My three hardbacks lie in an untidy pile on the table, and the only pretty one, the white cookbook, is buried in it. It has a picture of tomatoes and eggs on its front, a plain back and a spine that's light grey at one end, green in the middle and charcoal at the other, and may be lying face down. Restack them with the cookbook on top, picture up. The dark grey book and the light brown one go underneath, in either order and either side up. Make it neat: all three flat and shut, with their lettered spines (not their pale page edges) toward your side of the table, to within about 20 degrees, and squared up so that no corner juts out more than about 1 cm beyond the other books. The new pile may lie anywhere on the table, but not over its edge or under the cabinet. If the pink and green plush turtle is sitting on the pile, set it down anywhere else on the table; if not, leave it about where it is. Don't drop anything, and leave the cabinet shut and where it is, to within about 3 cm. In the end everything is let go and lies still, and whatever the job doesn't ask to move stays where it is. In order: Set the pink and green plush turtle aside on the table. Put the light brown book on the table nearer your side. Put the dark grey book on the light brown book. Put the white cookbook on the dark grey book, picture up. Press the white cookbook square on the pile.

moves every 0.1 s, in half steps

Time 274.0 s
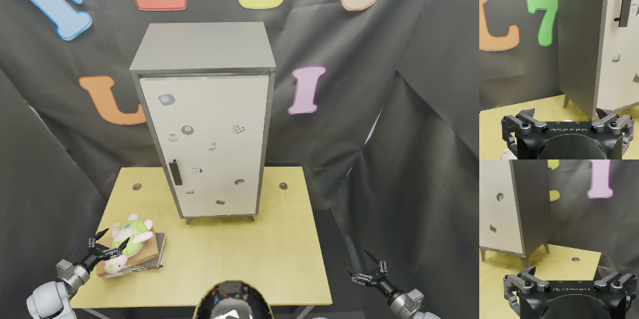C549 R610743343458527586590501544102e589754214 L383741363533528590594500465102e400755223

L497510486496500500500
L491518471494500503500
L480538440488498505500
L474554416482496506500e508454419
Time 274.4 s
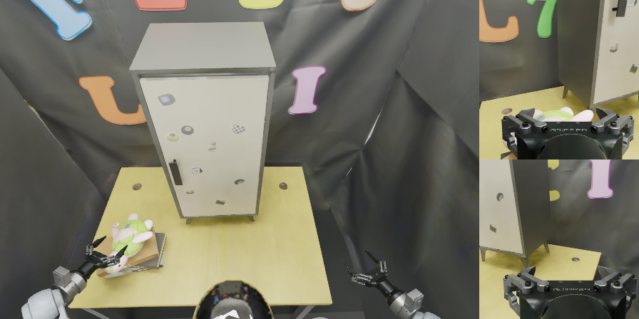C549 R610743343458527586590501544102e589754214 L380747354532534588594500466102e401752217

L471564406480496506500e512444411
L471568404479496508500
L471572408480496506500
L474570414482498506500
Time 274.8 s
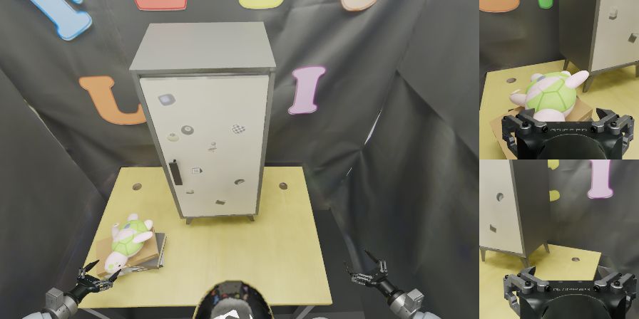C549 R610743343458527586590501544102e589754214 L375761335529548583595500467102e405743202

L478554436486498503500e510460455
L484534457490498503500e503462466
L492516481
L496504496
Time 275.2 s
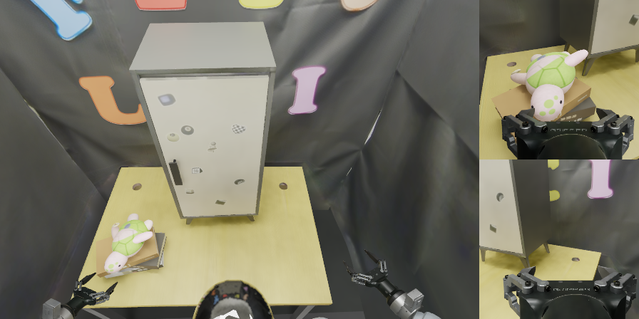C549 R610743343458527586590501544102e589754214 L373767328527553580595499468102e406737197

L498498500
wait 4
L495504507
L491510513500502500500
L480524526498508502500
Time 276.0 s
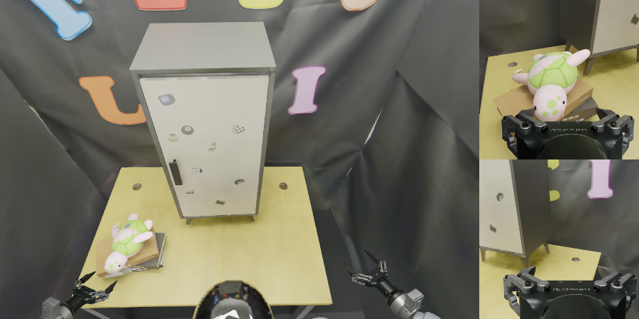C549 R610743343458527586590501544102e589754214 L371768330528554580594500467102e403737198

L469534537498512504500
L474540547498510502500
L482546548498506502500e454498541
L501542550e469502533
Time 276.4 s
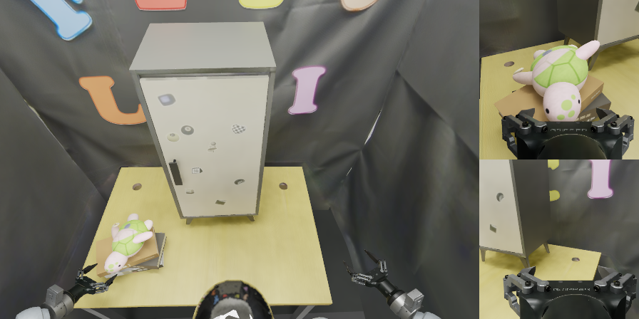C549 R610743343458527586590501544102e589754214 L367776339531555578592503461102e394737206

L514538547
L522536546
L520534544
L515524531
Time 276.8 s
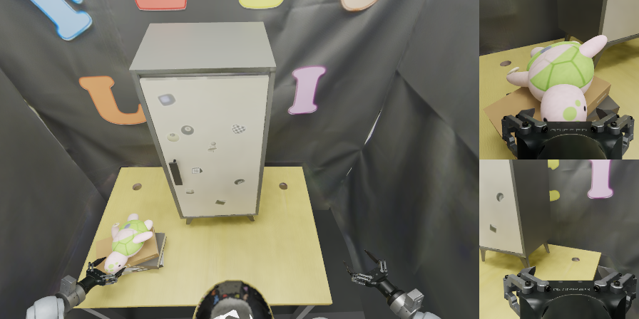C549 R610743343458527586590501544102e589754214 L370783348531555577592503461102e391740211

L510516519
L503508510498500500460
L502504504498500498460
L500502502500500500460
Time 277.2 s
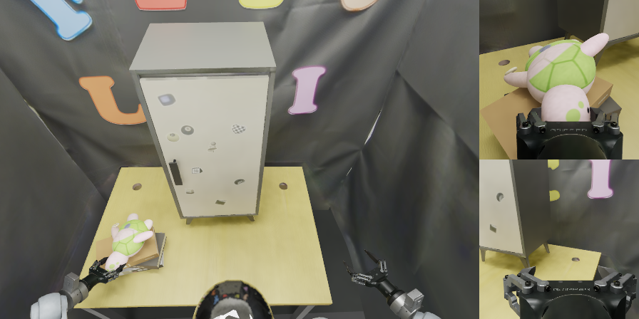C549 R610743343458527586590501544102e589754214 L371784350531555577592502461073e391740213

L500502502500500500460
L502502500500500500460
L502504500500500500460
L500504500500500500460
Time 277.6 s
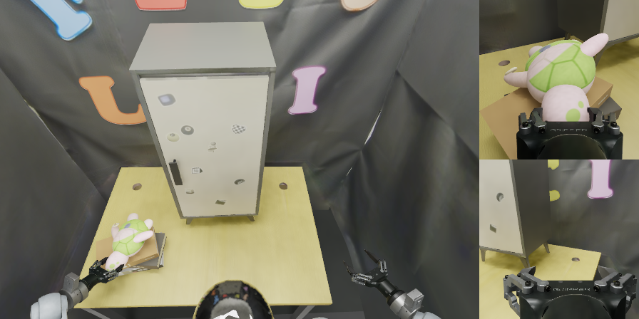C549 R610743343458527586590501544102e589754214 L371784350531555577592502461070e391740213

L502492502500500500460
L502480504
L505454510
L506430518
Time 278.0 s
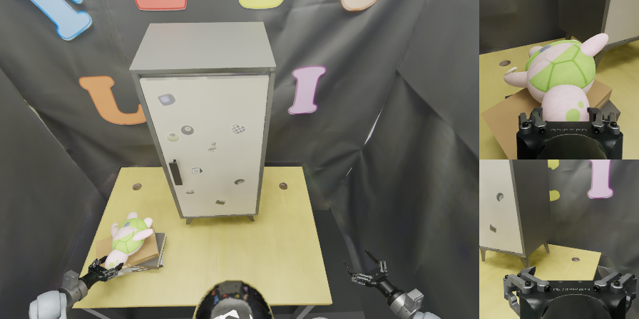C549 R610743343458527586590501544102e589754214 L371779351531556577592501462070e390740213

L505438516
L505456510
L504478504
L502486504e492488499
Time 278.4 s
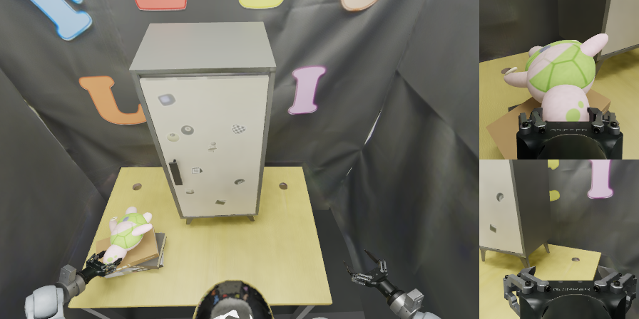C549 R610743343458527586590501544102e589754214 L372773353531556577592502461070e388738214

L502494502e492490499
L500494502
L500494502
L502494502
L502496502
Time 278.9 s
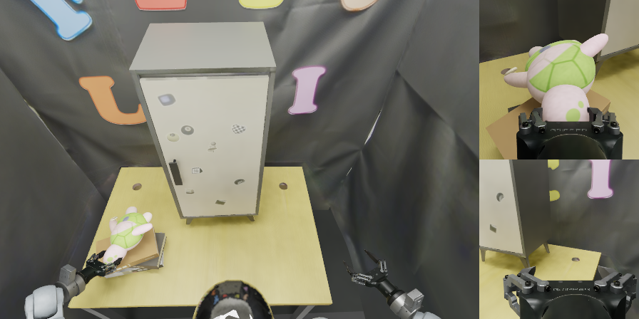C549 R610743343458527586590501544102e589754214 L372772353531556577592502461070e387737214

hold
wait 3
L498500516
L497500534
L497504575500498498490
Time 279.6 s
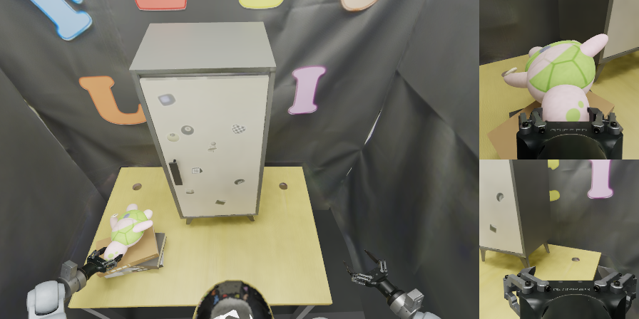C549 R610743343458527586590501544102e589754214 L372772359531555577592502461070e384737219

L496508605500494498490
L495508621e446488591
L496510623498496500490e447480597
L492512623498494500490
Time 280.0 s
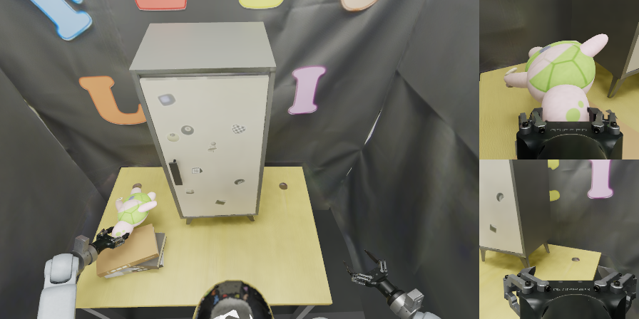C549 R610743343458527586590501544102e589754214 L371772384529555579593503464070e375736238

L494514625498494498490
L492514625498494500490
L488510626500492500490e487488616
L490518624500492500490e501496618
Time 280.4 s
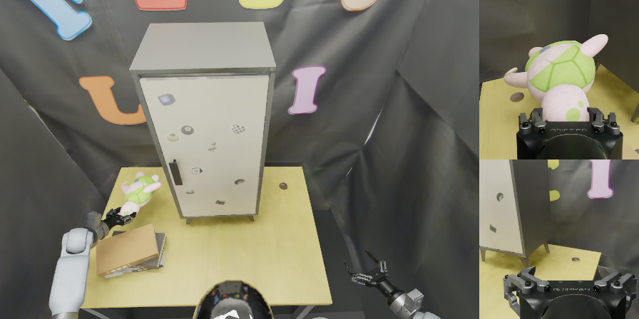C549 R610743343458527586590501544102e589754214 L370774410525555580595502468069e372735262

L489526622498494500490
L491548613
L492566601498496498490
L491596571496494498490
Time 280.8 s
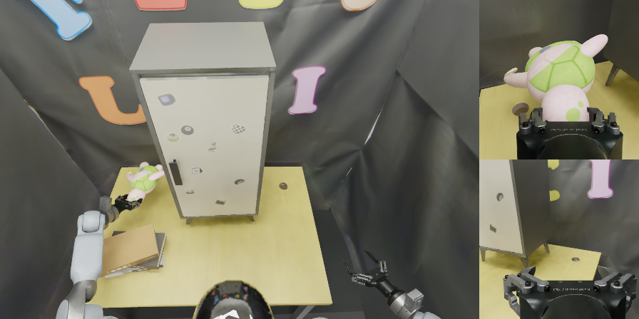C549 R610743343458527586590501544102e589754214 L370783433523554581596503471069e378738285

L491610549
L491620531
L492620525
L493598511
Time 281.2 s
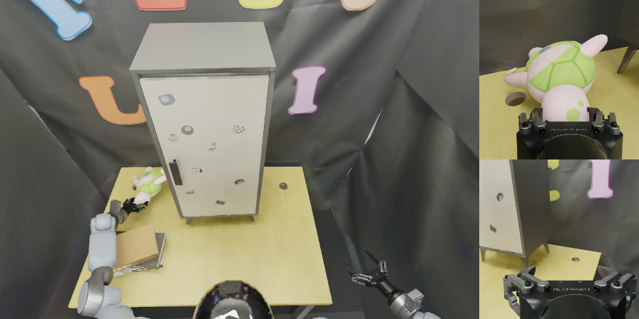C549 R610743343458527586590501544102e589754214 L369805440523555581596502471069e387740299

L494576501
L494544499
L500526500
L502510500500500500533
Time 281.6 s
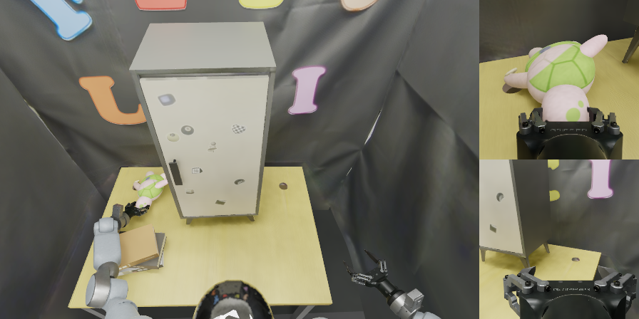C549 R610743343458527586590501544102e589754214 L368812440522555581596502472071e391740304

L502504498500500502533
L504504498500502502529
L502504498498502500511
L500504498
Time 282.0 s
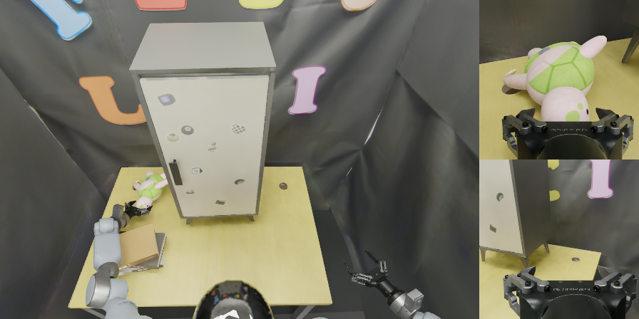C549 R610743343458527586590501544102e589754214 L368812440522555581596502472101e391740304

L502504498
L502506498
L502504500
hold
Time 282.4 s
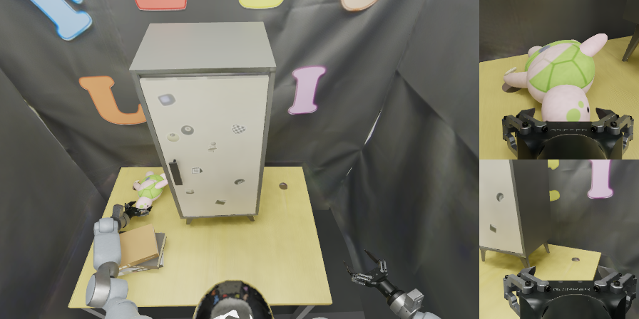C549 R610743343458527586590501544102e589754214 L368813440522556580596502472101e391740304

hold
hold
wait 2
L497488490
L494476482
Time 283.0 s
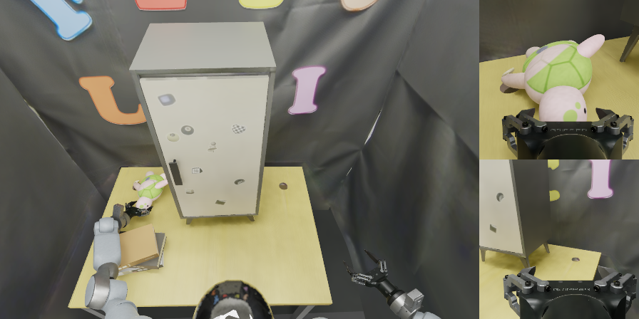C549 R610743343458527586590501544102e589754214 L369812439523556580596502471101e389740301

L486444463
L485420451
L486406439504498496492
L494404432505494491492
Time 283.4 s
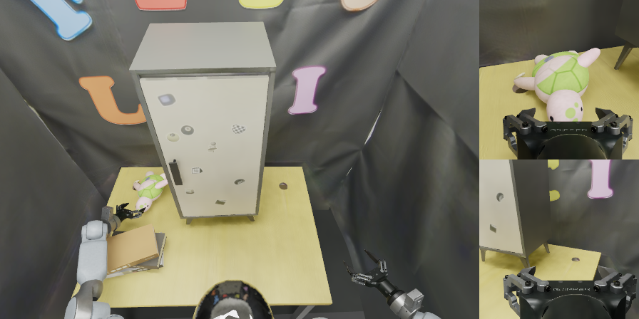C549 R610743343458527586590501544102e589754214 L364798427522555581597499475098e381741282

L498416412504482478464
L504424397505474463468
L505432387504468457460
L503432387504464455462
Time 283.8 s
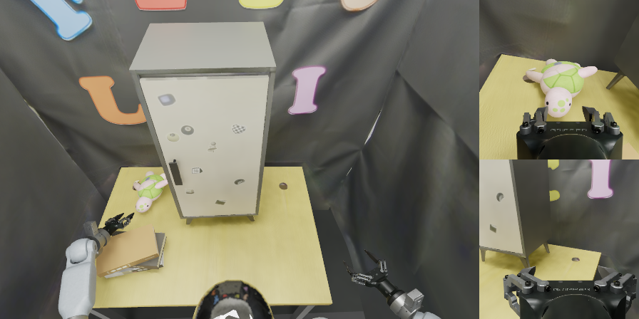C549 R610743343458527586590501544102e589754214 L363784405518548586596471496052e378744255

L508436395500460454460
L509442403494458454468e523500385
L510444417490456457476e498468398
L512458418484456457487
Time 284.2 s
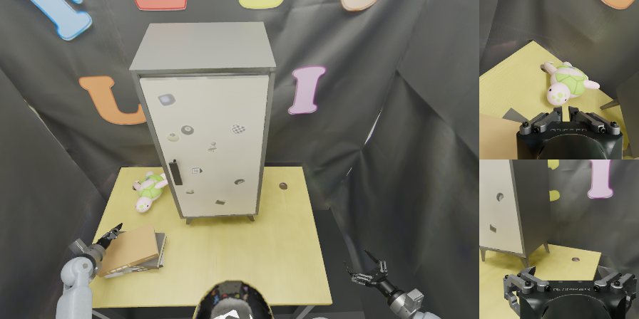C549 R610743343458527586590501544102e589754214 L363775386505550587576441529009e384747235

L519464426480456458489
L520466436478456460495e517504470
L519464446478456460500e490480479
L517472444476458462500
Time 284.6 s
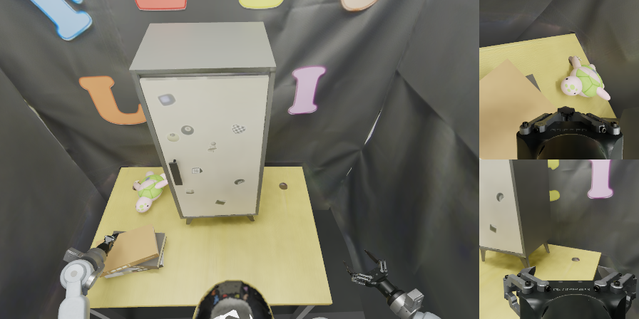C549 R610743343458527586590501544102e589754214 L365771372495564576538430561000e387747229

L515474448478460464500
L514472453478460464500e481486512
L509478469485472473500e476478506
L504484482493484487500
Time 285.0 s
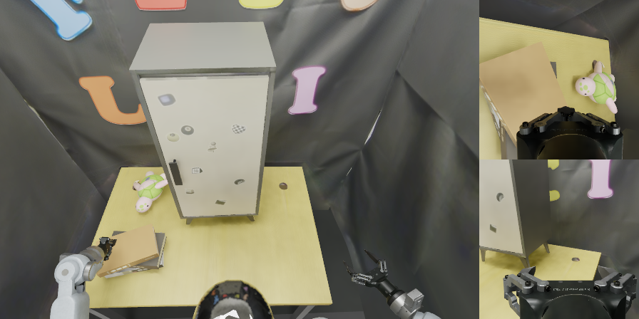C549 R610743343458527586590501544102e589754214 L367767364493575566505434575000e384745230

L503498486495492494500
L502494496e492490499
Le492490499
hold
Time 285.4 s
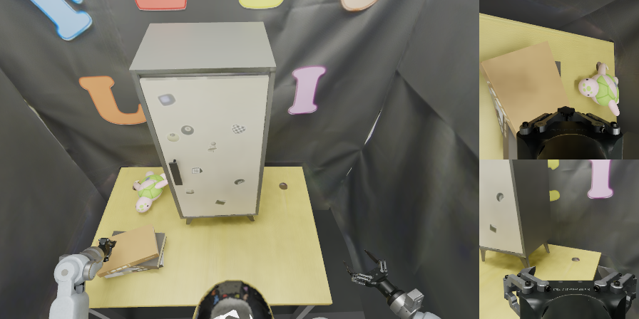C549 R610743343458527586590501544102e589754214 L368767363493576565502435576000e383744230

hold
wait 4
L497506510496498496500
L496514518491494495500
L489530535485488491500
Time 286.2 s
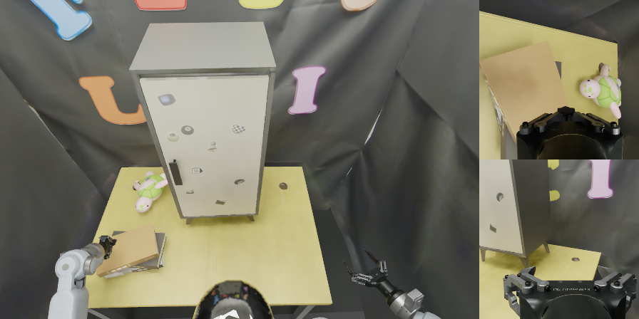C549 R610743343458527586590501544102e589754214 L367769365493579561498438579000e379741234

L487544549481486490500e440444566
L487532537485490493500e452450549
L483536534485488491500
L486544546481484488500
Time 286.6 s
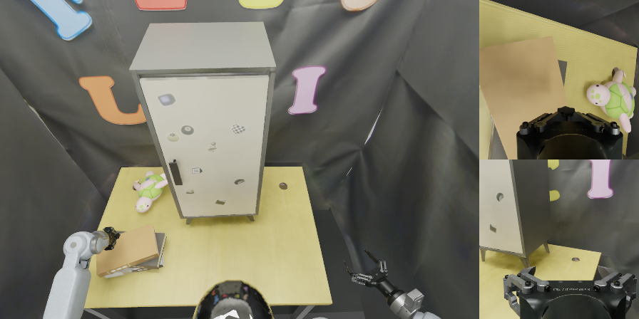C549 R610743343458527586590501544102e589754214 L366776375494586551487448585000e371732247

L482536540483486492500
L480538540481486492500
L482546548479484488500
L480536542483486492500e512514583
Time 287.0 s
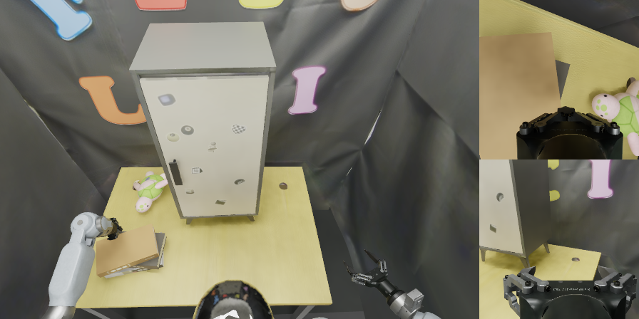C549 R610743343458527586590501544102e589754214 L362783384495592539475461589000e367728264

L483542538485488491500e524528580
L488554541483486490500
L487546531485488491500
L493546515493494495500
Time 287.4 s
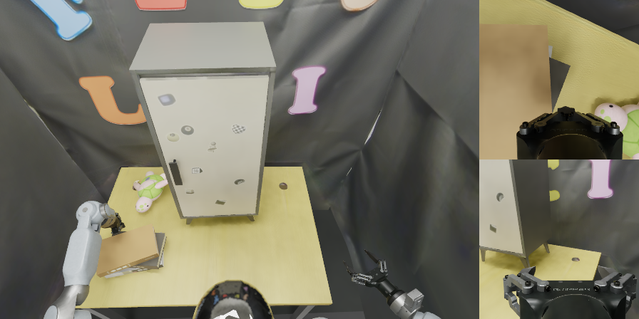C549 R610743343458527586590501544102e589754214 L361791391499595530466471589000e372732278

L496554502
L502548496
L502532496
L499514494
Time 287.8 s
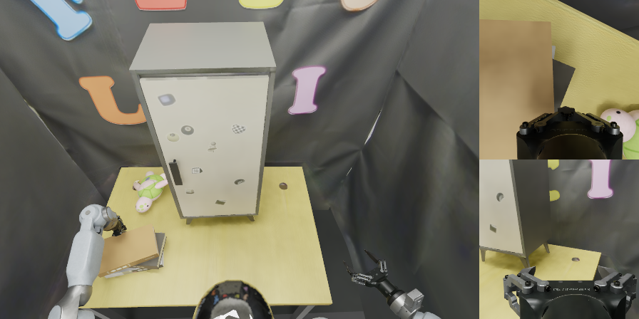C549 R610743343458527586590501544102e589754214 L360799390499595530465471589000e373734277

L503506490
L510502481
L512496475
L517498464498500500500e485488467
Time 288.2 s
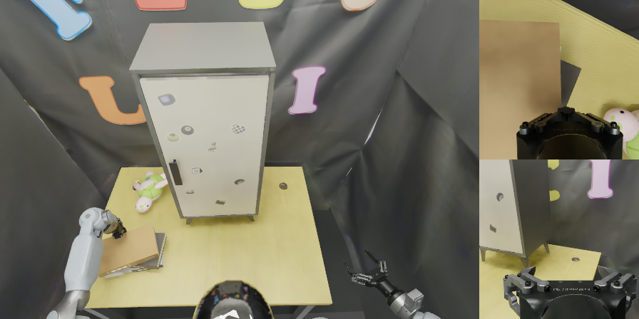C549 R610743343458527586590501544102e589754214 L361798387498595531465471589000e372734273

L520502458
L517506464496502498500
L515508470
L513508471
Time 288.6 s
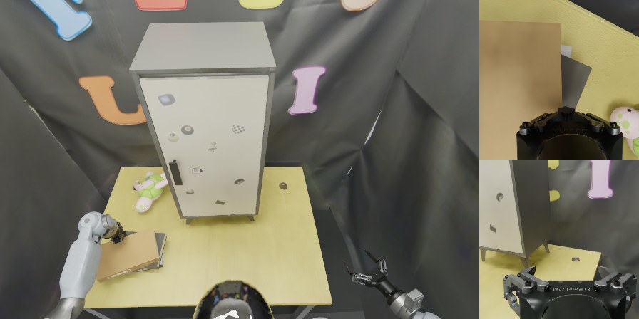C549 R610743343458527586590501544102e589754214 L364797381499595530465471589000e370732268

L513508473494502499500
L514508477494502499500e503506492
L512508477
L510510483
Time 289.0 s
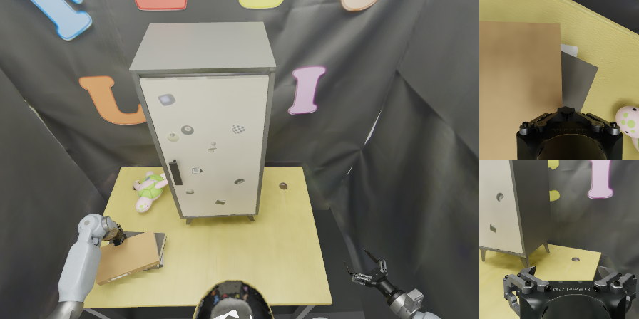C549 R610743343458527586590501544102e589754214 L365797378499596529465472590000e370732265

L510510483
L510510479
L510510481
L509510487
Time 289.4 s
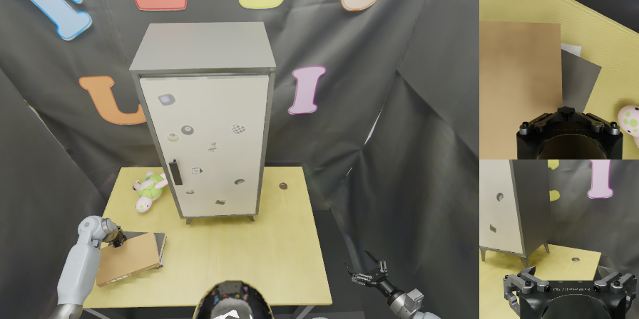C549 R610743343458527586590501544102e589754214 L365797377499596529465472590000e369732264

L507510489
L505510489
L505510491
L505510491
L505510491
L505510491
L505510491
L505496493500498500500
L504484496502498502500
L502450498515494507514
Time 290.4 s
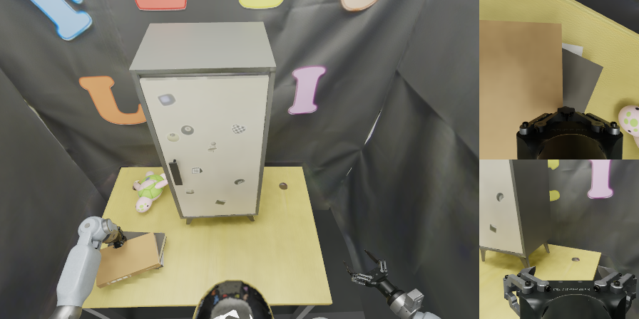C549 R610743343458527586590501544102e589754214 L366795375497595531464470588001e370732260

L500418500525490512507
L511432469536490521515
L522460436543488526510e562566345
L540484410540490524523e604588327
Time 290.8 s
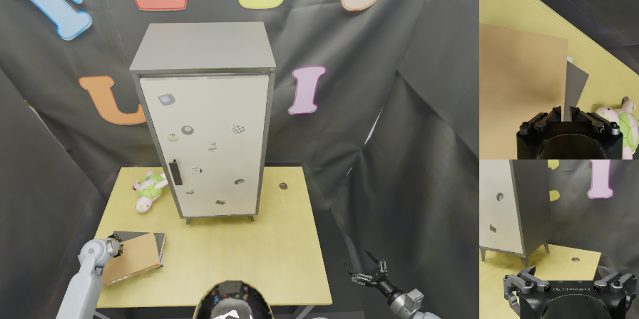C549 R610743343458527586590501544102e589754214 L367785366479583552462444574018e377737237

L538476414544490522518
L532474417544488524526
L534478412542488524518
L534482412540490522525
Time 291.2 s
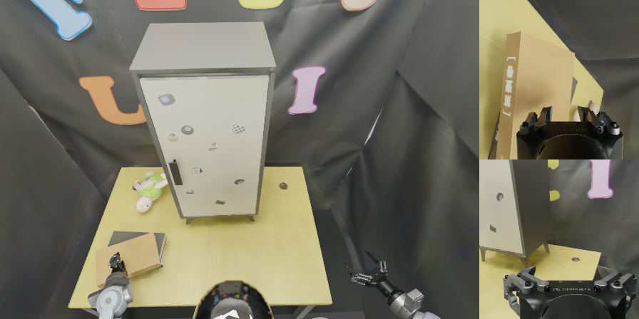C549 R610743343458527586590501544102e589754214 L372781349461556572470418548047e406744203

L534490410540492522517e671462373
L528508417540504520519e629430395
L525526421536516517511
L507546429527528513507
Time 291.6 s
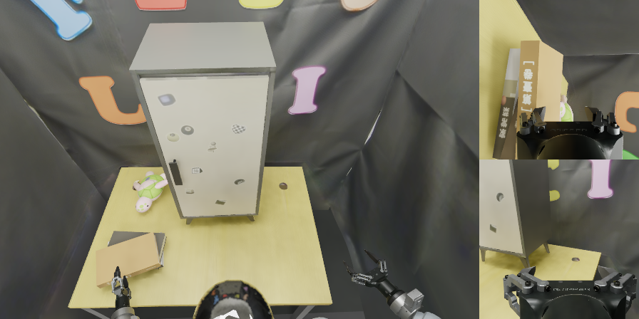C549 R610743343458527586590501544102e589754214 L378780334461526589485403521068e428733184

L504558441521536512500e448446485
L494570456523534514500e421486514
L497584466525534514500
L493578485519518508500
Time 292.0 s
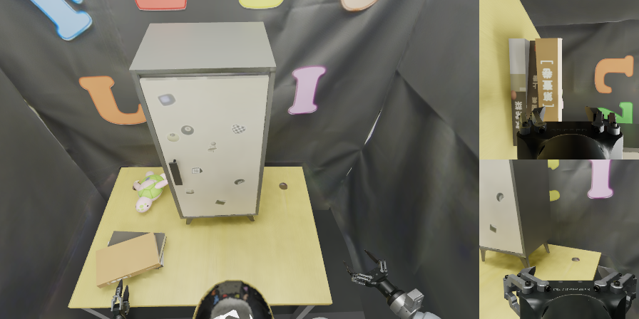C549 R610743343458527586590501544102e589754214 L379791327483504598498400504069e418731186

L484564502513502505500
L497532508508500501500
L498514502
hold
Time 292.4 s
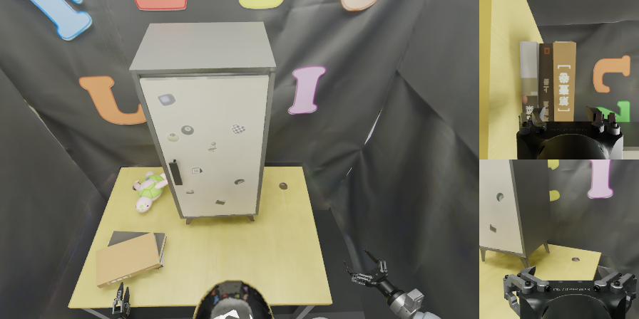C549 R610743343458527586590501544102e589754214 L378797328483500599499400500069e417737191

hold
hold
L499498512
L498498522
L494498545500500500495
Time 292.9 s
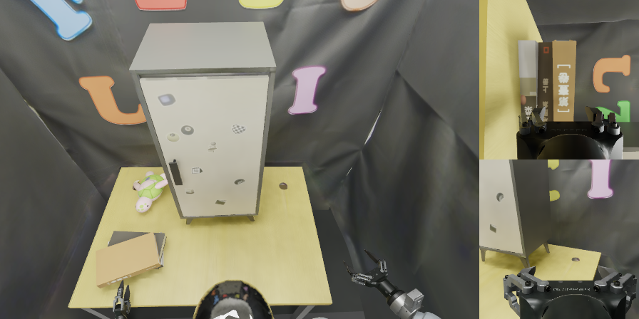C549 R610743343458527586590501544102e589754214 L378797331484500599499400500069e417739192

L492500561500500500495
L490496569500500502492
L488498567500500500494
L491498549502500500494
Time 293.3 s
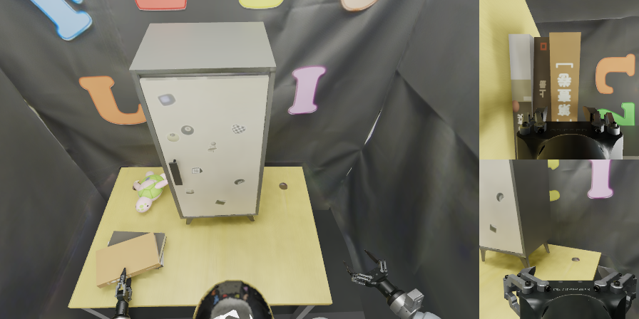C549 R610743343458527586590501544102e589754214 L376797344484500599499400500061e414745198

L495500533
L497504514498500500460
L499500508500500500460
L498498502500500500460
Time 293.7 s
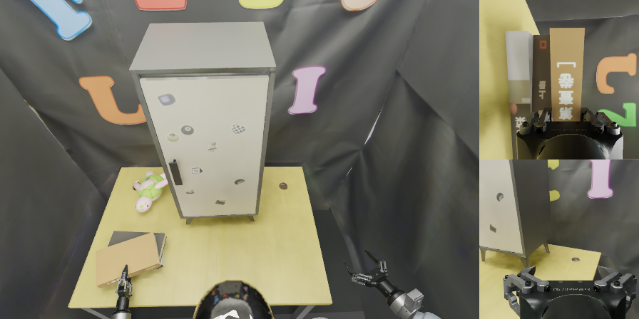C549 R610743343458527586590501544102e589754214 L376798346484500599499400500040e413747201

L498496502500500500461
L498496502500500500461
L498496502502500500461
hold
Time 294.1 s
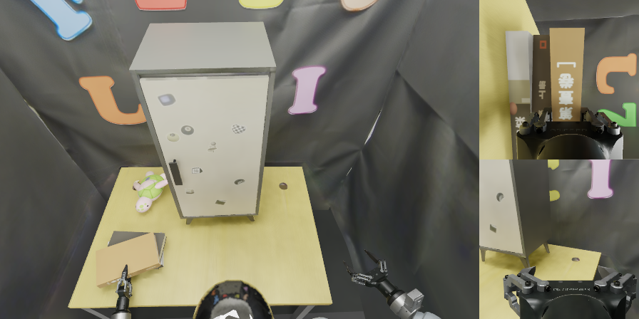C549 R610743343458527586590501544102e589754214 L376798346484500599499400500040e413746200

hold
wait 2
L500486498
L500476496
L520448500500504504490
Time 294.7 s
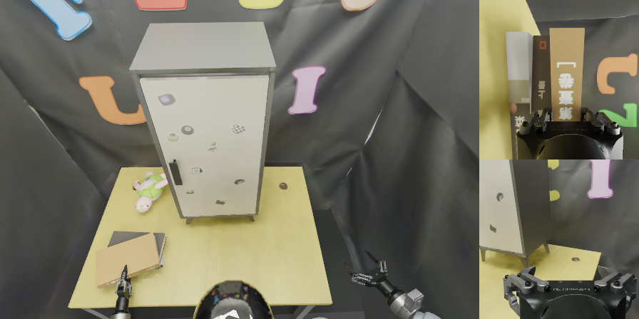C549 R610743343458527586590501544102e589754214 L376797345484502599499400502040e412745199

L539424506501510508490
L583420526500522518490
L612438540498530524490
L629450542496534522490
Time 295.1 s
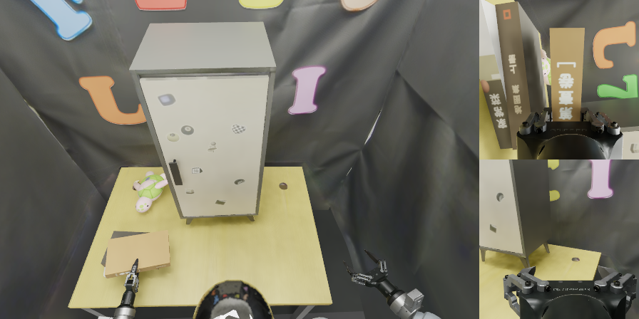C549 R610743343458527586590501544102e589754214 L393787350499505600512401505040e408739196

L624452540496532520490e476490506
L624456538494528517490e485498509
L628462540493526511490
L631472542488520501490
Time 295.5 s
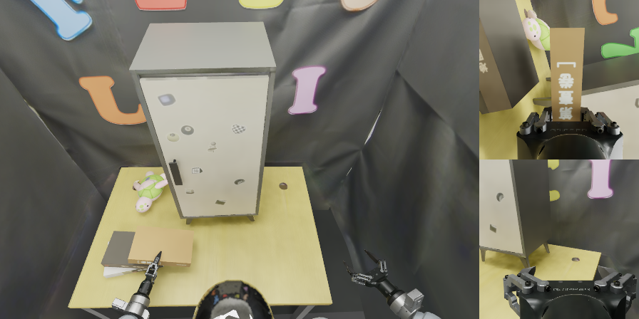C549 R610743343458527586590501544102e589754214 L417784358517516597524404512040e404739199

L630484540484512496490
L628500536478502484490
L626510536473494474490
L618524533471488471490e570580540
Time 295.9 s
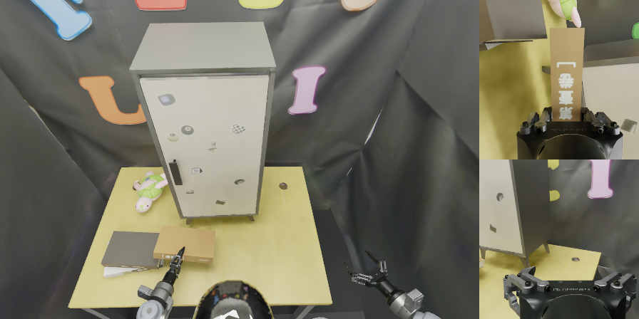C549 R610743343458527586590501544102e589754214 L441791364519535592512407533040e408748205

L613528531471488469490e579580547
L575534525484492479490
L538536517497496490490
L507536507
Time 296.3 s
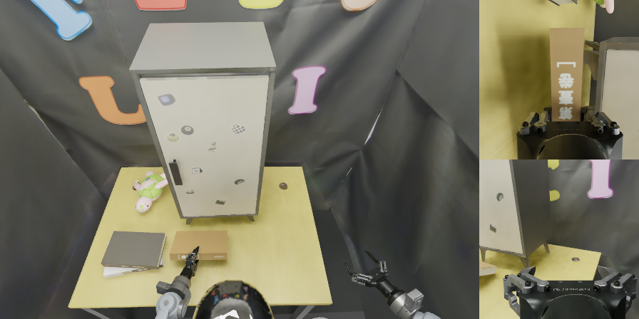C549 R610743343458527586590501544102e589754214 L454800367519544588498411545040e418758211

L504522504
L505498508e489500507
L505488508e489500507
L505486508
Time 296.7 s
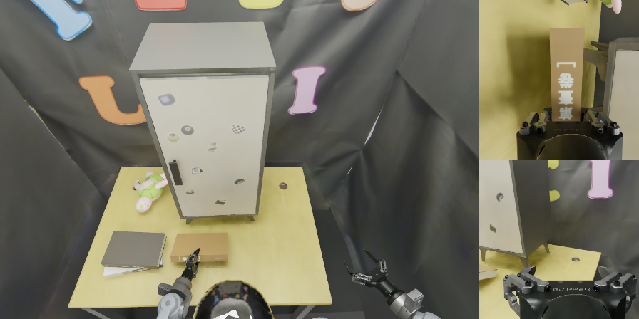C549 R610743343458527586590501544102e589754214 L454804367519545588498411546040e417758212

L505484508
L505484506
L505484506
L503488506
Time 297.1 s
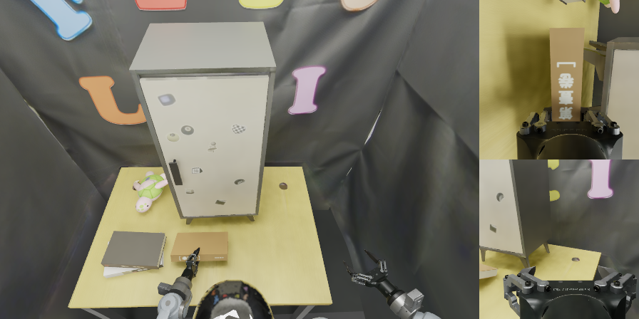C549 R610743343458527586590501544102e589754214 L454802367519544588498411545040e417758212

L502492504
L502496502
hold
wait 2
L500508500
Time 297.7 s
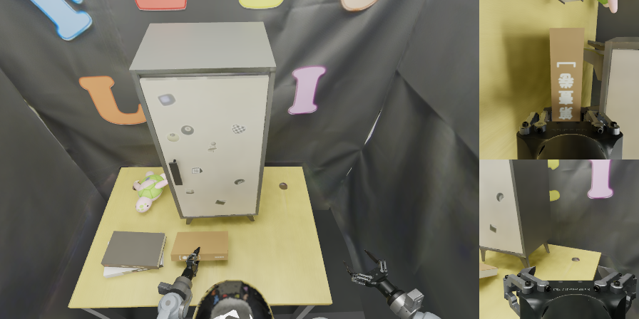C549 R610743343458527586590501544102e589754214 L454802368519543588498410544040e417758212

L500516500
L500526498
L498530498
L498520498500502500525e486498505
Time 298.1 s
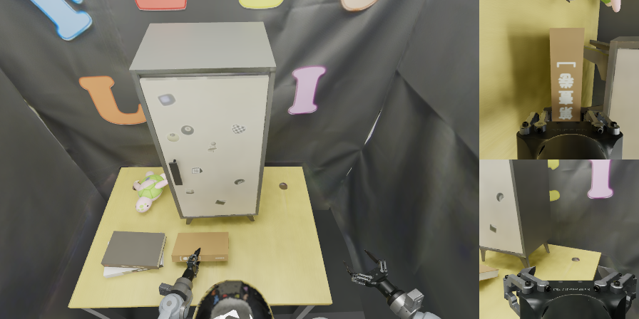C549 R610743343458527586590501544102e589754214 L455805368519542589498410543041e417759213

L498510498500502500525e484496503
L497508494498502500522
L499518486494502501506
L499526472494504501500
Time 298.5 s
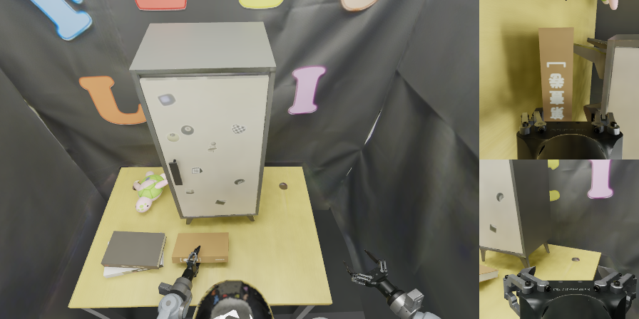C549 R610743343458527586590501544102e589754214 L455804367521541589498409542064e415758213

L498534462492506501500
L496538458492506501500
L494538458492506503500
L494540454490506503500
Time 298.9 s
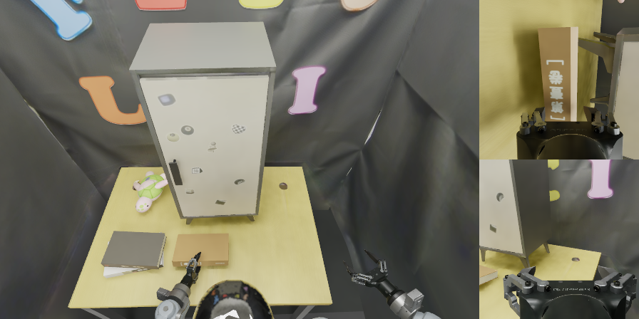C549 R610743343458527586590501544102e589754214 L456808361525543587501410544064e412754209

L494540454490506501500
L493534452492510501500
L491530449494514503500
L474498454494518503500
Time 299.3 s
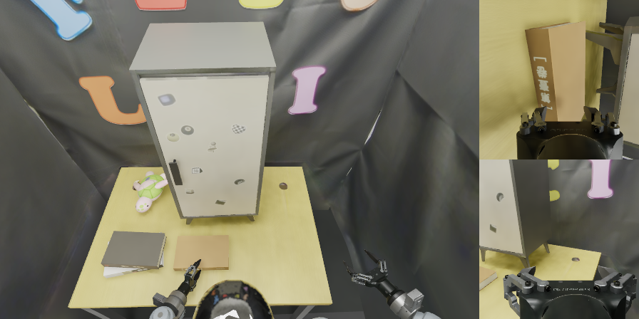C549 R610743343458527586590501544102e589754214 L456810353533544583505411545064e406747206

L458470460492522503500
L443454473496522504500
L442458477496520502500
L452480480494512503500
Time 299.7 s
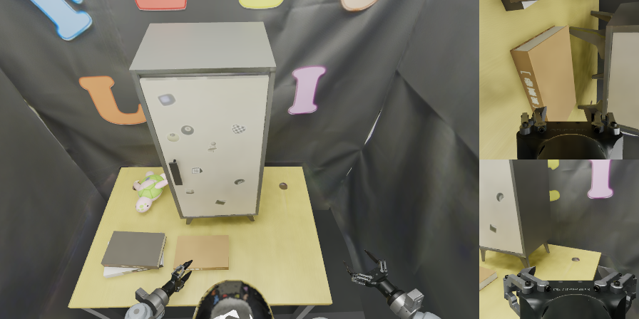C549 R610743343458527586590501544102e589754214 L447798349546544577512411544064e393736206

L464496485494506505500e482474496
L481510486494502503500
L485516491
L491522489
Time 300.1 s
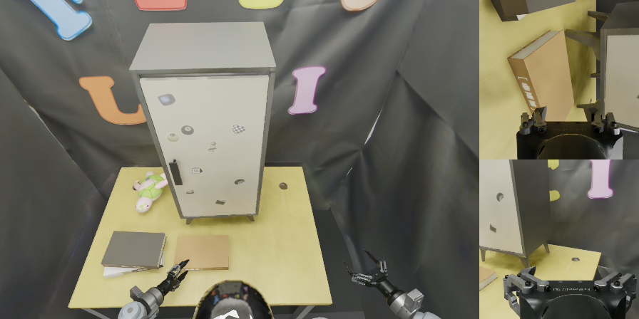C549 R610743343458527586590501544102e589754214 L445796349547545576513411544064e391734206

L491520491
L491520491
L491522491494500503500
L493516493
L497510494
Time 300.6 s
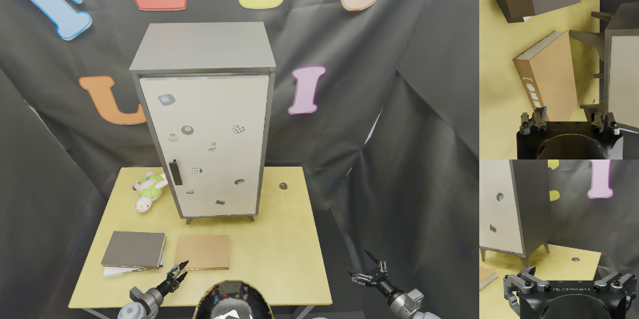C549 R610743343458527586590501544102e589754214 L444798348547546575514412545064e391733206

L498506496
hold
hold
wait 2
L485492509496492500492
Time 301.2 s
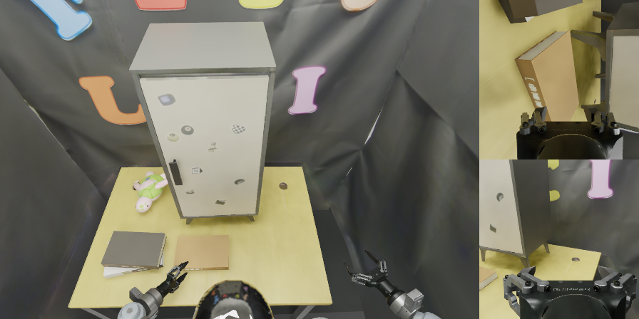C549 R610743343458527586590501544102e589754214 L443799347546548575514413547063e391733206

L472484519492484503492
L442462542489470507472
L417448558483458508476
L404434569483454510464
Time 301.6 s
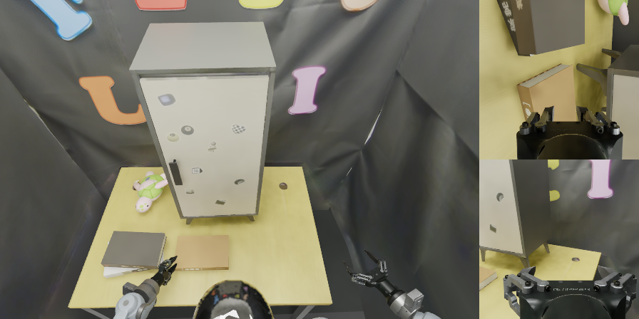C549 R610743343458527586590501544102e589754214 L428794355523560577505421561034e391736209

L402436568481456510476
L396444566480462506478
L390450565482466504489
L377466560480470504488
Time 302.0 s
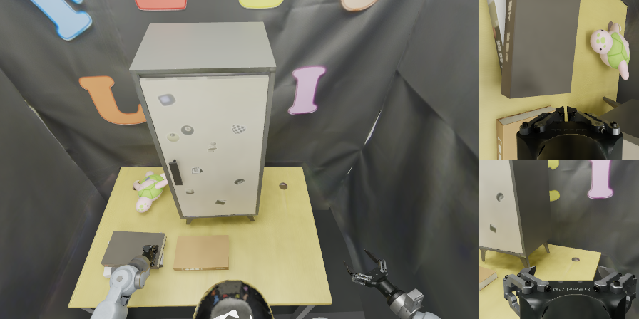C549 R610743343458527586590501544102e589754214 L406785367500573569490432572004e383742227

L375476556480476502494
L372482552482478500500e460488590
L374488548482480498500e466484586
L409494535486486497500
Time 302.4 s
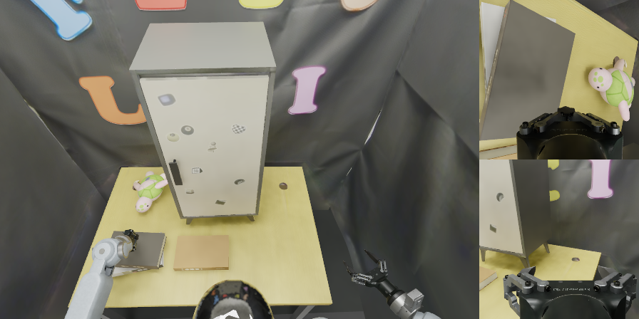C549 R610743343458527586590501544102e589754214 L382781377492581558479442579000e375739244

L438496522490490499500
L475502508494496499500
L490500505
hold
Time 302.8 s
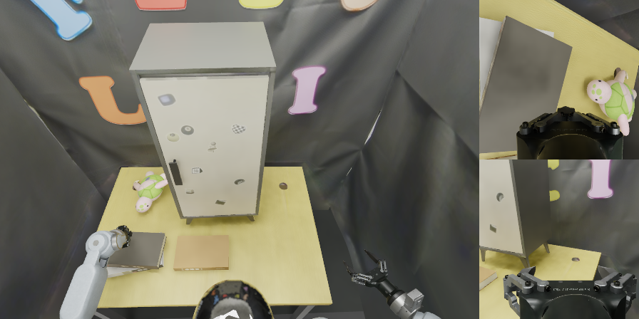C549 R610743343458527586590501544102e589754214 L376781378490583554477445580000e373737249

hold
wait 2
L501506508498502498500
L502514516494504499500
L497532532484512500500
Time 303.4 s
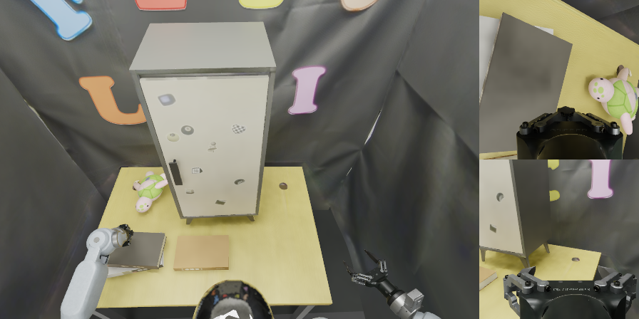C549 R610743343458527586590501544102e589754214 L377783381493586551479448583000e372736253

L498546544478518500500
L489532531486508501500
L491536531486508499500
L498546542478516500500
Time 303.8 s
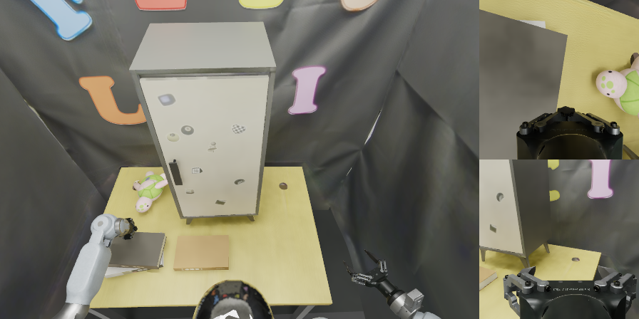C549 R610743343458527586590501544102e589754214 L377791389498591540489460591000e372734267

L493538537482512500500
L493542533486508499500
L493556533484510500500
L500548524486508499500e515496557
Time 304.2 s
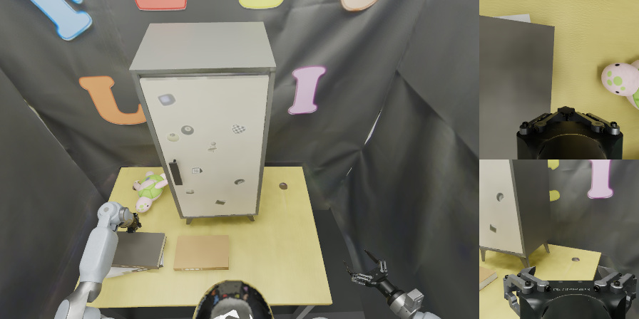C549 R610743343458527586590501544102e589754214 L377800396501595530497470595000e376736282

L493544509492502501500e502492524
L492548503
L496544496
L500532496
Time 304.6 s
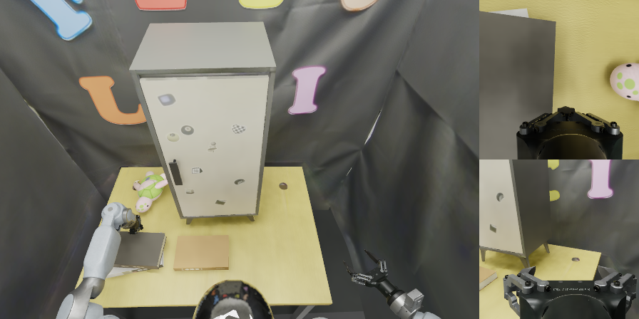C549 R610743343458527586590501544102e589754214 L376808397501596528497472596000e377736284

L497514492
L501506488
L500500478
L497494472e479484470
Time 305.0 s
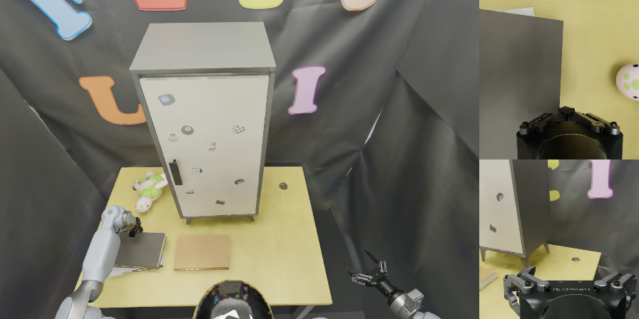C549 R610743343458527586590501544102e589754214 L376809394501596528497472596000e376736281

L498496458e476482462
L497502446496502500500
L501506444494502501500
L499506448494500501500
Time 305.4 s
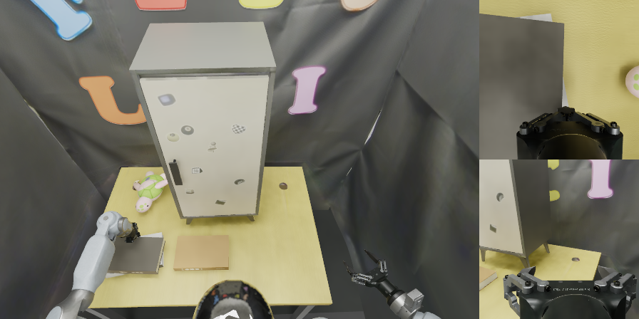C549 R610743343458527586590501544102e589754214 L376808385502596528498472596000e371732274

L502506460
L501506466
L501506470
L499506472496500500500e500506484
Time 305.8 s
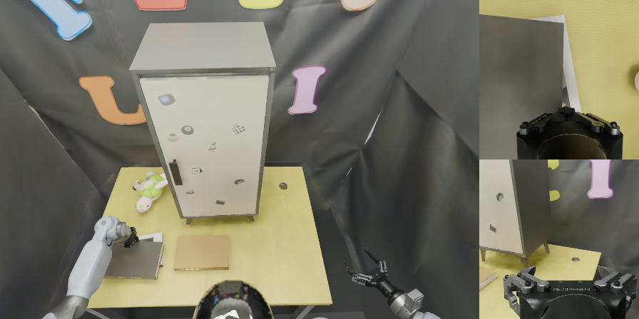C549 R610743343458527586590501544102e589754214 L376807380501596527497473596000e369730269

L500506476e505510487
L502506478
L502506482
L500508482
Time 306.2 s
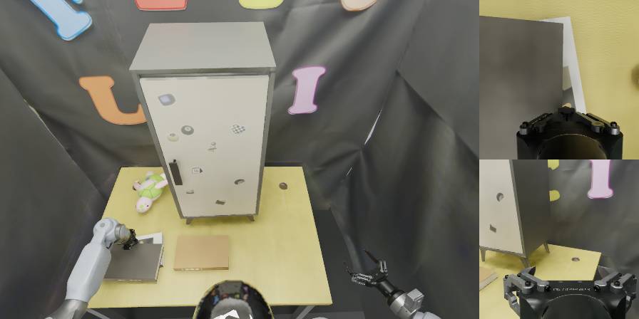C549 R610743343458527586590501544102e589754214 L376807378501596527498474596000e369731266

L500508480496500500500
L500508480
L500508484
L501508488e504508498
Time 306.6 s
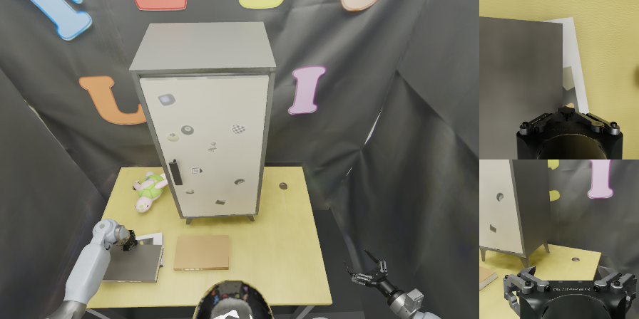C549 R610743343458527586590501544102e589754214 L375807376501597526498474597000e369730265

L501508490e506510499
L501508492
L501508492
L501508492
L501508492
L501508492
L501494494500494500500
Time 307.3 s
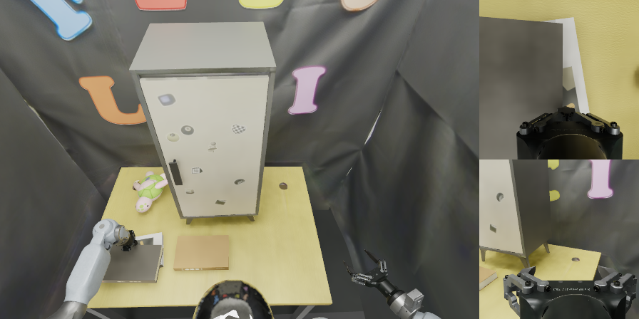C549 R610743343458527586590501544102e589754214 L375807376501597526497474597000e369731265

L502482496504486500500
L500450500514472503514
L498424504525460506506
L502434476537472513511e508510393
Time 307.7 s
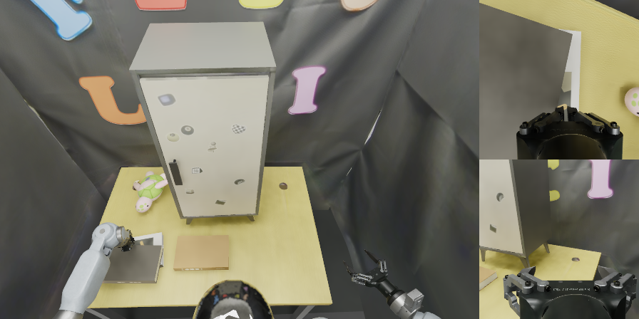C549 R610743343458527586590501544102e589754214 L373798375491592537476462589007e369730255

L502458442544486518507e535532342
L506480415544492520518
L500478418546494522514
L502482413544496520522
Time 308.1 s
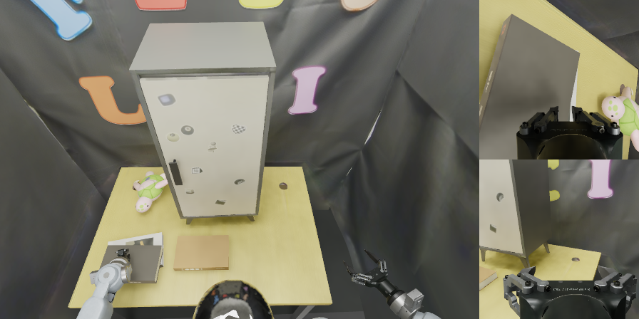C549 R610743343458527586590501544102e589754214 L373794359475573564479432570025e383736220

L498482412544494520515
L494484412544494522522
L494488412542494522515
L494498410540504516519
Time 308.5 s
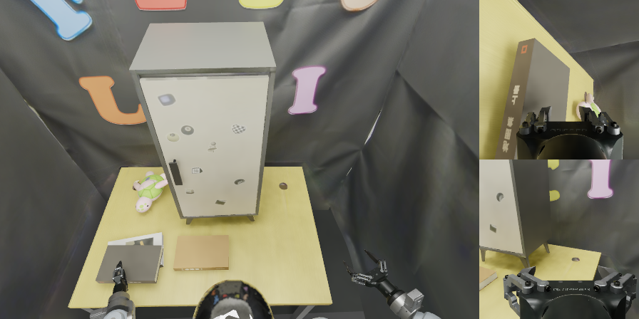C549 R610743343458527586590501544102e589754214 L372790343464543583491410542050e408734193

L491510408537512513513
L480528419525526506510e523456466
L482540437514538499500
L473538452510542497500
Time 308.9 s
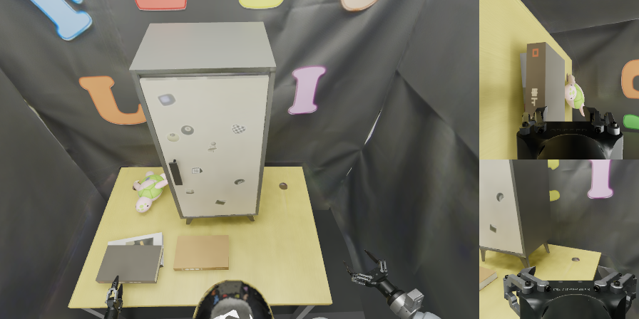C549 R610743343458527586590501544102e589754214 L373793330486525596499403525061e411726187

L478542458506544495500
L479554466510542497500
L479564474516540497500
L483566490514520497500e437538574
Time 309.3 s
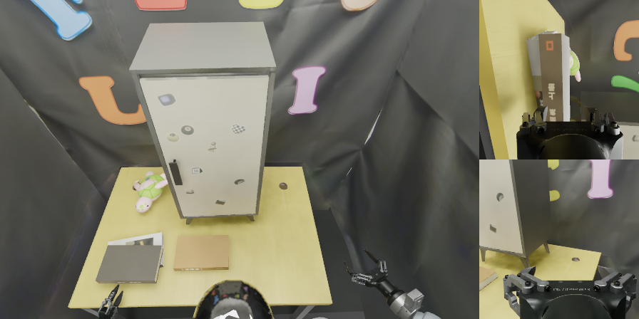C549 R610743343458527586590501544102e589754214 L372802325516514598502401513062e396728197

L478556502510500499500e463534556
L496532502
L496510500
L496496500
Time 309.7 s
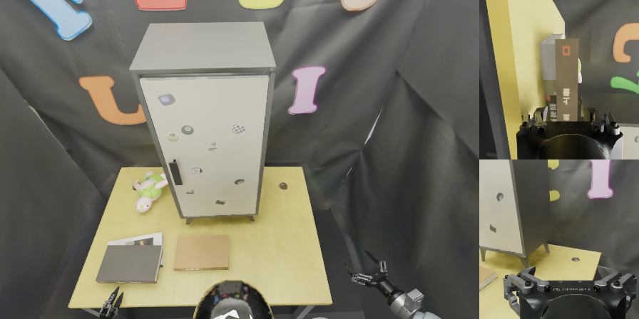C549 R610743343458527586590501544102e589754214 L371808325516511598501401511062e392732203

L498496502
L498496502
L498496502
L498496502
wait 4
L501500510
L504500520502502500500
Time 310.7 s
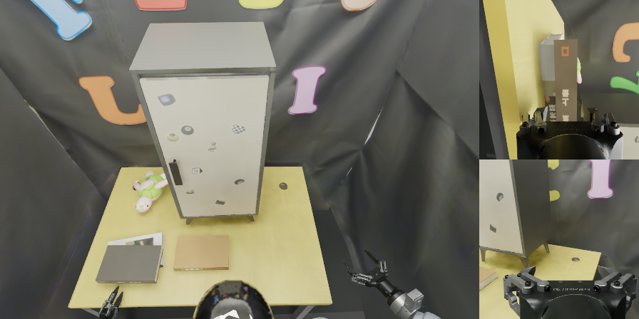C549 R610743343458527586590501544102e589754214 L371808327516510598501401510062e392732204

L508498541504502498500
L511502557504500498500e479514534
L512502565506500497500e478516540
L514504563
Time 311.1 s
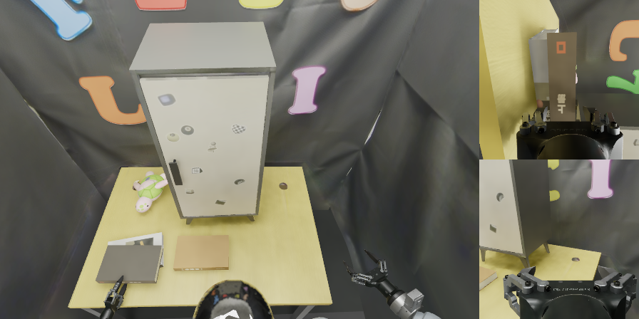C549 R610743343458527586590501544102e589754214 L373807338517506598500400506062e389736210

L508504545502500500500
L505500530
L503504512500500500460
L502504504500500498460e485492511
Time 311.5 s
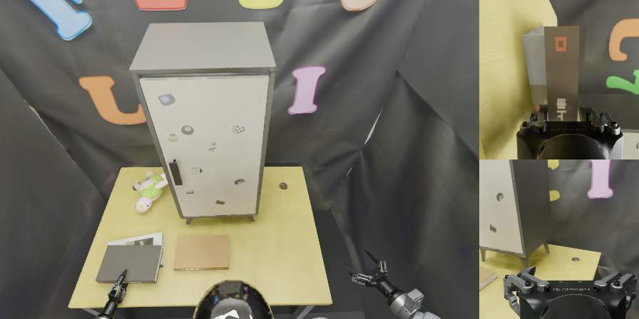C549 R610743343458527586590501544102e589754214 L374807344517505598500400505047e389738213

L500504500500500498460e485490509
L500504500500500500460
L500504500500500500460
L500502500500500500460
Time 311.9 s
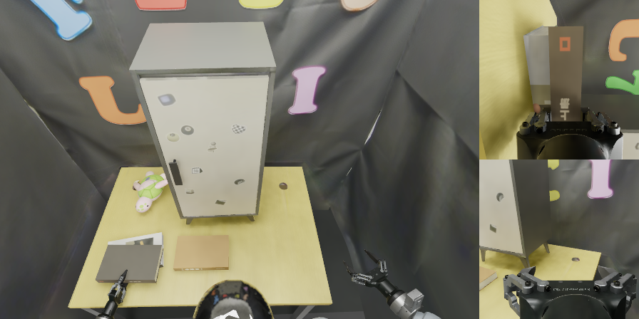C549 R610743343458527586590501544102e589754214 L374807344517505598500400505043e387737214

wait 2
L500488496
L499474494
L530450501498500500490
L559432510496498500490
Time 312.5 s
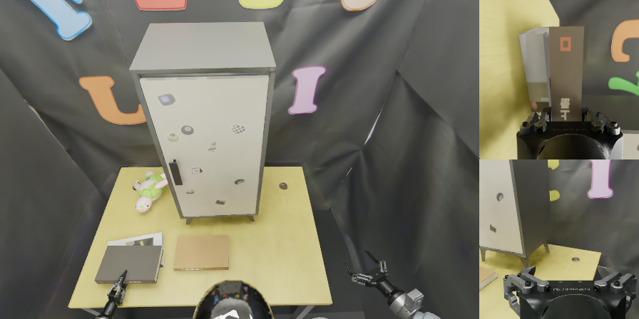C549 R610743343458527586590501544102e589754214 L376804342515510598501401510042e387733210

L607432528496500498490
L633434544498500496490
L645436547497502494490
L645440545495502494490
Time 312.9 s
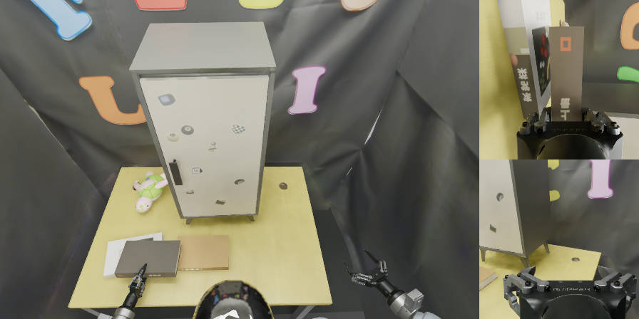C549 R610743343458527586590501544102e589754214 L401798348514519597501402519042e391729203

L647444544495500494490
L647442546498500496490e536538495
L647442548498502496490e539552504
L643440549498502496490
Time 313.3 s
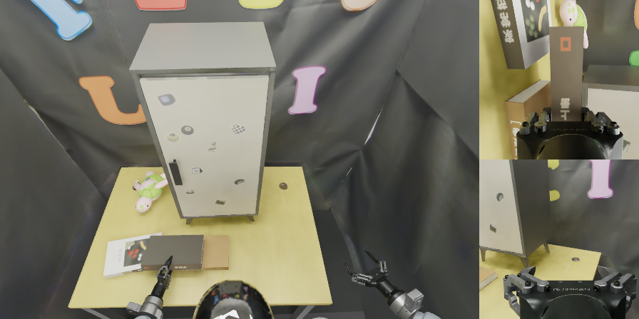C549 R610743343458527586590501544102e589754214 L429794355514528595500404528042e397736203

L641442547498500496490
L643444547498500496490
L608474538
L573504527504502496490
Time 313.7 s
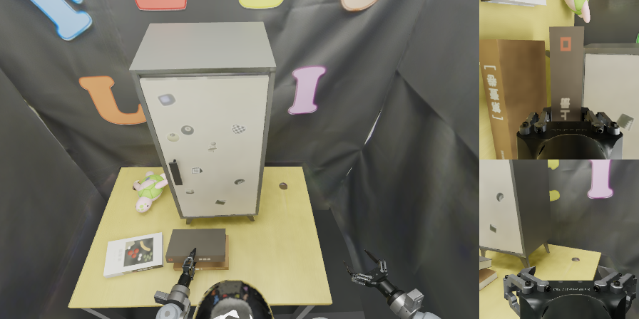C549 R610743343458527586590501544102e589754214 L453791362515532594498405532042e404749209

L526524516
L509516509e522516502
L499494510506500501490e516508497
L499482510506500499490
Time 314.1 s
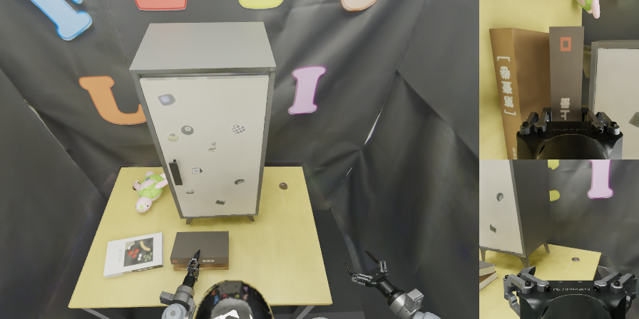C549 R610743343458527586590501544102e589754214 L455798362515533593499406534042e408752210

L497478510506500499490
L499478510506500499490
L499478508506500499490
L499478508506498499490
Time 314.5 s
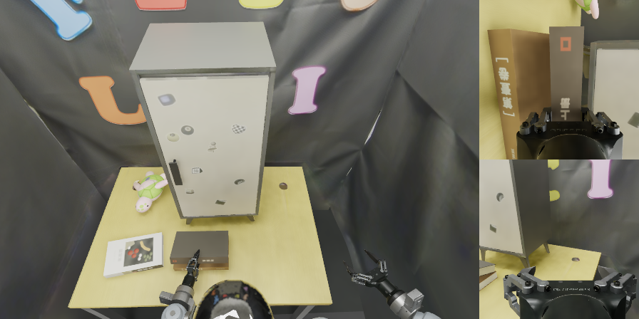C549 R610743343458527586590501544102e589754214 L455797363514533593498406533042e408752210

L501482508
L501486506
L502492502
hold
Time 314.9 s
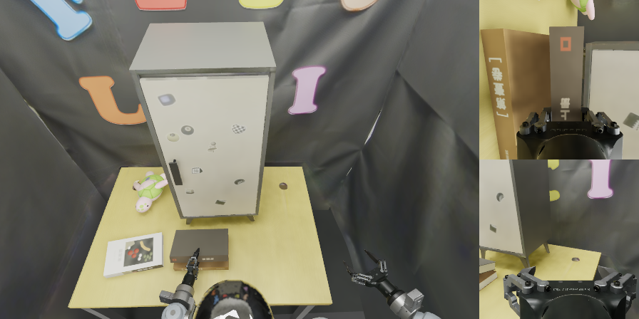C549 R610743343458527586590501544102e589754214 L455795364514531594498405532042e408752210

hold
hold
L500508500
L500518500
L500526500500502500490
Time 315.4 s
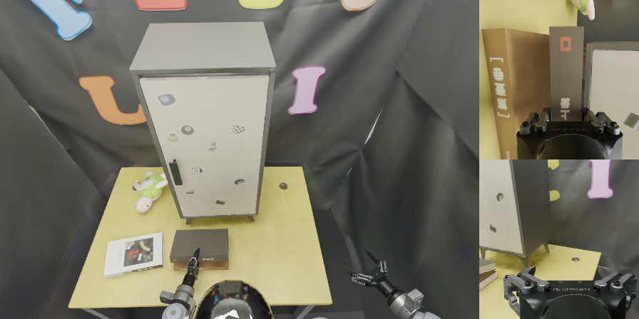C549 R610743343458527586590501544102e589754214 L455796364514530594498405531042e408753210

L500528500
L498518500500500500523
L498510498500500500523
L500510498494500501520
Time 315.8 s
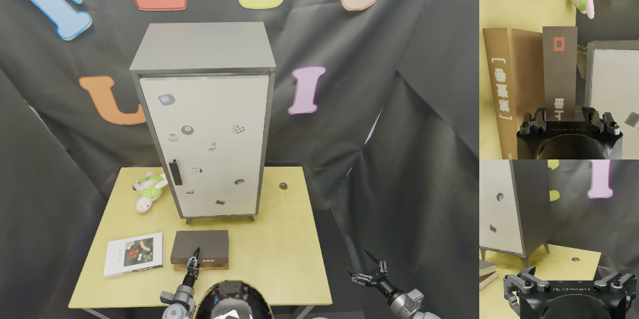C549 R610743343458527586590501544102e589754214 L455798364515529594498405530061e408753211

L499520494488500501506
L499522492478500500500
L499528490470500499500
L498516478482504500500
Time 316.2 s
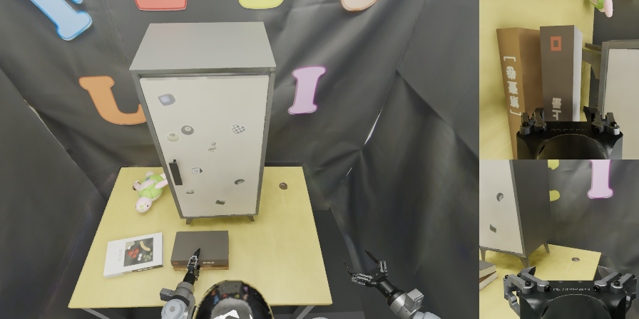C549 R610743343458527586590501544102e589754214 L455800363515541590498409542064e406753212

L499514464492510501500
L499526452494512501500
L498524454496510500500e485468473
L495522452496512500500e479462474
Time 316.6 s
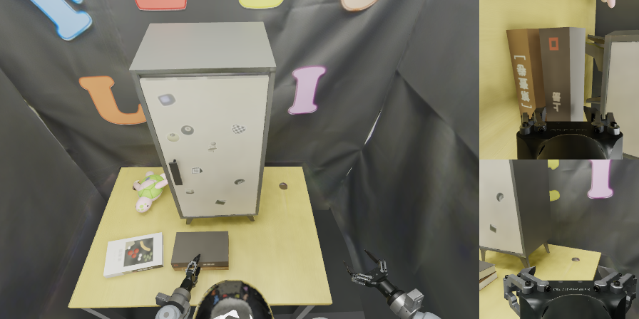C549 R610743343458527586590501544102e589754214 L456801356523542588502410543064e401746208

L493520448494516501500
L476488456494520503500
L460462464494524503500
L449454473496522502500
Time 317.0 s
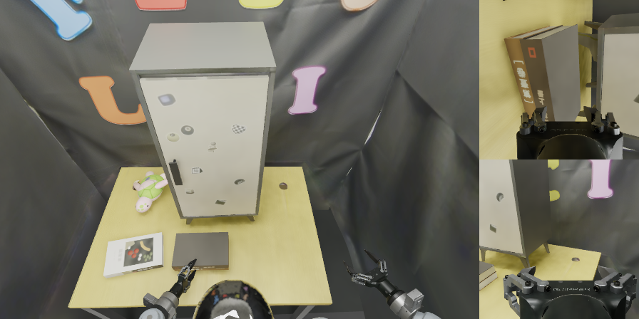C549 R610743343458527586590501544102e589754214 L452794349537542583508410542064e390733206

L444460477496518502500e451422493
L454478482496512502500e473448492
L467494489496506502500
L481510490494502503500
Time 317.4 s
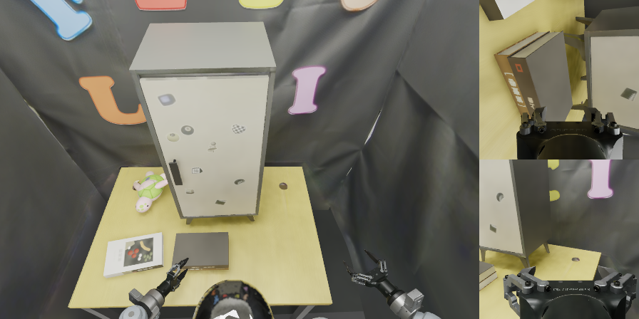C549 R610743343458527586590501544102e589754214 L445786347543541580512409540064e384723205

L487516491494500503500
L493520491494500501500
L493520491494498501500
L491520493494498503500
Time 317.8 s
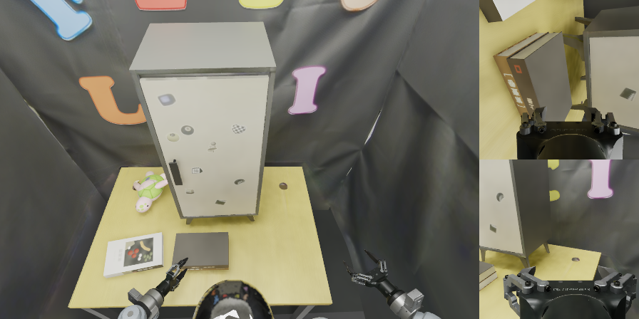C549 R610743343458527586590501544102e589754214 L445786347543542580512410541064e384723205

L491520491494498503500
L493516493
L496510496
L498506498
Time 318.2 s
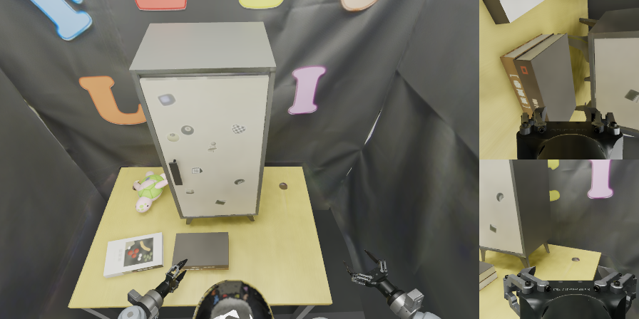C549 R610743343458527586590501544102e589754214 L444788346543544579513410542064e384722205

hold
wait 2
L483500510496492502491
L468498519492484505491
L434484544487468509469
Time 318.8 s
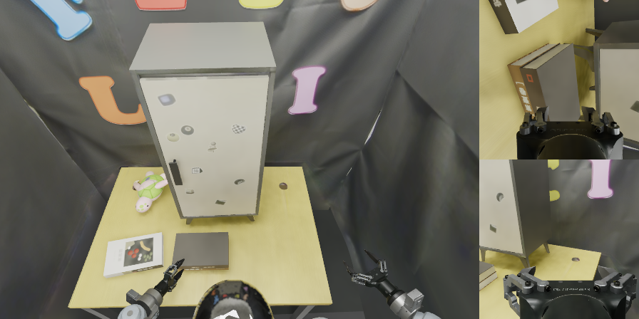C549 R610743343458527586590501544102e589754214 L438790348533550580511414549053e384724206

L406480563479454514474
L394474572479452512463
L392474570481454510476
L382486567479460508480
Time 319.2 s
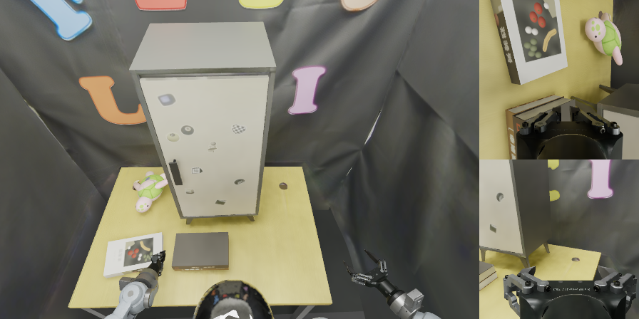C549 R610743343458527586590501544102e589754214 L415788361500566575498425566012e382733218

L381496563478466504491
L371504558480470502491e476524587
L370510552480474498500e483520578
L370512550482476496500
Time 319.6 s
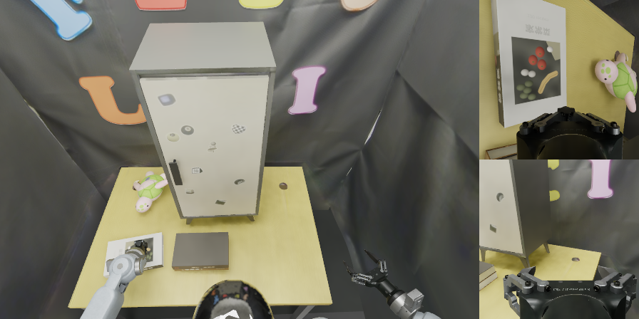C549 R610743343458527586590501544102e589754214 L390789372487577562483436575000e376738236

L370510548484478496500
L405512531486484497500
L434508522490488499500
L473506511496496498500e504510520
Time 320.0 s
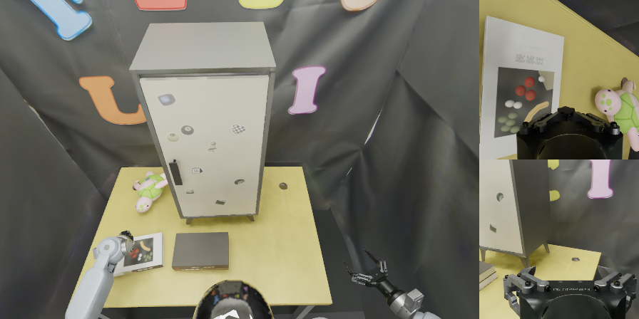C549 R610743343458527586590501544102e589754214 L373791378482583554474444578000e373736247

L488500505e506512503
hold
L498496500
L496496500
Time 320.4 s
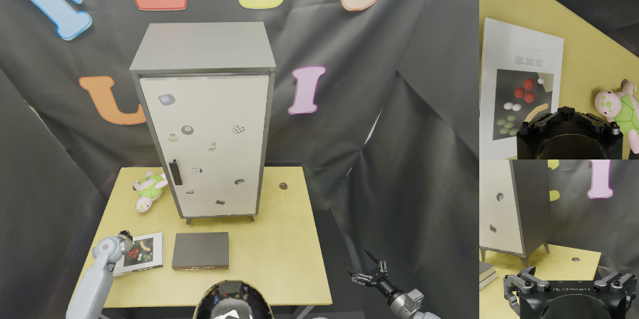C549 R610743343458527586590501544102e589754214 L373792378483583554474444578000e373738247

L498498502
L500498502
hold
L497506508496500498500
L495514515489500495500
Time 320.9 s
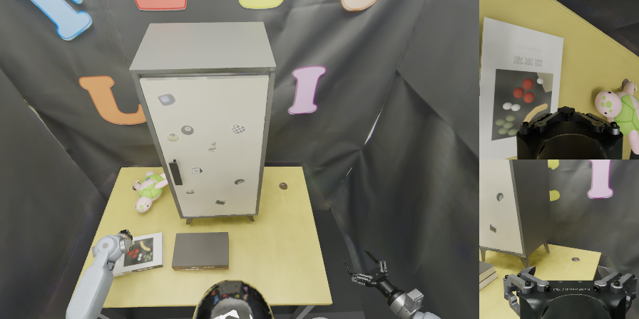C549 R610743343458527586590501544102e589754214 L373792379484584552473446580000e373737251

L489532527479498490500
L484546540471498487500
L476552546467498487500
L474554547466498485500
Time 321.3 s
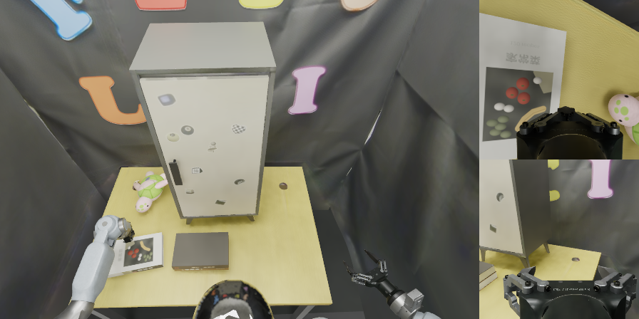C549 R610743343458527586590501544102e589754214 L371801387492594533470466589000e374737270

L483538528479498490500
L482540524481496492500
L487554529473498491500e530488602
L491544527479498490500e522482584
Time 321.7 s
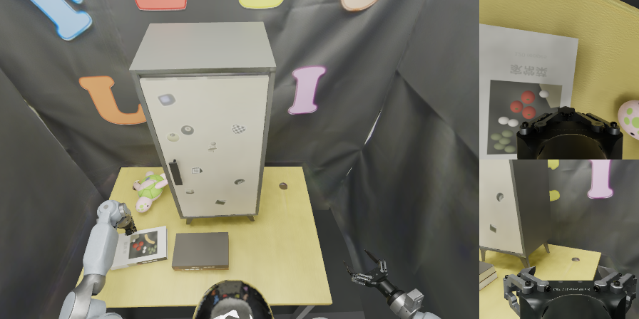C549 R610743343458527586590501544102e589754214 L369809394499598518468482593000e379737288

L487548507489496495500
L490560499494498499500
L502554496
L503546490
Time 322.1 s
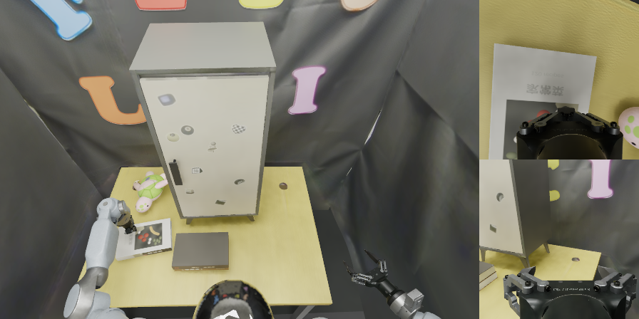C549 R610743343458527586590501544102e589754214 L367813396500599517467484593000e380736293

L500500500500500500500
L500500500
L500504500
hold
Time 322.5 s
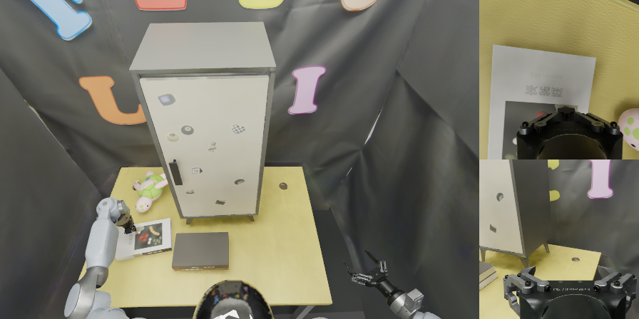C549 R610743343458527586590501544102e589754214 L367813396500599516466485593000e381736293

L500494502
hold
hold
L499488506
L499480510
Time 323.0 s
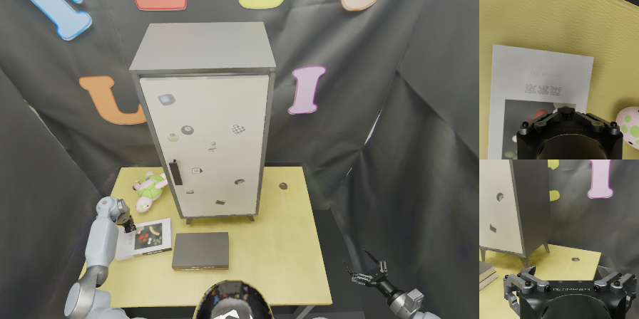C549 R610743343458527586590501544102e589754214 L367811397500599516467485593000e381735295

L515482535502502500500
L531490551500506498500
L539496553500506496500e523482554
L533502551500506498500e525480554
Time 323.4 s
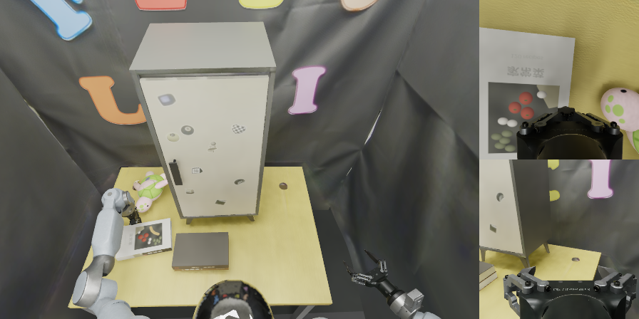C549 R610743343458527586590501544102e589754214 L372808406502598517470484594000e385733304

L533510553498506498500
L544514558498506496500
L521510532
L505534510
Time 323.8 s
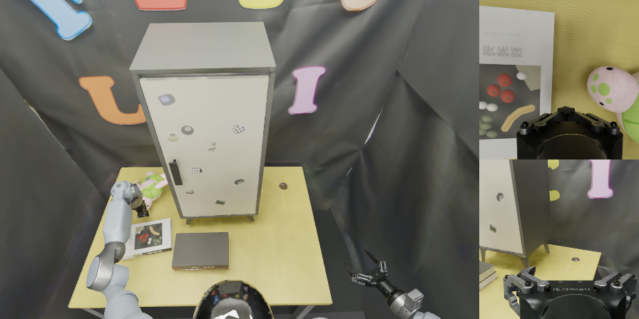C549 R610743343458527586590501544102e589754214 L379810416504598517473485595000e392730314

L502558504500502500500
L510552501
L502536496
L497516492
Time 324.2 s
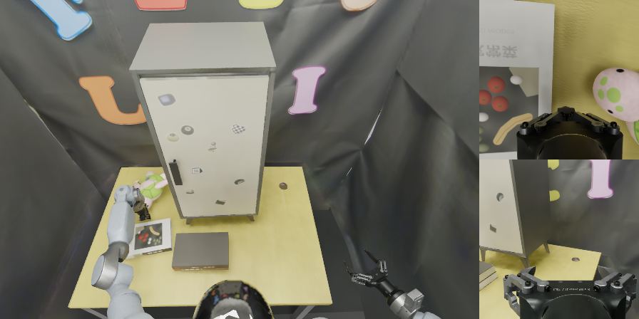C549 R610743343458527586590501544102e589754214 L379818416505598517474485595000e394732314

L503506488
L506500479
L507498471
L507500451498500500500
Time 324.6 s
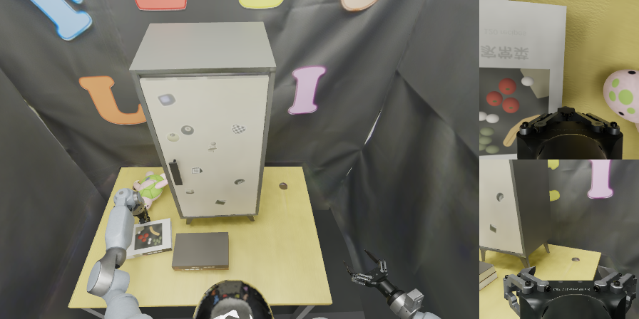C549 R610743343458527586590501544102e589754214 L380818411504599517473485595000e391734309

L506498435496500498500e456512438
L503502445e465504453
L501506444496504500500
L508506433494502499500
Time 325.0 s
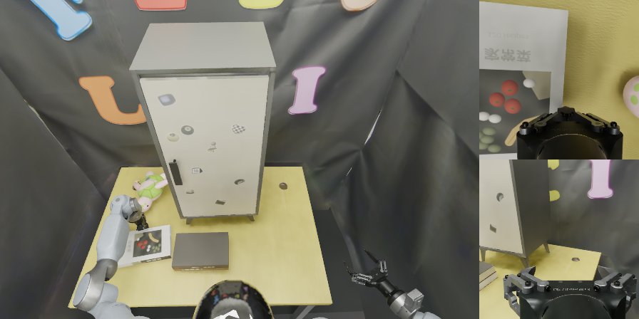C549 R610743343458527586590501544102e589754214 L380818400505599515473487595000e384736298

L502506440494502501500
L504504441496502500500
L506502433496502498500
L503504443
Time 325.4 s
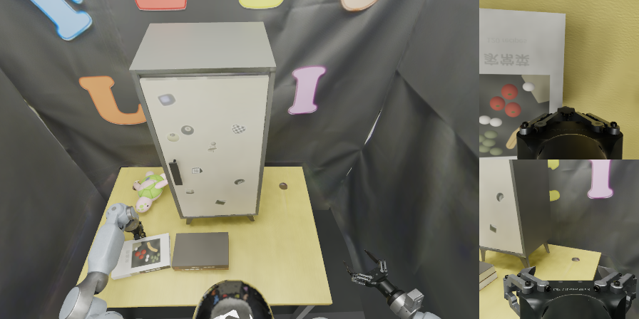C549 R610743343458527586590501544102e589754214 L379818388505599512474490596000e378736288

L505504443496500498500
L506502431496500498500e483504445
L501506442e490506457
L505504443494502499500
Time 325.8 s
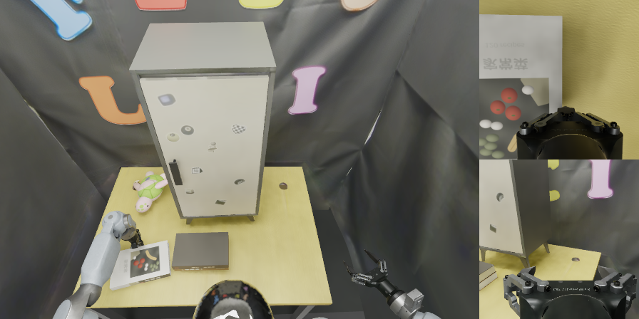C549 R610743343458527586590501544102e589754214 L380818377506599510474492596000e374736278

L504502431494502499500
L501504442
L505504443496502498500
L506502433496500498500e489496447
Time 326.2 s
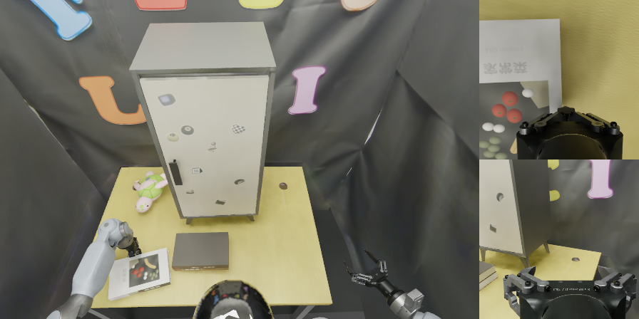C549 R610743343458527586590501544102e589754214 L379818365507599508474494596000e371732269

L501504442e496504456
L507504443496502498500
L504502439496502498500
L502502442
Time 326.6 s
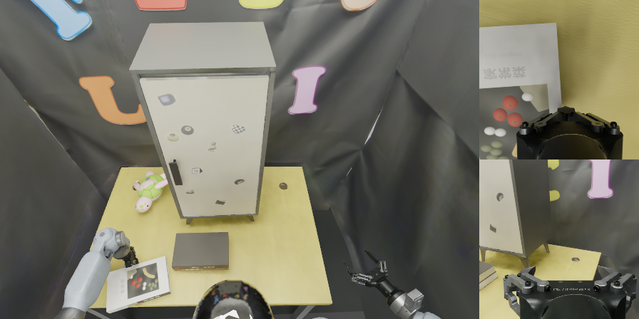C549 R610743343458527586590501544102e589754214 L379818354507600506474496597000e369731260

L503502451496500498500e501504466
L504502457e507512471
L507504465496500498500
L505506469
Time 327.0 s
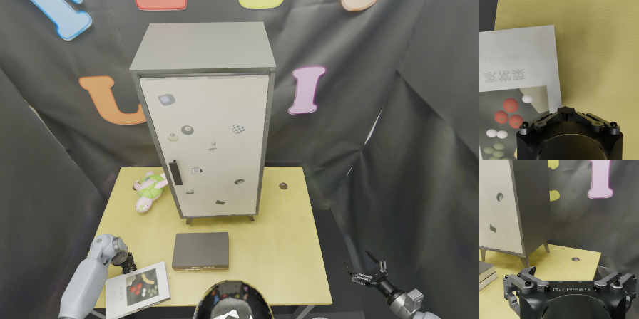C549 R610743343458527586590501544102e589754214 L379818347507600504474498597000e369730254

L504504474
L504504476
L504504480e509512485
L504504480496502498500e509516487
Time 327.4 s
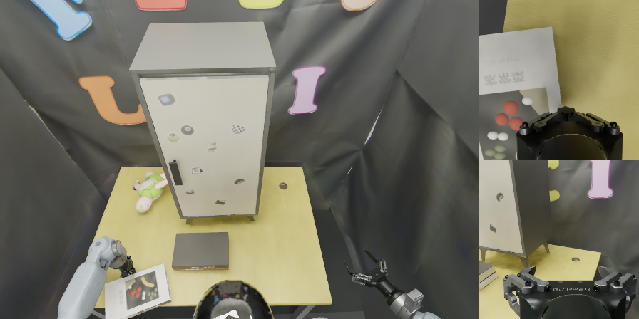C549 R610743343458527586590501544102e589754214 L379818344507600504474498597000e369730251

L506504479
L504504480
L505504485
L505504491
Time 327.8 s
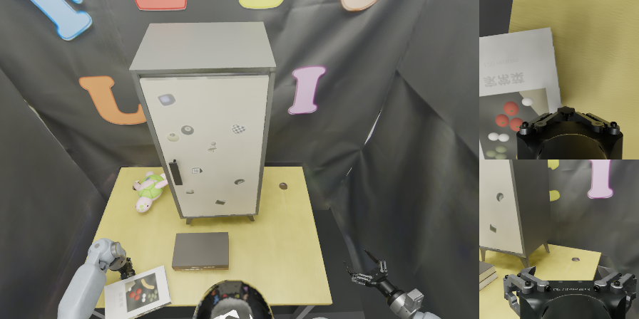C549 R610743343458527586590501544102e589754214 L379818342508600503475499597000e369731250

L503504494
L503504494
L503502494
L502502496
hold
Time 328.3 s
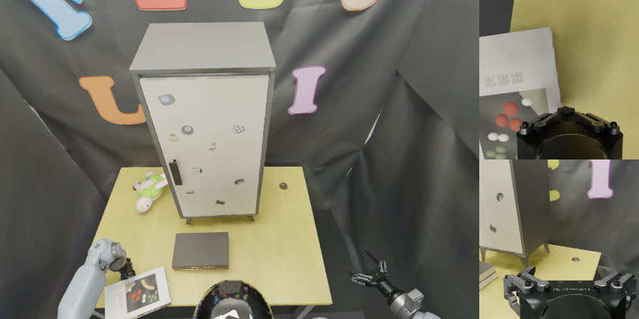C549 R610743343458527586590501544102e589754214 L379818341508600502475500597000e369730249

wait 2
L500486502502496502500
L498472504506492503500
L498440504521490508514
L498416504532488515507
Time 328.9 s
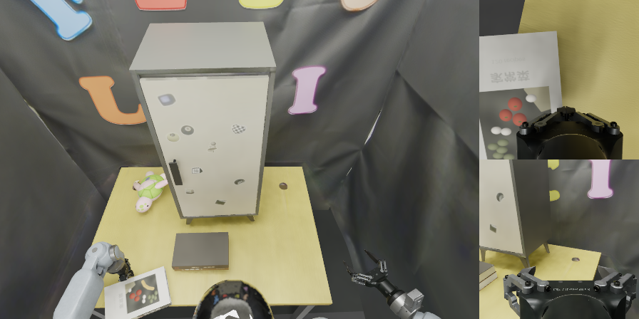C549 R610743343458527586590501544102e589754214 L379811340503599510468491594005e370729240

L510436481538500522511e539510380
L522466460541514528506e568520351
L530484439539518528516
L527476447541518528513
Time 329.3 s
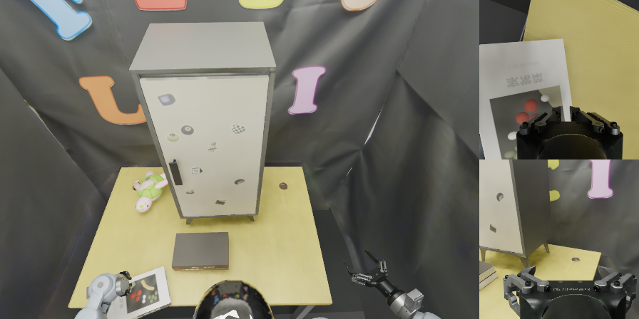C549 R610743343458527586590501544102e589754214 L381806331486591538481460589019e384729212

L529480443539518526519
L525482443539518528513
L524484439537516529518
L526490435537516527513
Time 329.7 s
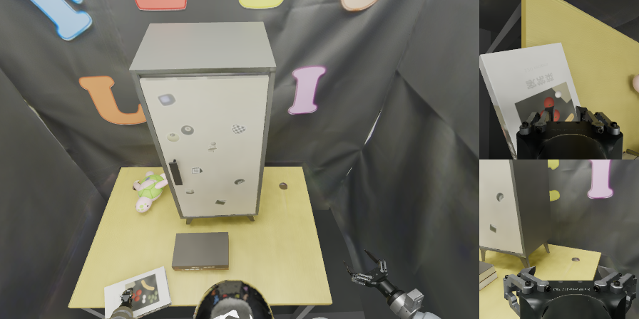C549 R610743343458527586590501544102e589754214 L386802320475572565504434575040e408718185

L524492435537516527518
L520498432535514527513
L517502430536514523518
L515506426538514520512e531474487
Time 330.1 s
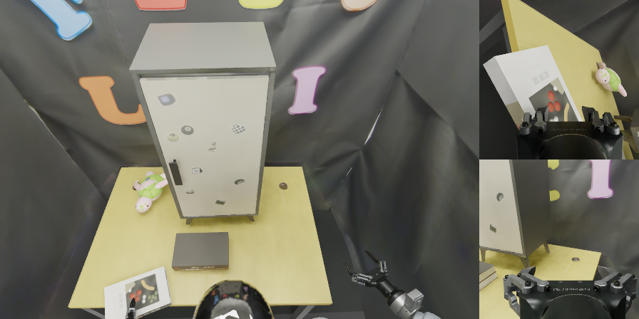C549 R610743343458527586590501544102e589754214 L391799307473544586525417550060e425707175

L509522427539508504512e500500500
L512538433537506488507
L503544445534502475500
L499546452531500467500e478556522
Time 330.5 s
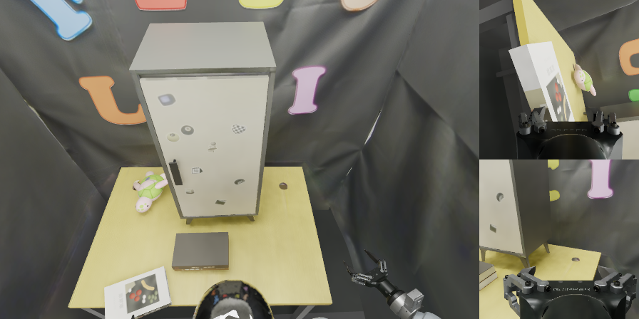C549 R610743343458527586590501544102e589754214 L394804295480521596515404524069e425713177

L497554466535500469500e469582535
L500566476537502470500
L495564492527500485500
L488556503516498500500
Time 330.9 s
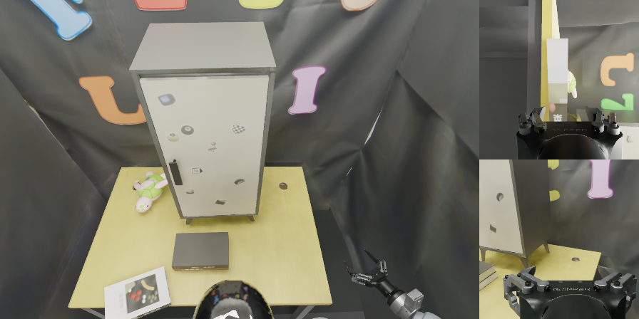C549 R610743343458527586590501544102e589754214 L394815292482502598499400501069e422730184

L493526507508500503500
L496510502e493512511
hold
L498496502
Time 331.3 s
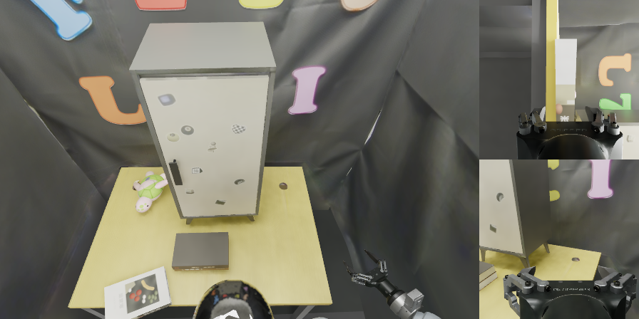C549 R610743343458527586590501544102e589754214 L394818293482500598499400500069e422735187

L498496502
L498494502
L498496502
hold
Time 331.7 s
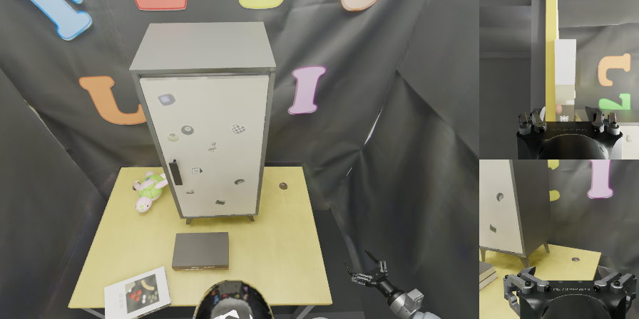C549 R610743343458527586590501544102e589754214 L394818293482499598499400499069e422735187

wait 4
L499498508
L498498518
L494498541500500500495
L489498555500500500495
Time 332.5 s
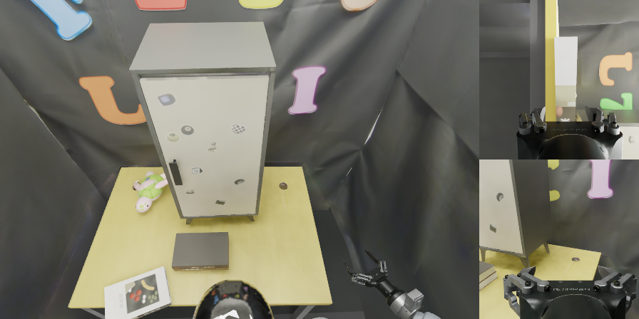C549 R610743343458527586590501544102e589754214 L393818298483500599500400500067e421736189

L488496563502500500491
L490496561502500500494
L492496545502498500494
L493496529
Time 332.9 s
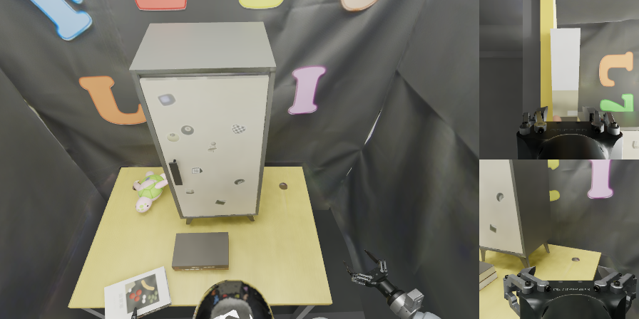C549 R610743343458527586590501544102e589754214 L391817309483499598500400499060e419740192

L497500514500500498460e483498508
L499500506500500498460e480496504
L504500502500500500460
L504498500500500500463
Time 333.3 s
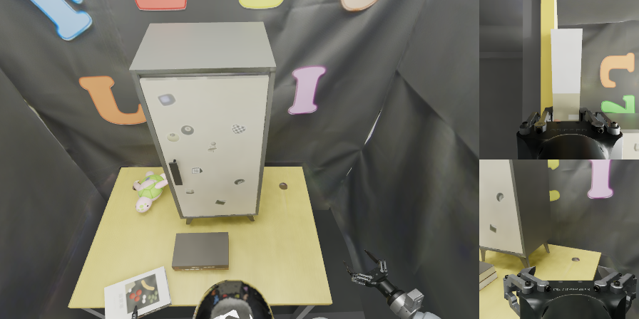C549 R610743343458527586590501544102e589754214 L390818310482499598500400499037e417740193

L504498500500500500463
L504498500500500500463
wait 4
L500482500
L500464498
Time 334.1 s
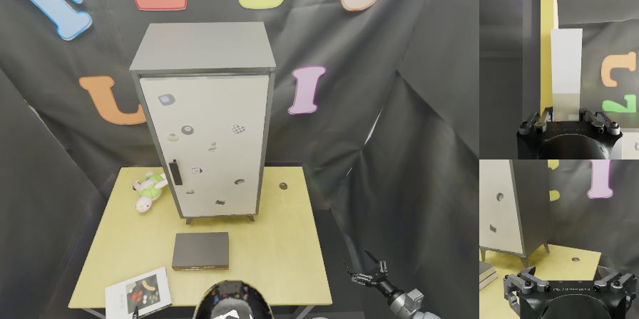C549 R610743343458527586590501544102e589754214 L392817309483501598499400501037e417737191

L498422498
L496386500
L522374522504504498490
L546380544503508492490
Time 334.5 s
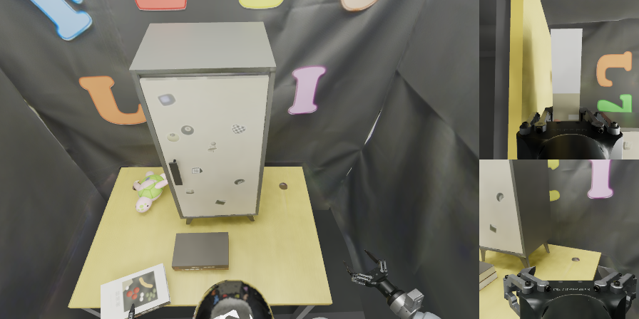C549 R610743343458527586590501544102e589754214 L394799310484504599498400503037e415724184

L579402571503510488490
L595424587499512488490
L607436594497514486490
L607438594497514488490e499520508
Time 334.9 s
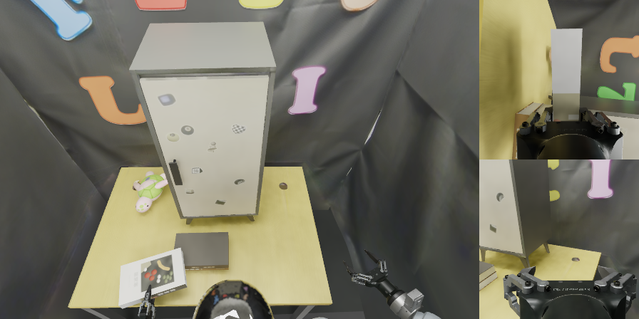C549 R610743343458527586590501544102e589754214 L413788326492510599490401509037e413721183

L608442596495516492490e498534516
L606442596494518497490
L606446596492518501490
L608448598490520503490
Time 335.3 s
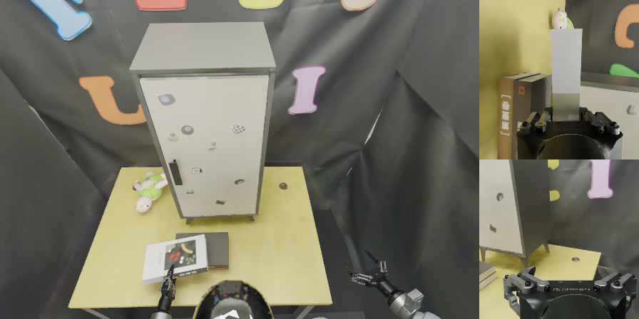C549 R610743343458527586590501544102e589754214 L434783344504521598490403521037e410730190

L608450598488522505490
L608450600491522507490e482598588
L580480577494516505490e501584574
L551512551498510502490
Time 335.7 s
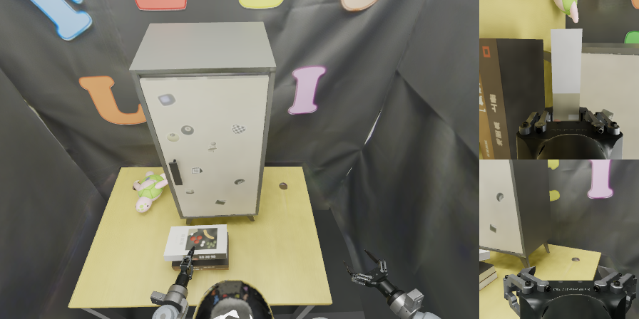C549 R610743343458527586590501544102e589754214 L453780360516530594497405530037e407746203

L520532524
L507526509
L499506506
L501492506
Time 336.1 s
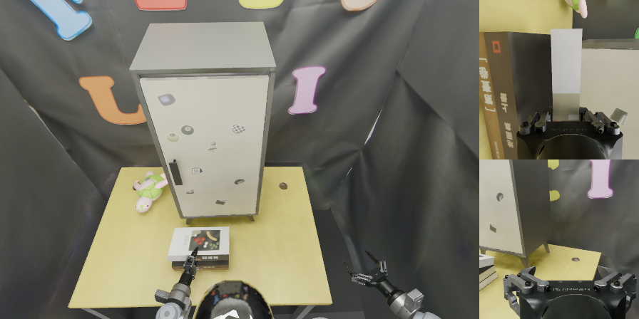C549 R610743343458527586590501544102e589754214 L455786361517532593498405533037e407749206

L501486506
L501486506
L501486506
L501486506
L501488506
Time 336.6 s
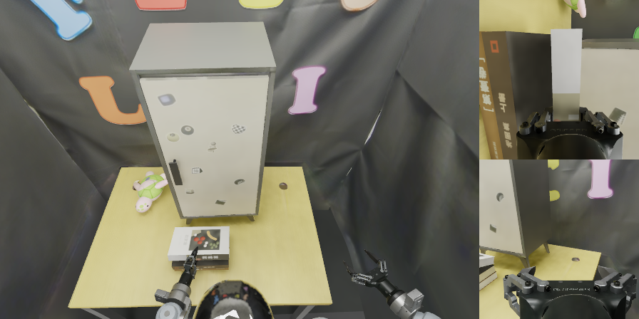C549 R610743343458527586590501544102e589754214 L455785362517531594498405532037e407749207

L500490504
L498494502
hold
hold
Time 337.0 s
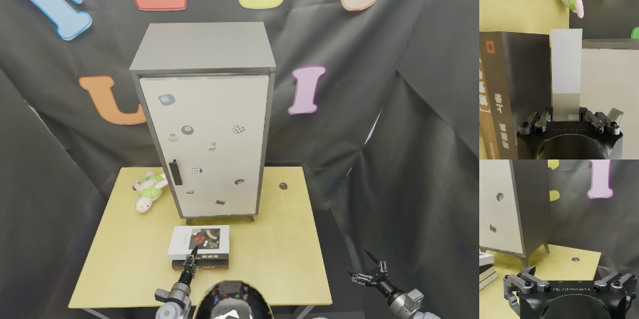C549 R610743343458527586590501544102e589754214 L455784362517530594498405531037e408749207

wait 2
L500506500
L500510502
L498520502
L498528502500498502490
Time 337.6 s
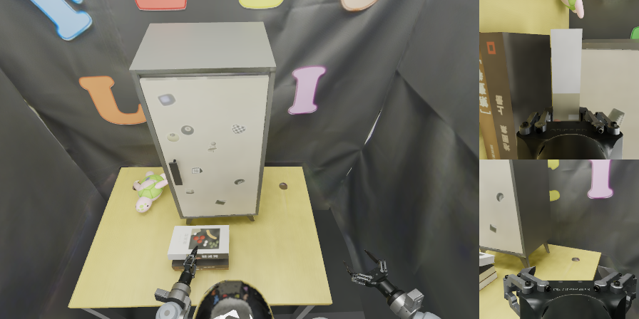C549 R610743343458527586590501544102e589754214 L454786363516529594499405530037e408750207

L498526502
L500520500
L500510500498500500527
L502506500500502500527
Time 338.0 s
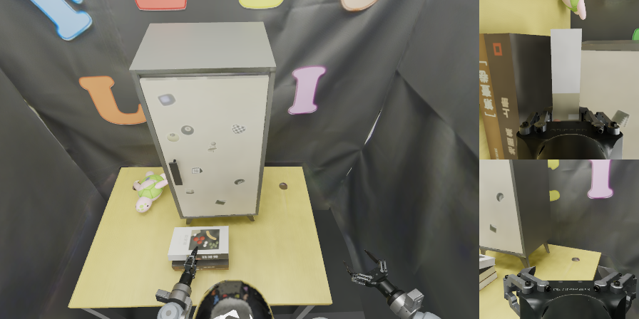C549 R610743343458527586590501544102e589754214 L454787363516529594499404529048e408750208

L502508498494502501524
L499520494486500499507
L499522492478500498500
L499528488470500499500
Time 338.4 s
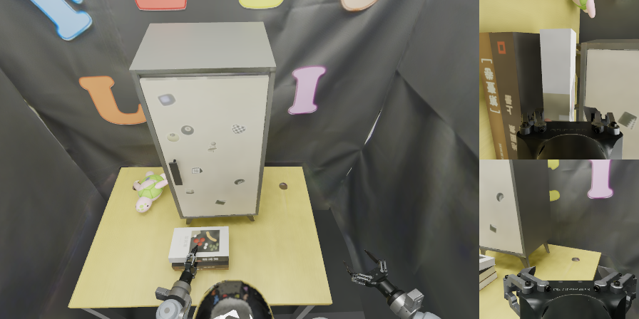C549 R610743343458527586590501544102e589754214 L454790363517539591498408540064e407750208

L500520476482506502500
L503516464494510501500
L501528452494510501500
L501526452494510501500
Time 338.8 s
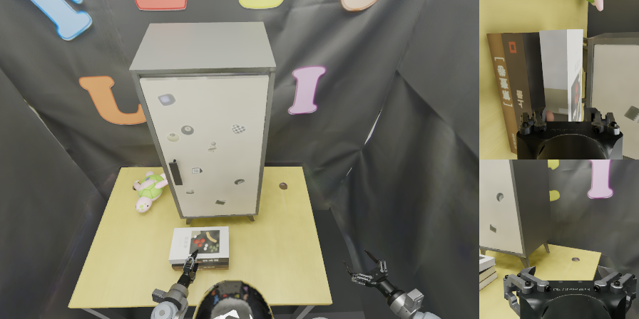C549 R610743343458527586590501544102e589754214 L455790357522542588501410543064e402745206

L497520448494516501500
L493516446494520503500
L472488456494520503500e456430478
L454466462494520503500e452420482
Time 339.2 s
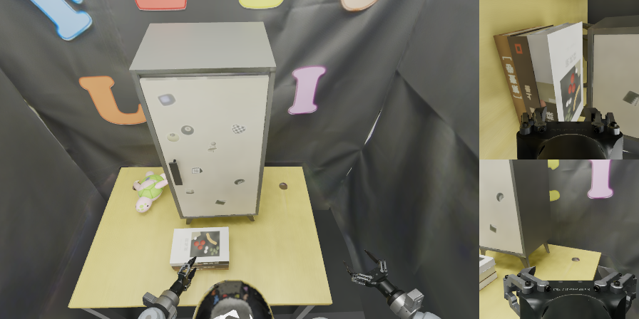C549 R610743343458527586590501544102e589754214 L453786349535542584507410542064e395733202

L435456474496516504500
L427464477494512503500
L424470479494510503500
L426474479496508504500
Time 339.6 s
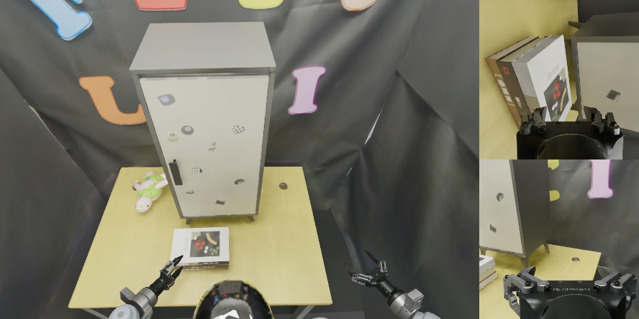C549 R610743343458527586590501544102e589754214 L440774345544541580511409541064e388718199

L442490483494504505500
L457504488494502503500
L475514490494500503500
L483520492494498503500
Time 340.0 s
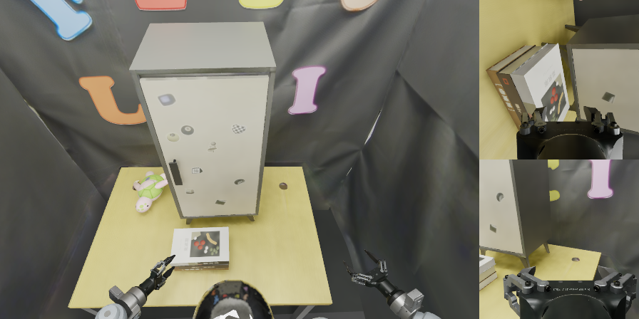C549 R610743343458527586590501544102e589754214 L435771344545542579513409540064e387714197

L491520493494498501500
L491520493494498501500
L491520493494498501500
L491520493494498501500
L493516495
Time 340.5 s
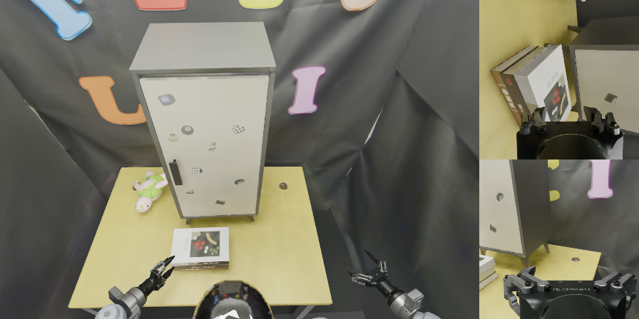C549 R610743343458527586590501544102e589754214 L434772344544543579513410542064e387714197

L496510496
L498506498
hold
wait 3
L509504513500498502492
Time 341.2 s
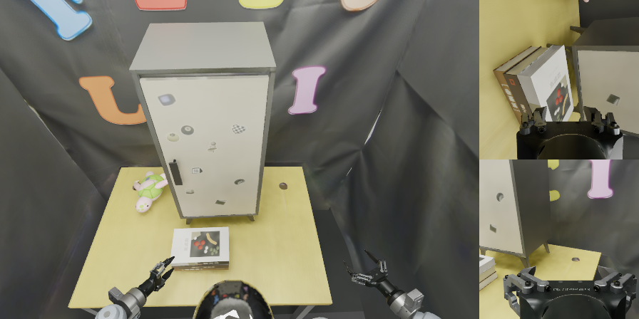C549 R610743343458527586590501544102e589754214 L433774344543544579513411543063e387715199

L517506529500496504492
L542510562501490508472
L559516589499484510476
L578514599500492518463
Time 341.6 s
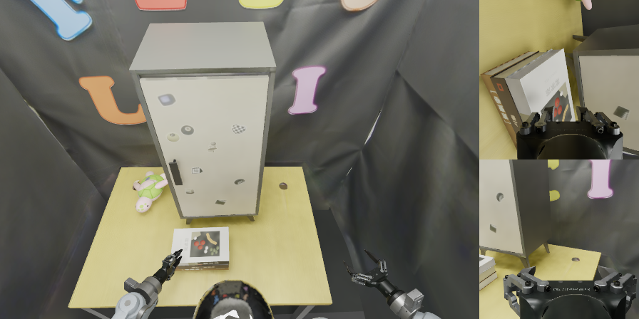C549 R610743343458527586590501544102e589754214 L441778358532549581515413546033e381726214

L580516605500500526475
L576516599498516538478
L567520594495530551490
L550512584497536557489
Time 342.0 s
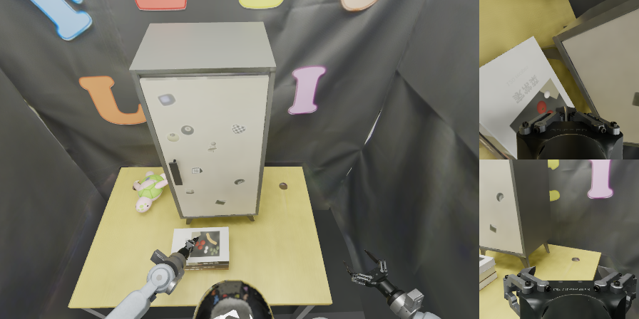C549 R610743343458527586590501544102e589754214 L455783377525560576548424544003e377741249

L545512570495538555495
L538512561493540553500
L534510557493542553500
L531512555493540553500
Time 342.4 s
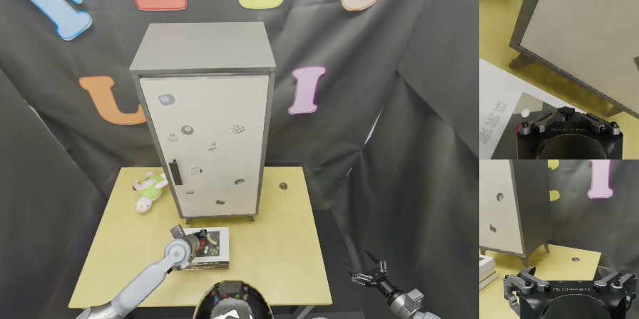C549 R610743343458527586590501544102e589754214 L463786388520574564585454527000e383746277

L531512555493540551500
L529522551494536547500
L521532552496530541500
L513542533496516522500e512472559
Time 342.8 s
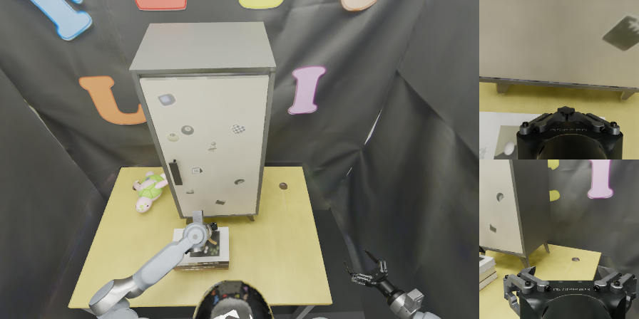C549 R610743343458527586590501544102e589754214 L469791397511581557598483505000e392746296

L498542522499504506500e489468531
L491532511
L495520507
L500506502e489478513
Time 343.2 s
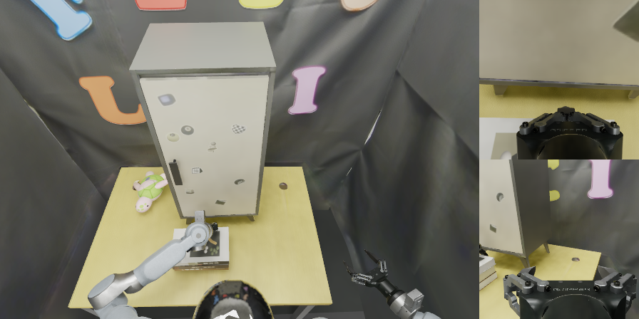C549 R610743343458527586590501544102e589754214 L469797399510582557599484505000e390743299

L502500498e485472515
L503498490
L507498485
L506500481
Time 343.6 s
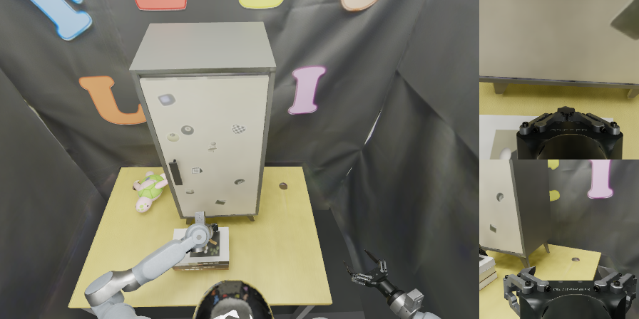C549 R610743343458527586590501544102e589754214 L469796398510581557599484505000e388739301

L506504481e490484505
L504506484e489480507
L504506484
L505506487
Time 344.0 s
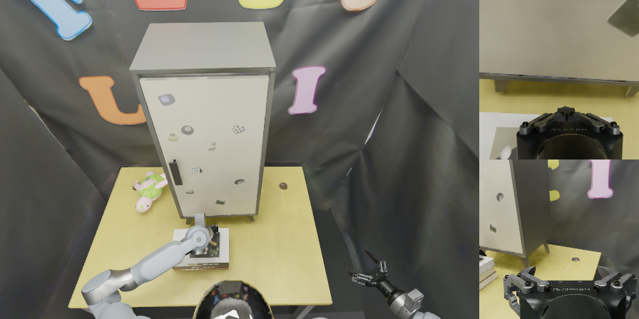C549 R610743343458527586590501544102e589754214 L469796397510581558599484505000e387737301

L505508489
L503508492
L503508492
L503508492
L503508492
L503508492
L503506492
L504502498
L502496504
L499474508
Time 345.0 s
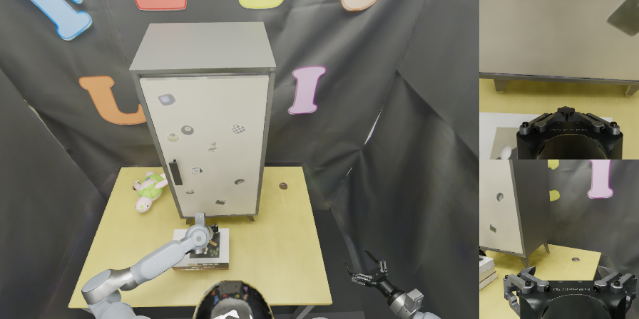C549 R610743343458527586590501544102e589754214 L469796396510582556599485505000e386736301

L497452514
L487430493506498497514e472462499
L477420466509498493509e449454473
L466432433511500489522
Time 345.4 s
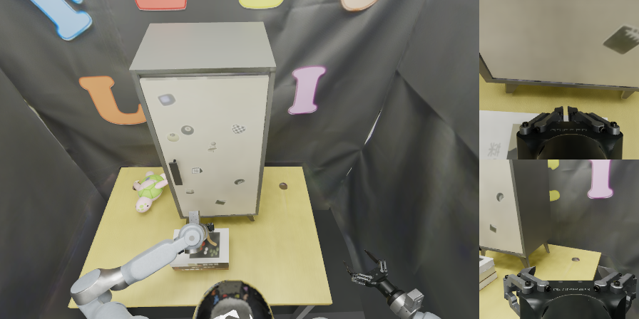C549 R610743343458527586590501544102e589754214 L465784392512580559598481506011e379729297

L460442417515500485516
L455448408515500485528
L459446409514500483520
L460446415515500485527
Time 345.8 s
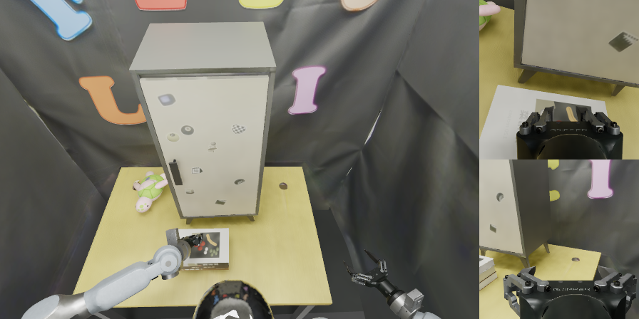C549 R610743343458527586590501544102e589754214 L454774374520572566595469505041e364713275

L460450417513500487518
L474464438509500491516
L484476461508500495508
L496486482504502496505
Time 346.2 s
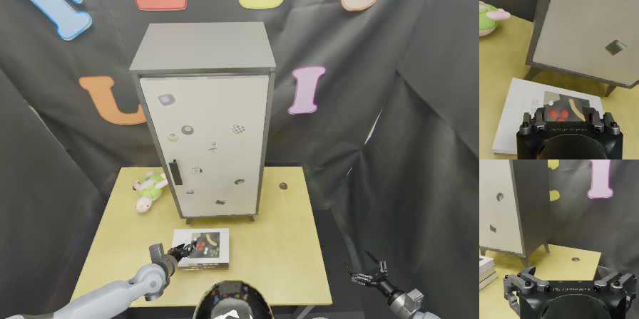C549 R610743343458527586590501544102e589754214 L449768363524567570593463504060e358693260

L499496494
L500496502
L500496504
L500496504
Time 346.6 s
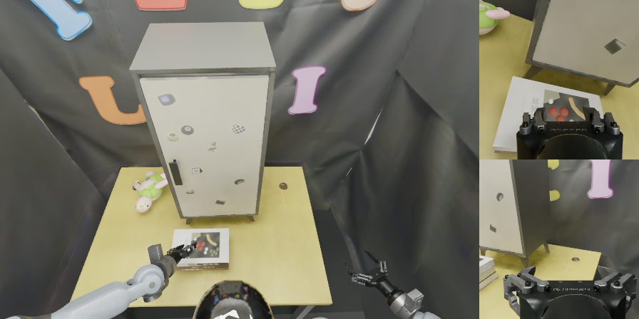C549 R610743343458527586590501544102e589754214 L449768362525567570592462503060e358691259

L500496504
L500496502
hold
hold
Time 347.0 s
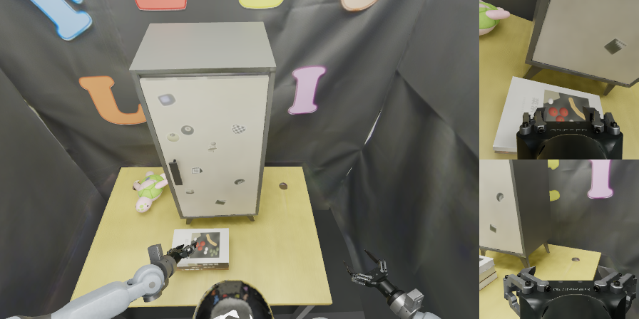C549 R610743343458527586590501544102e589754214 L449768362525567570592462503060e358691259

hold
hold
hold
hold
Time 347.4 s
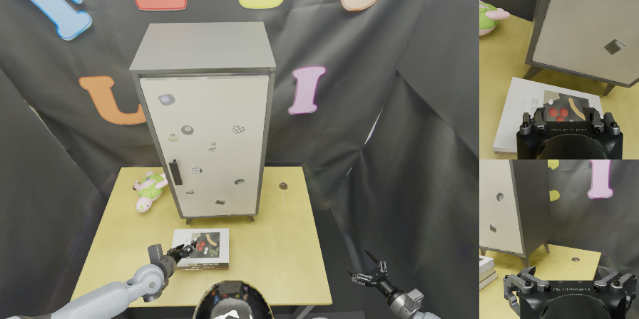C549 R610743343458527586590501544102e589754214 L449768362525567570593462503060e358691259

hold
hold
hold
hold
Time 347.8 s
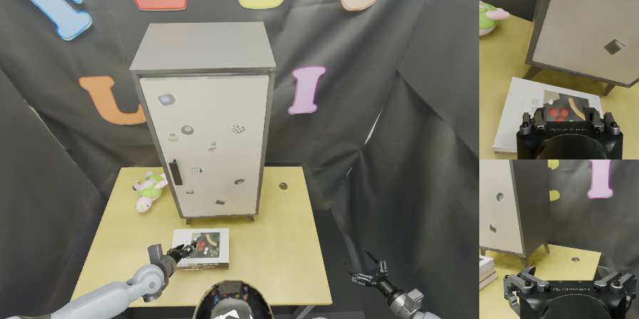C549 R610743343458527586590501544102e589754214 L449768362525567570593462503060e358691259

done
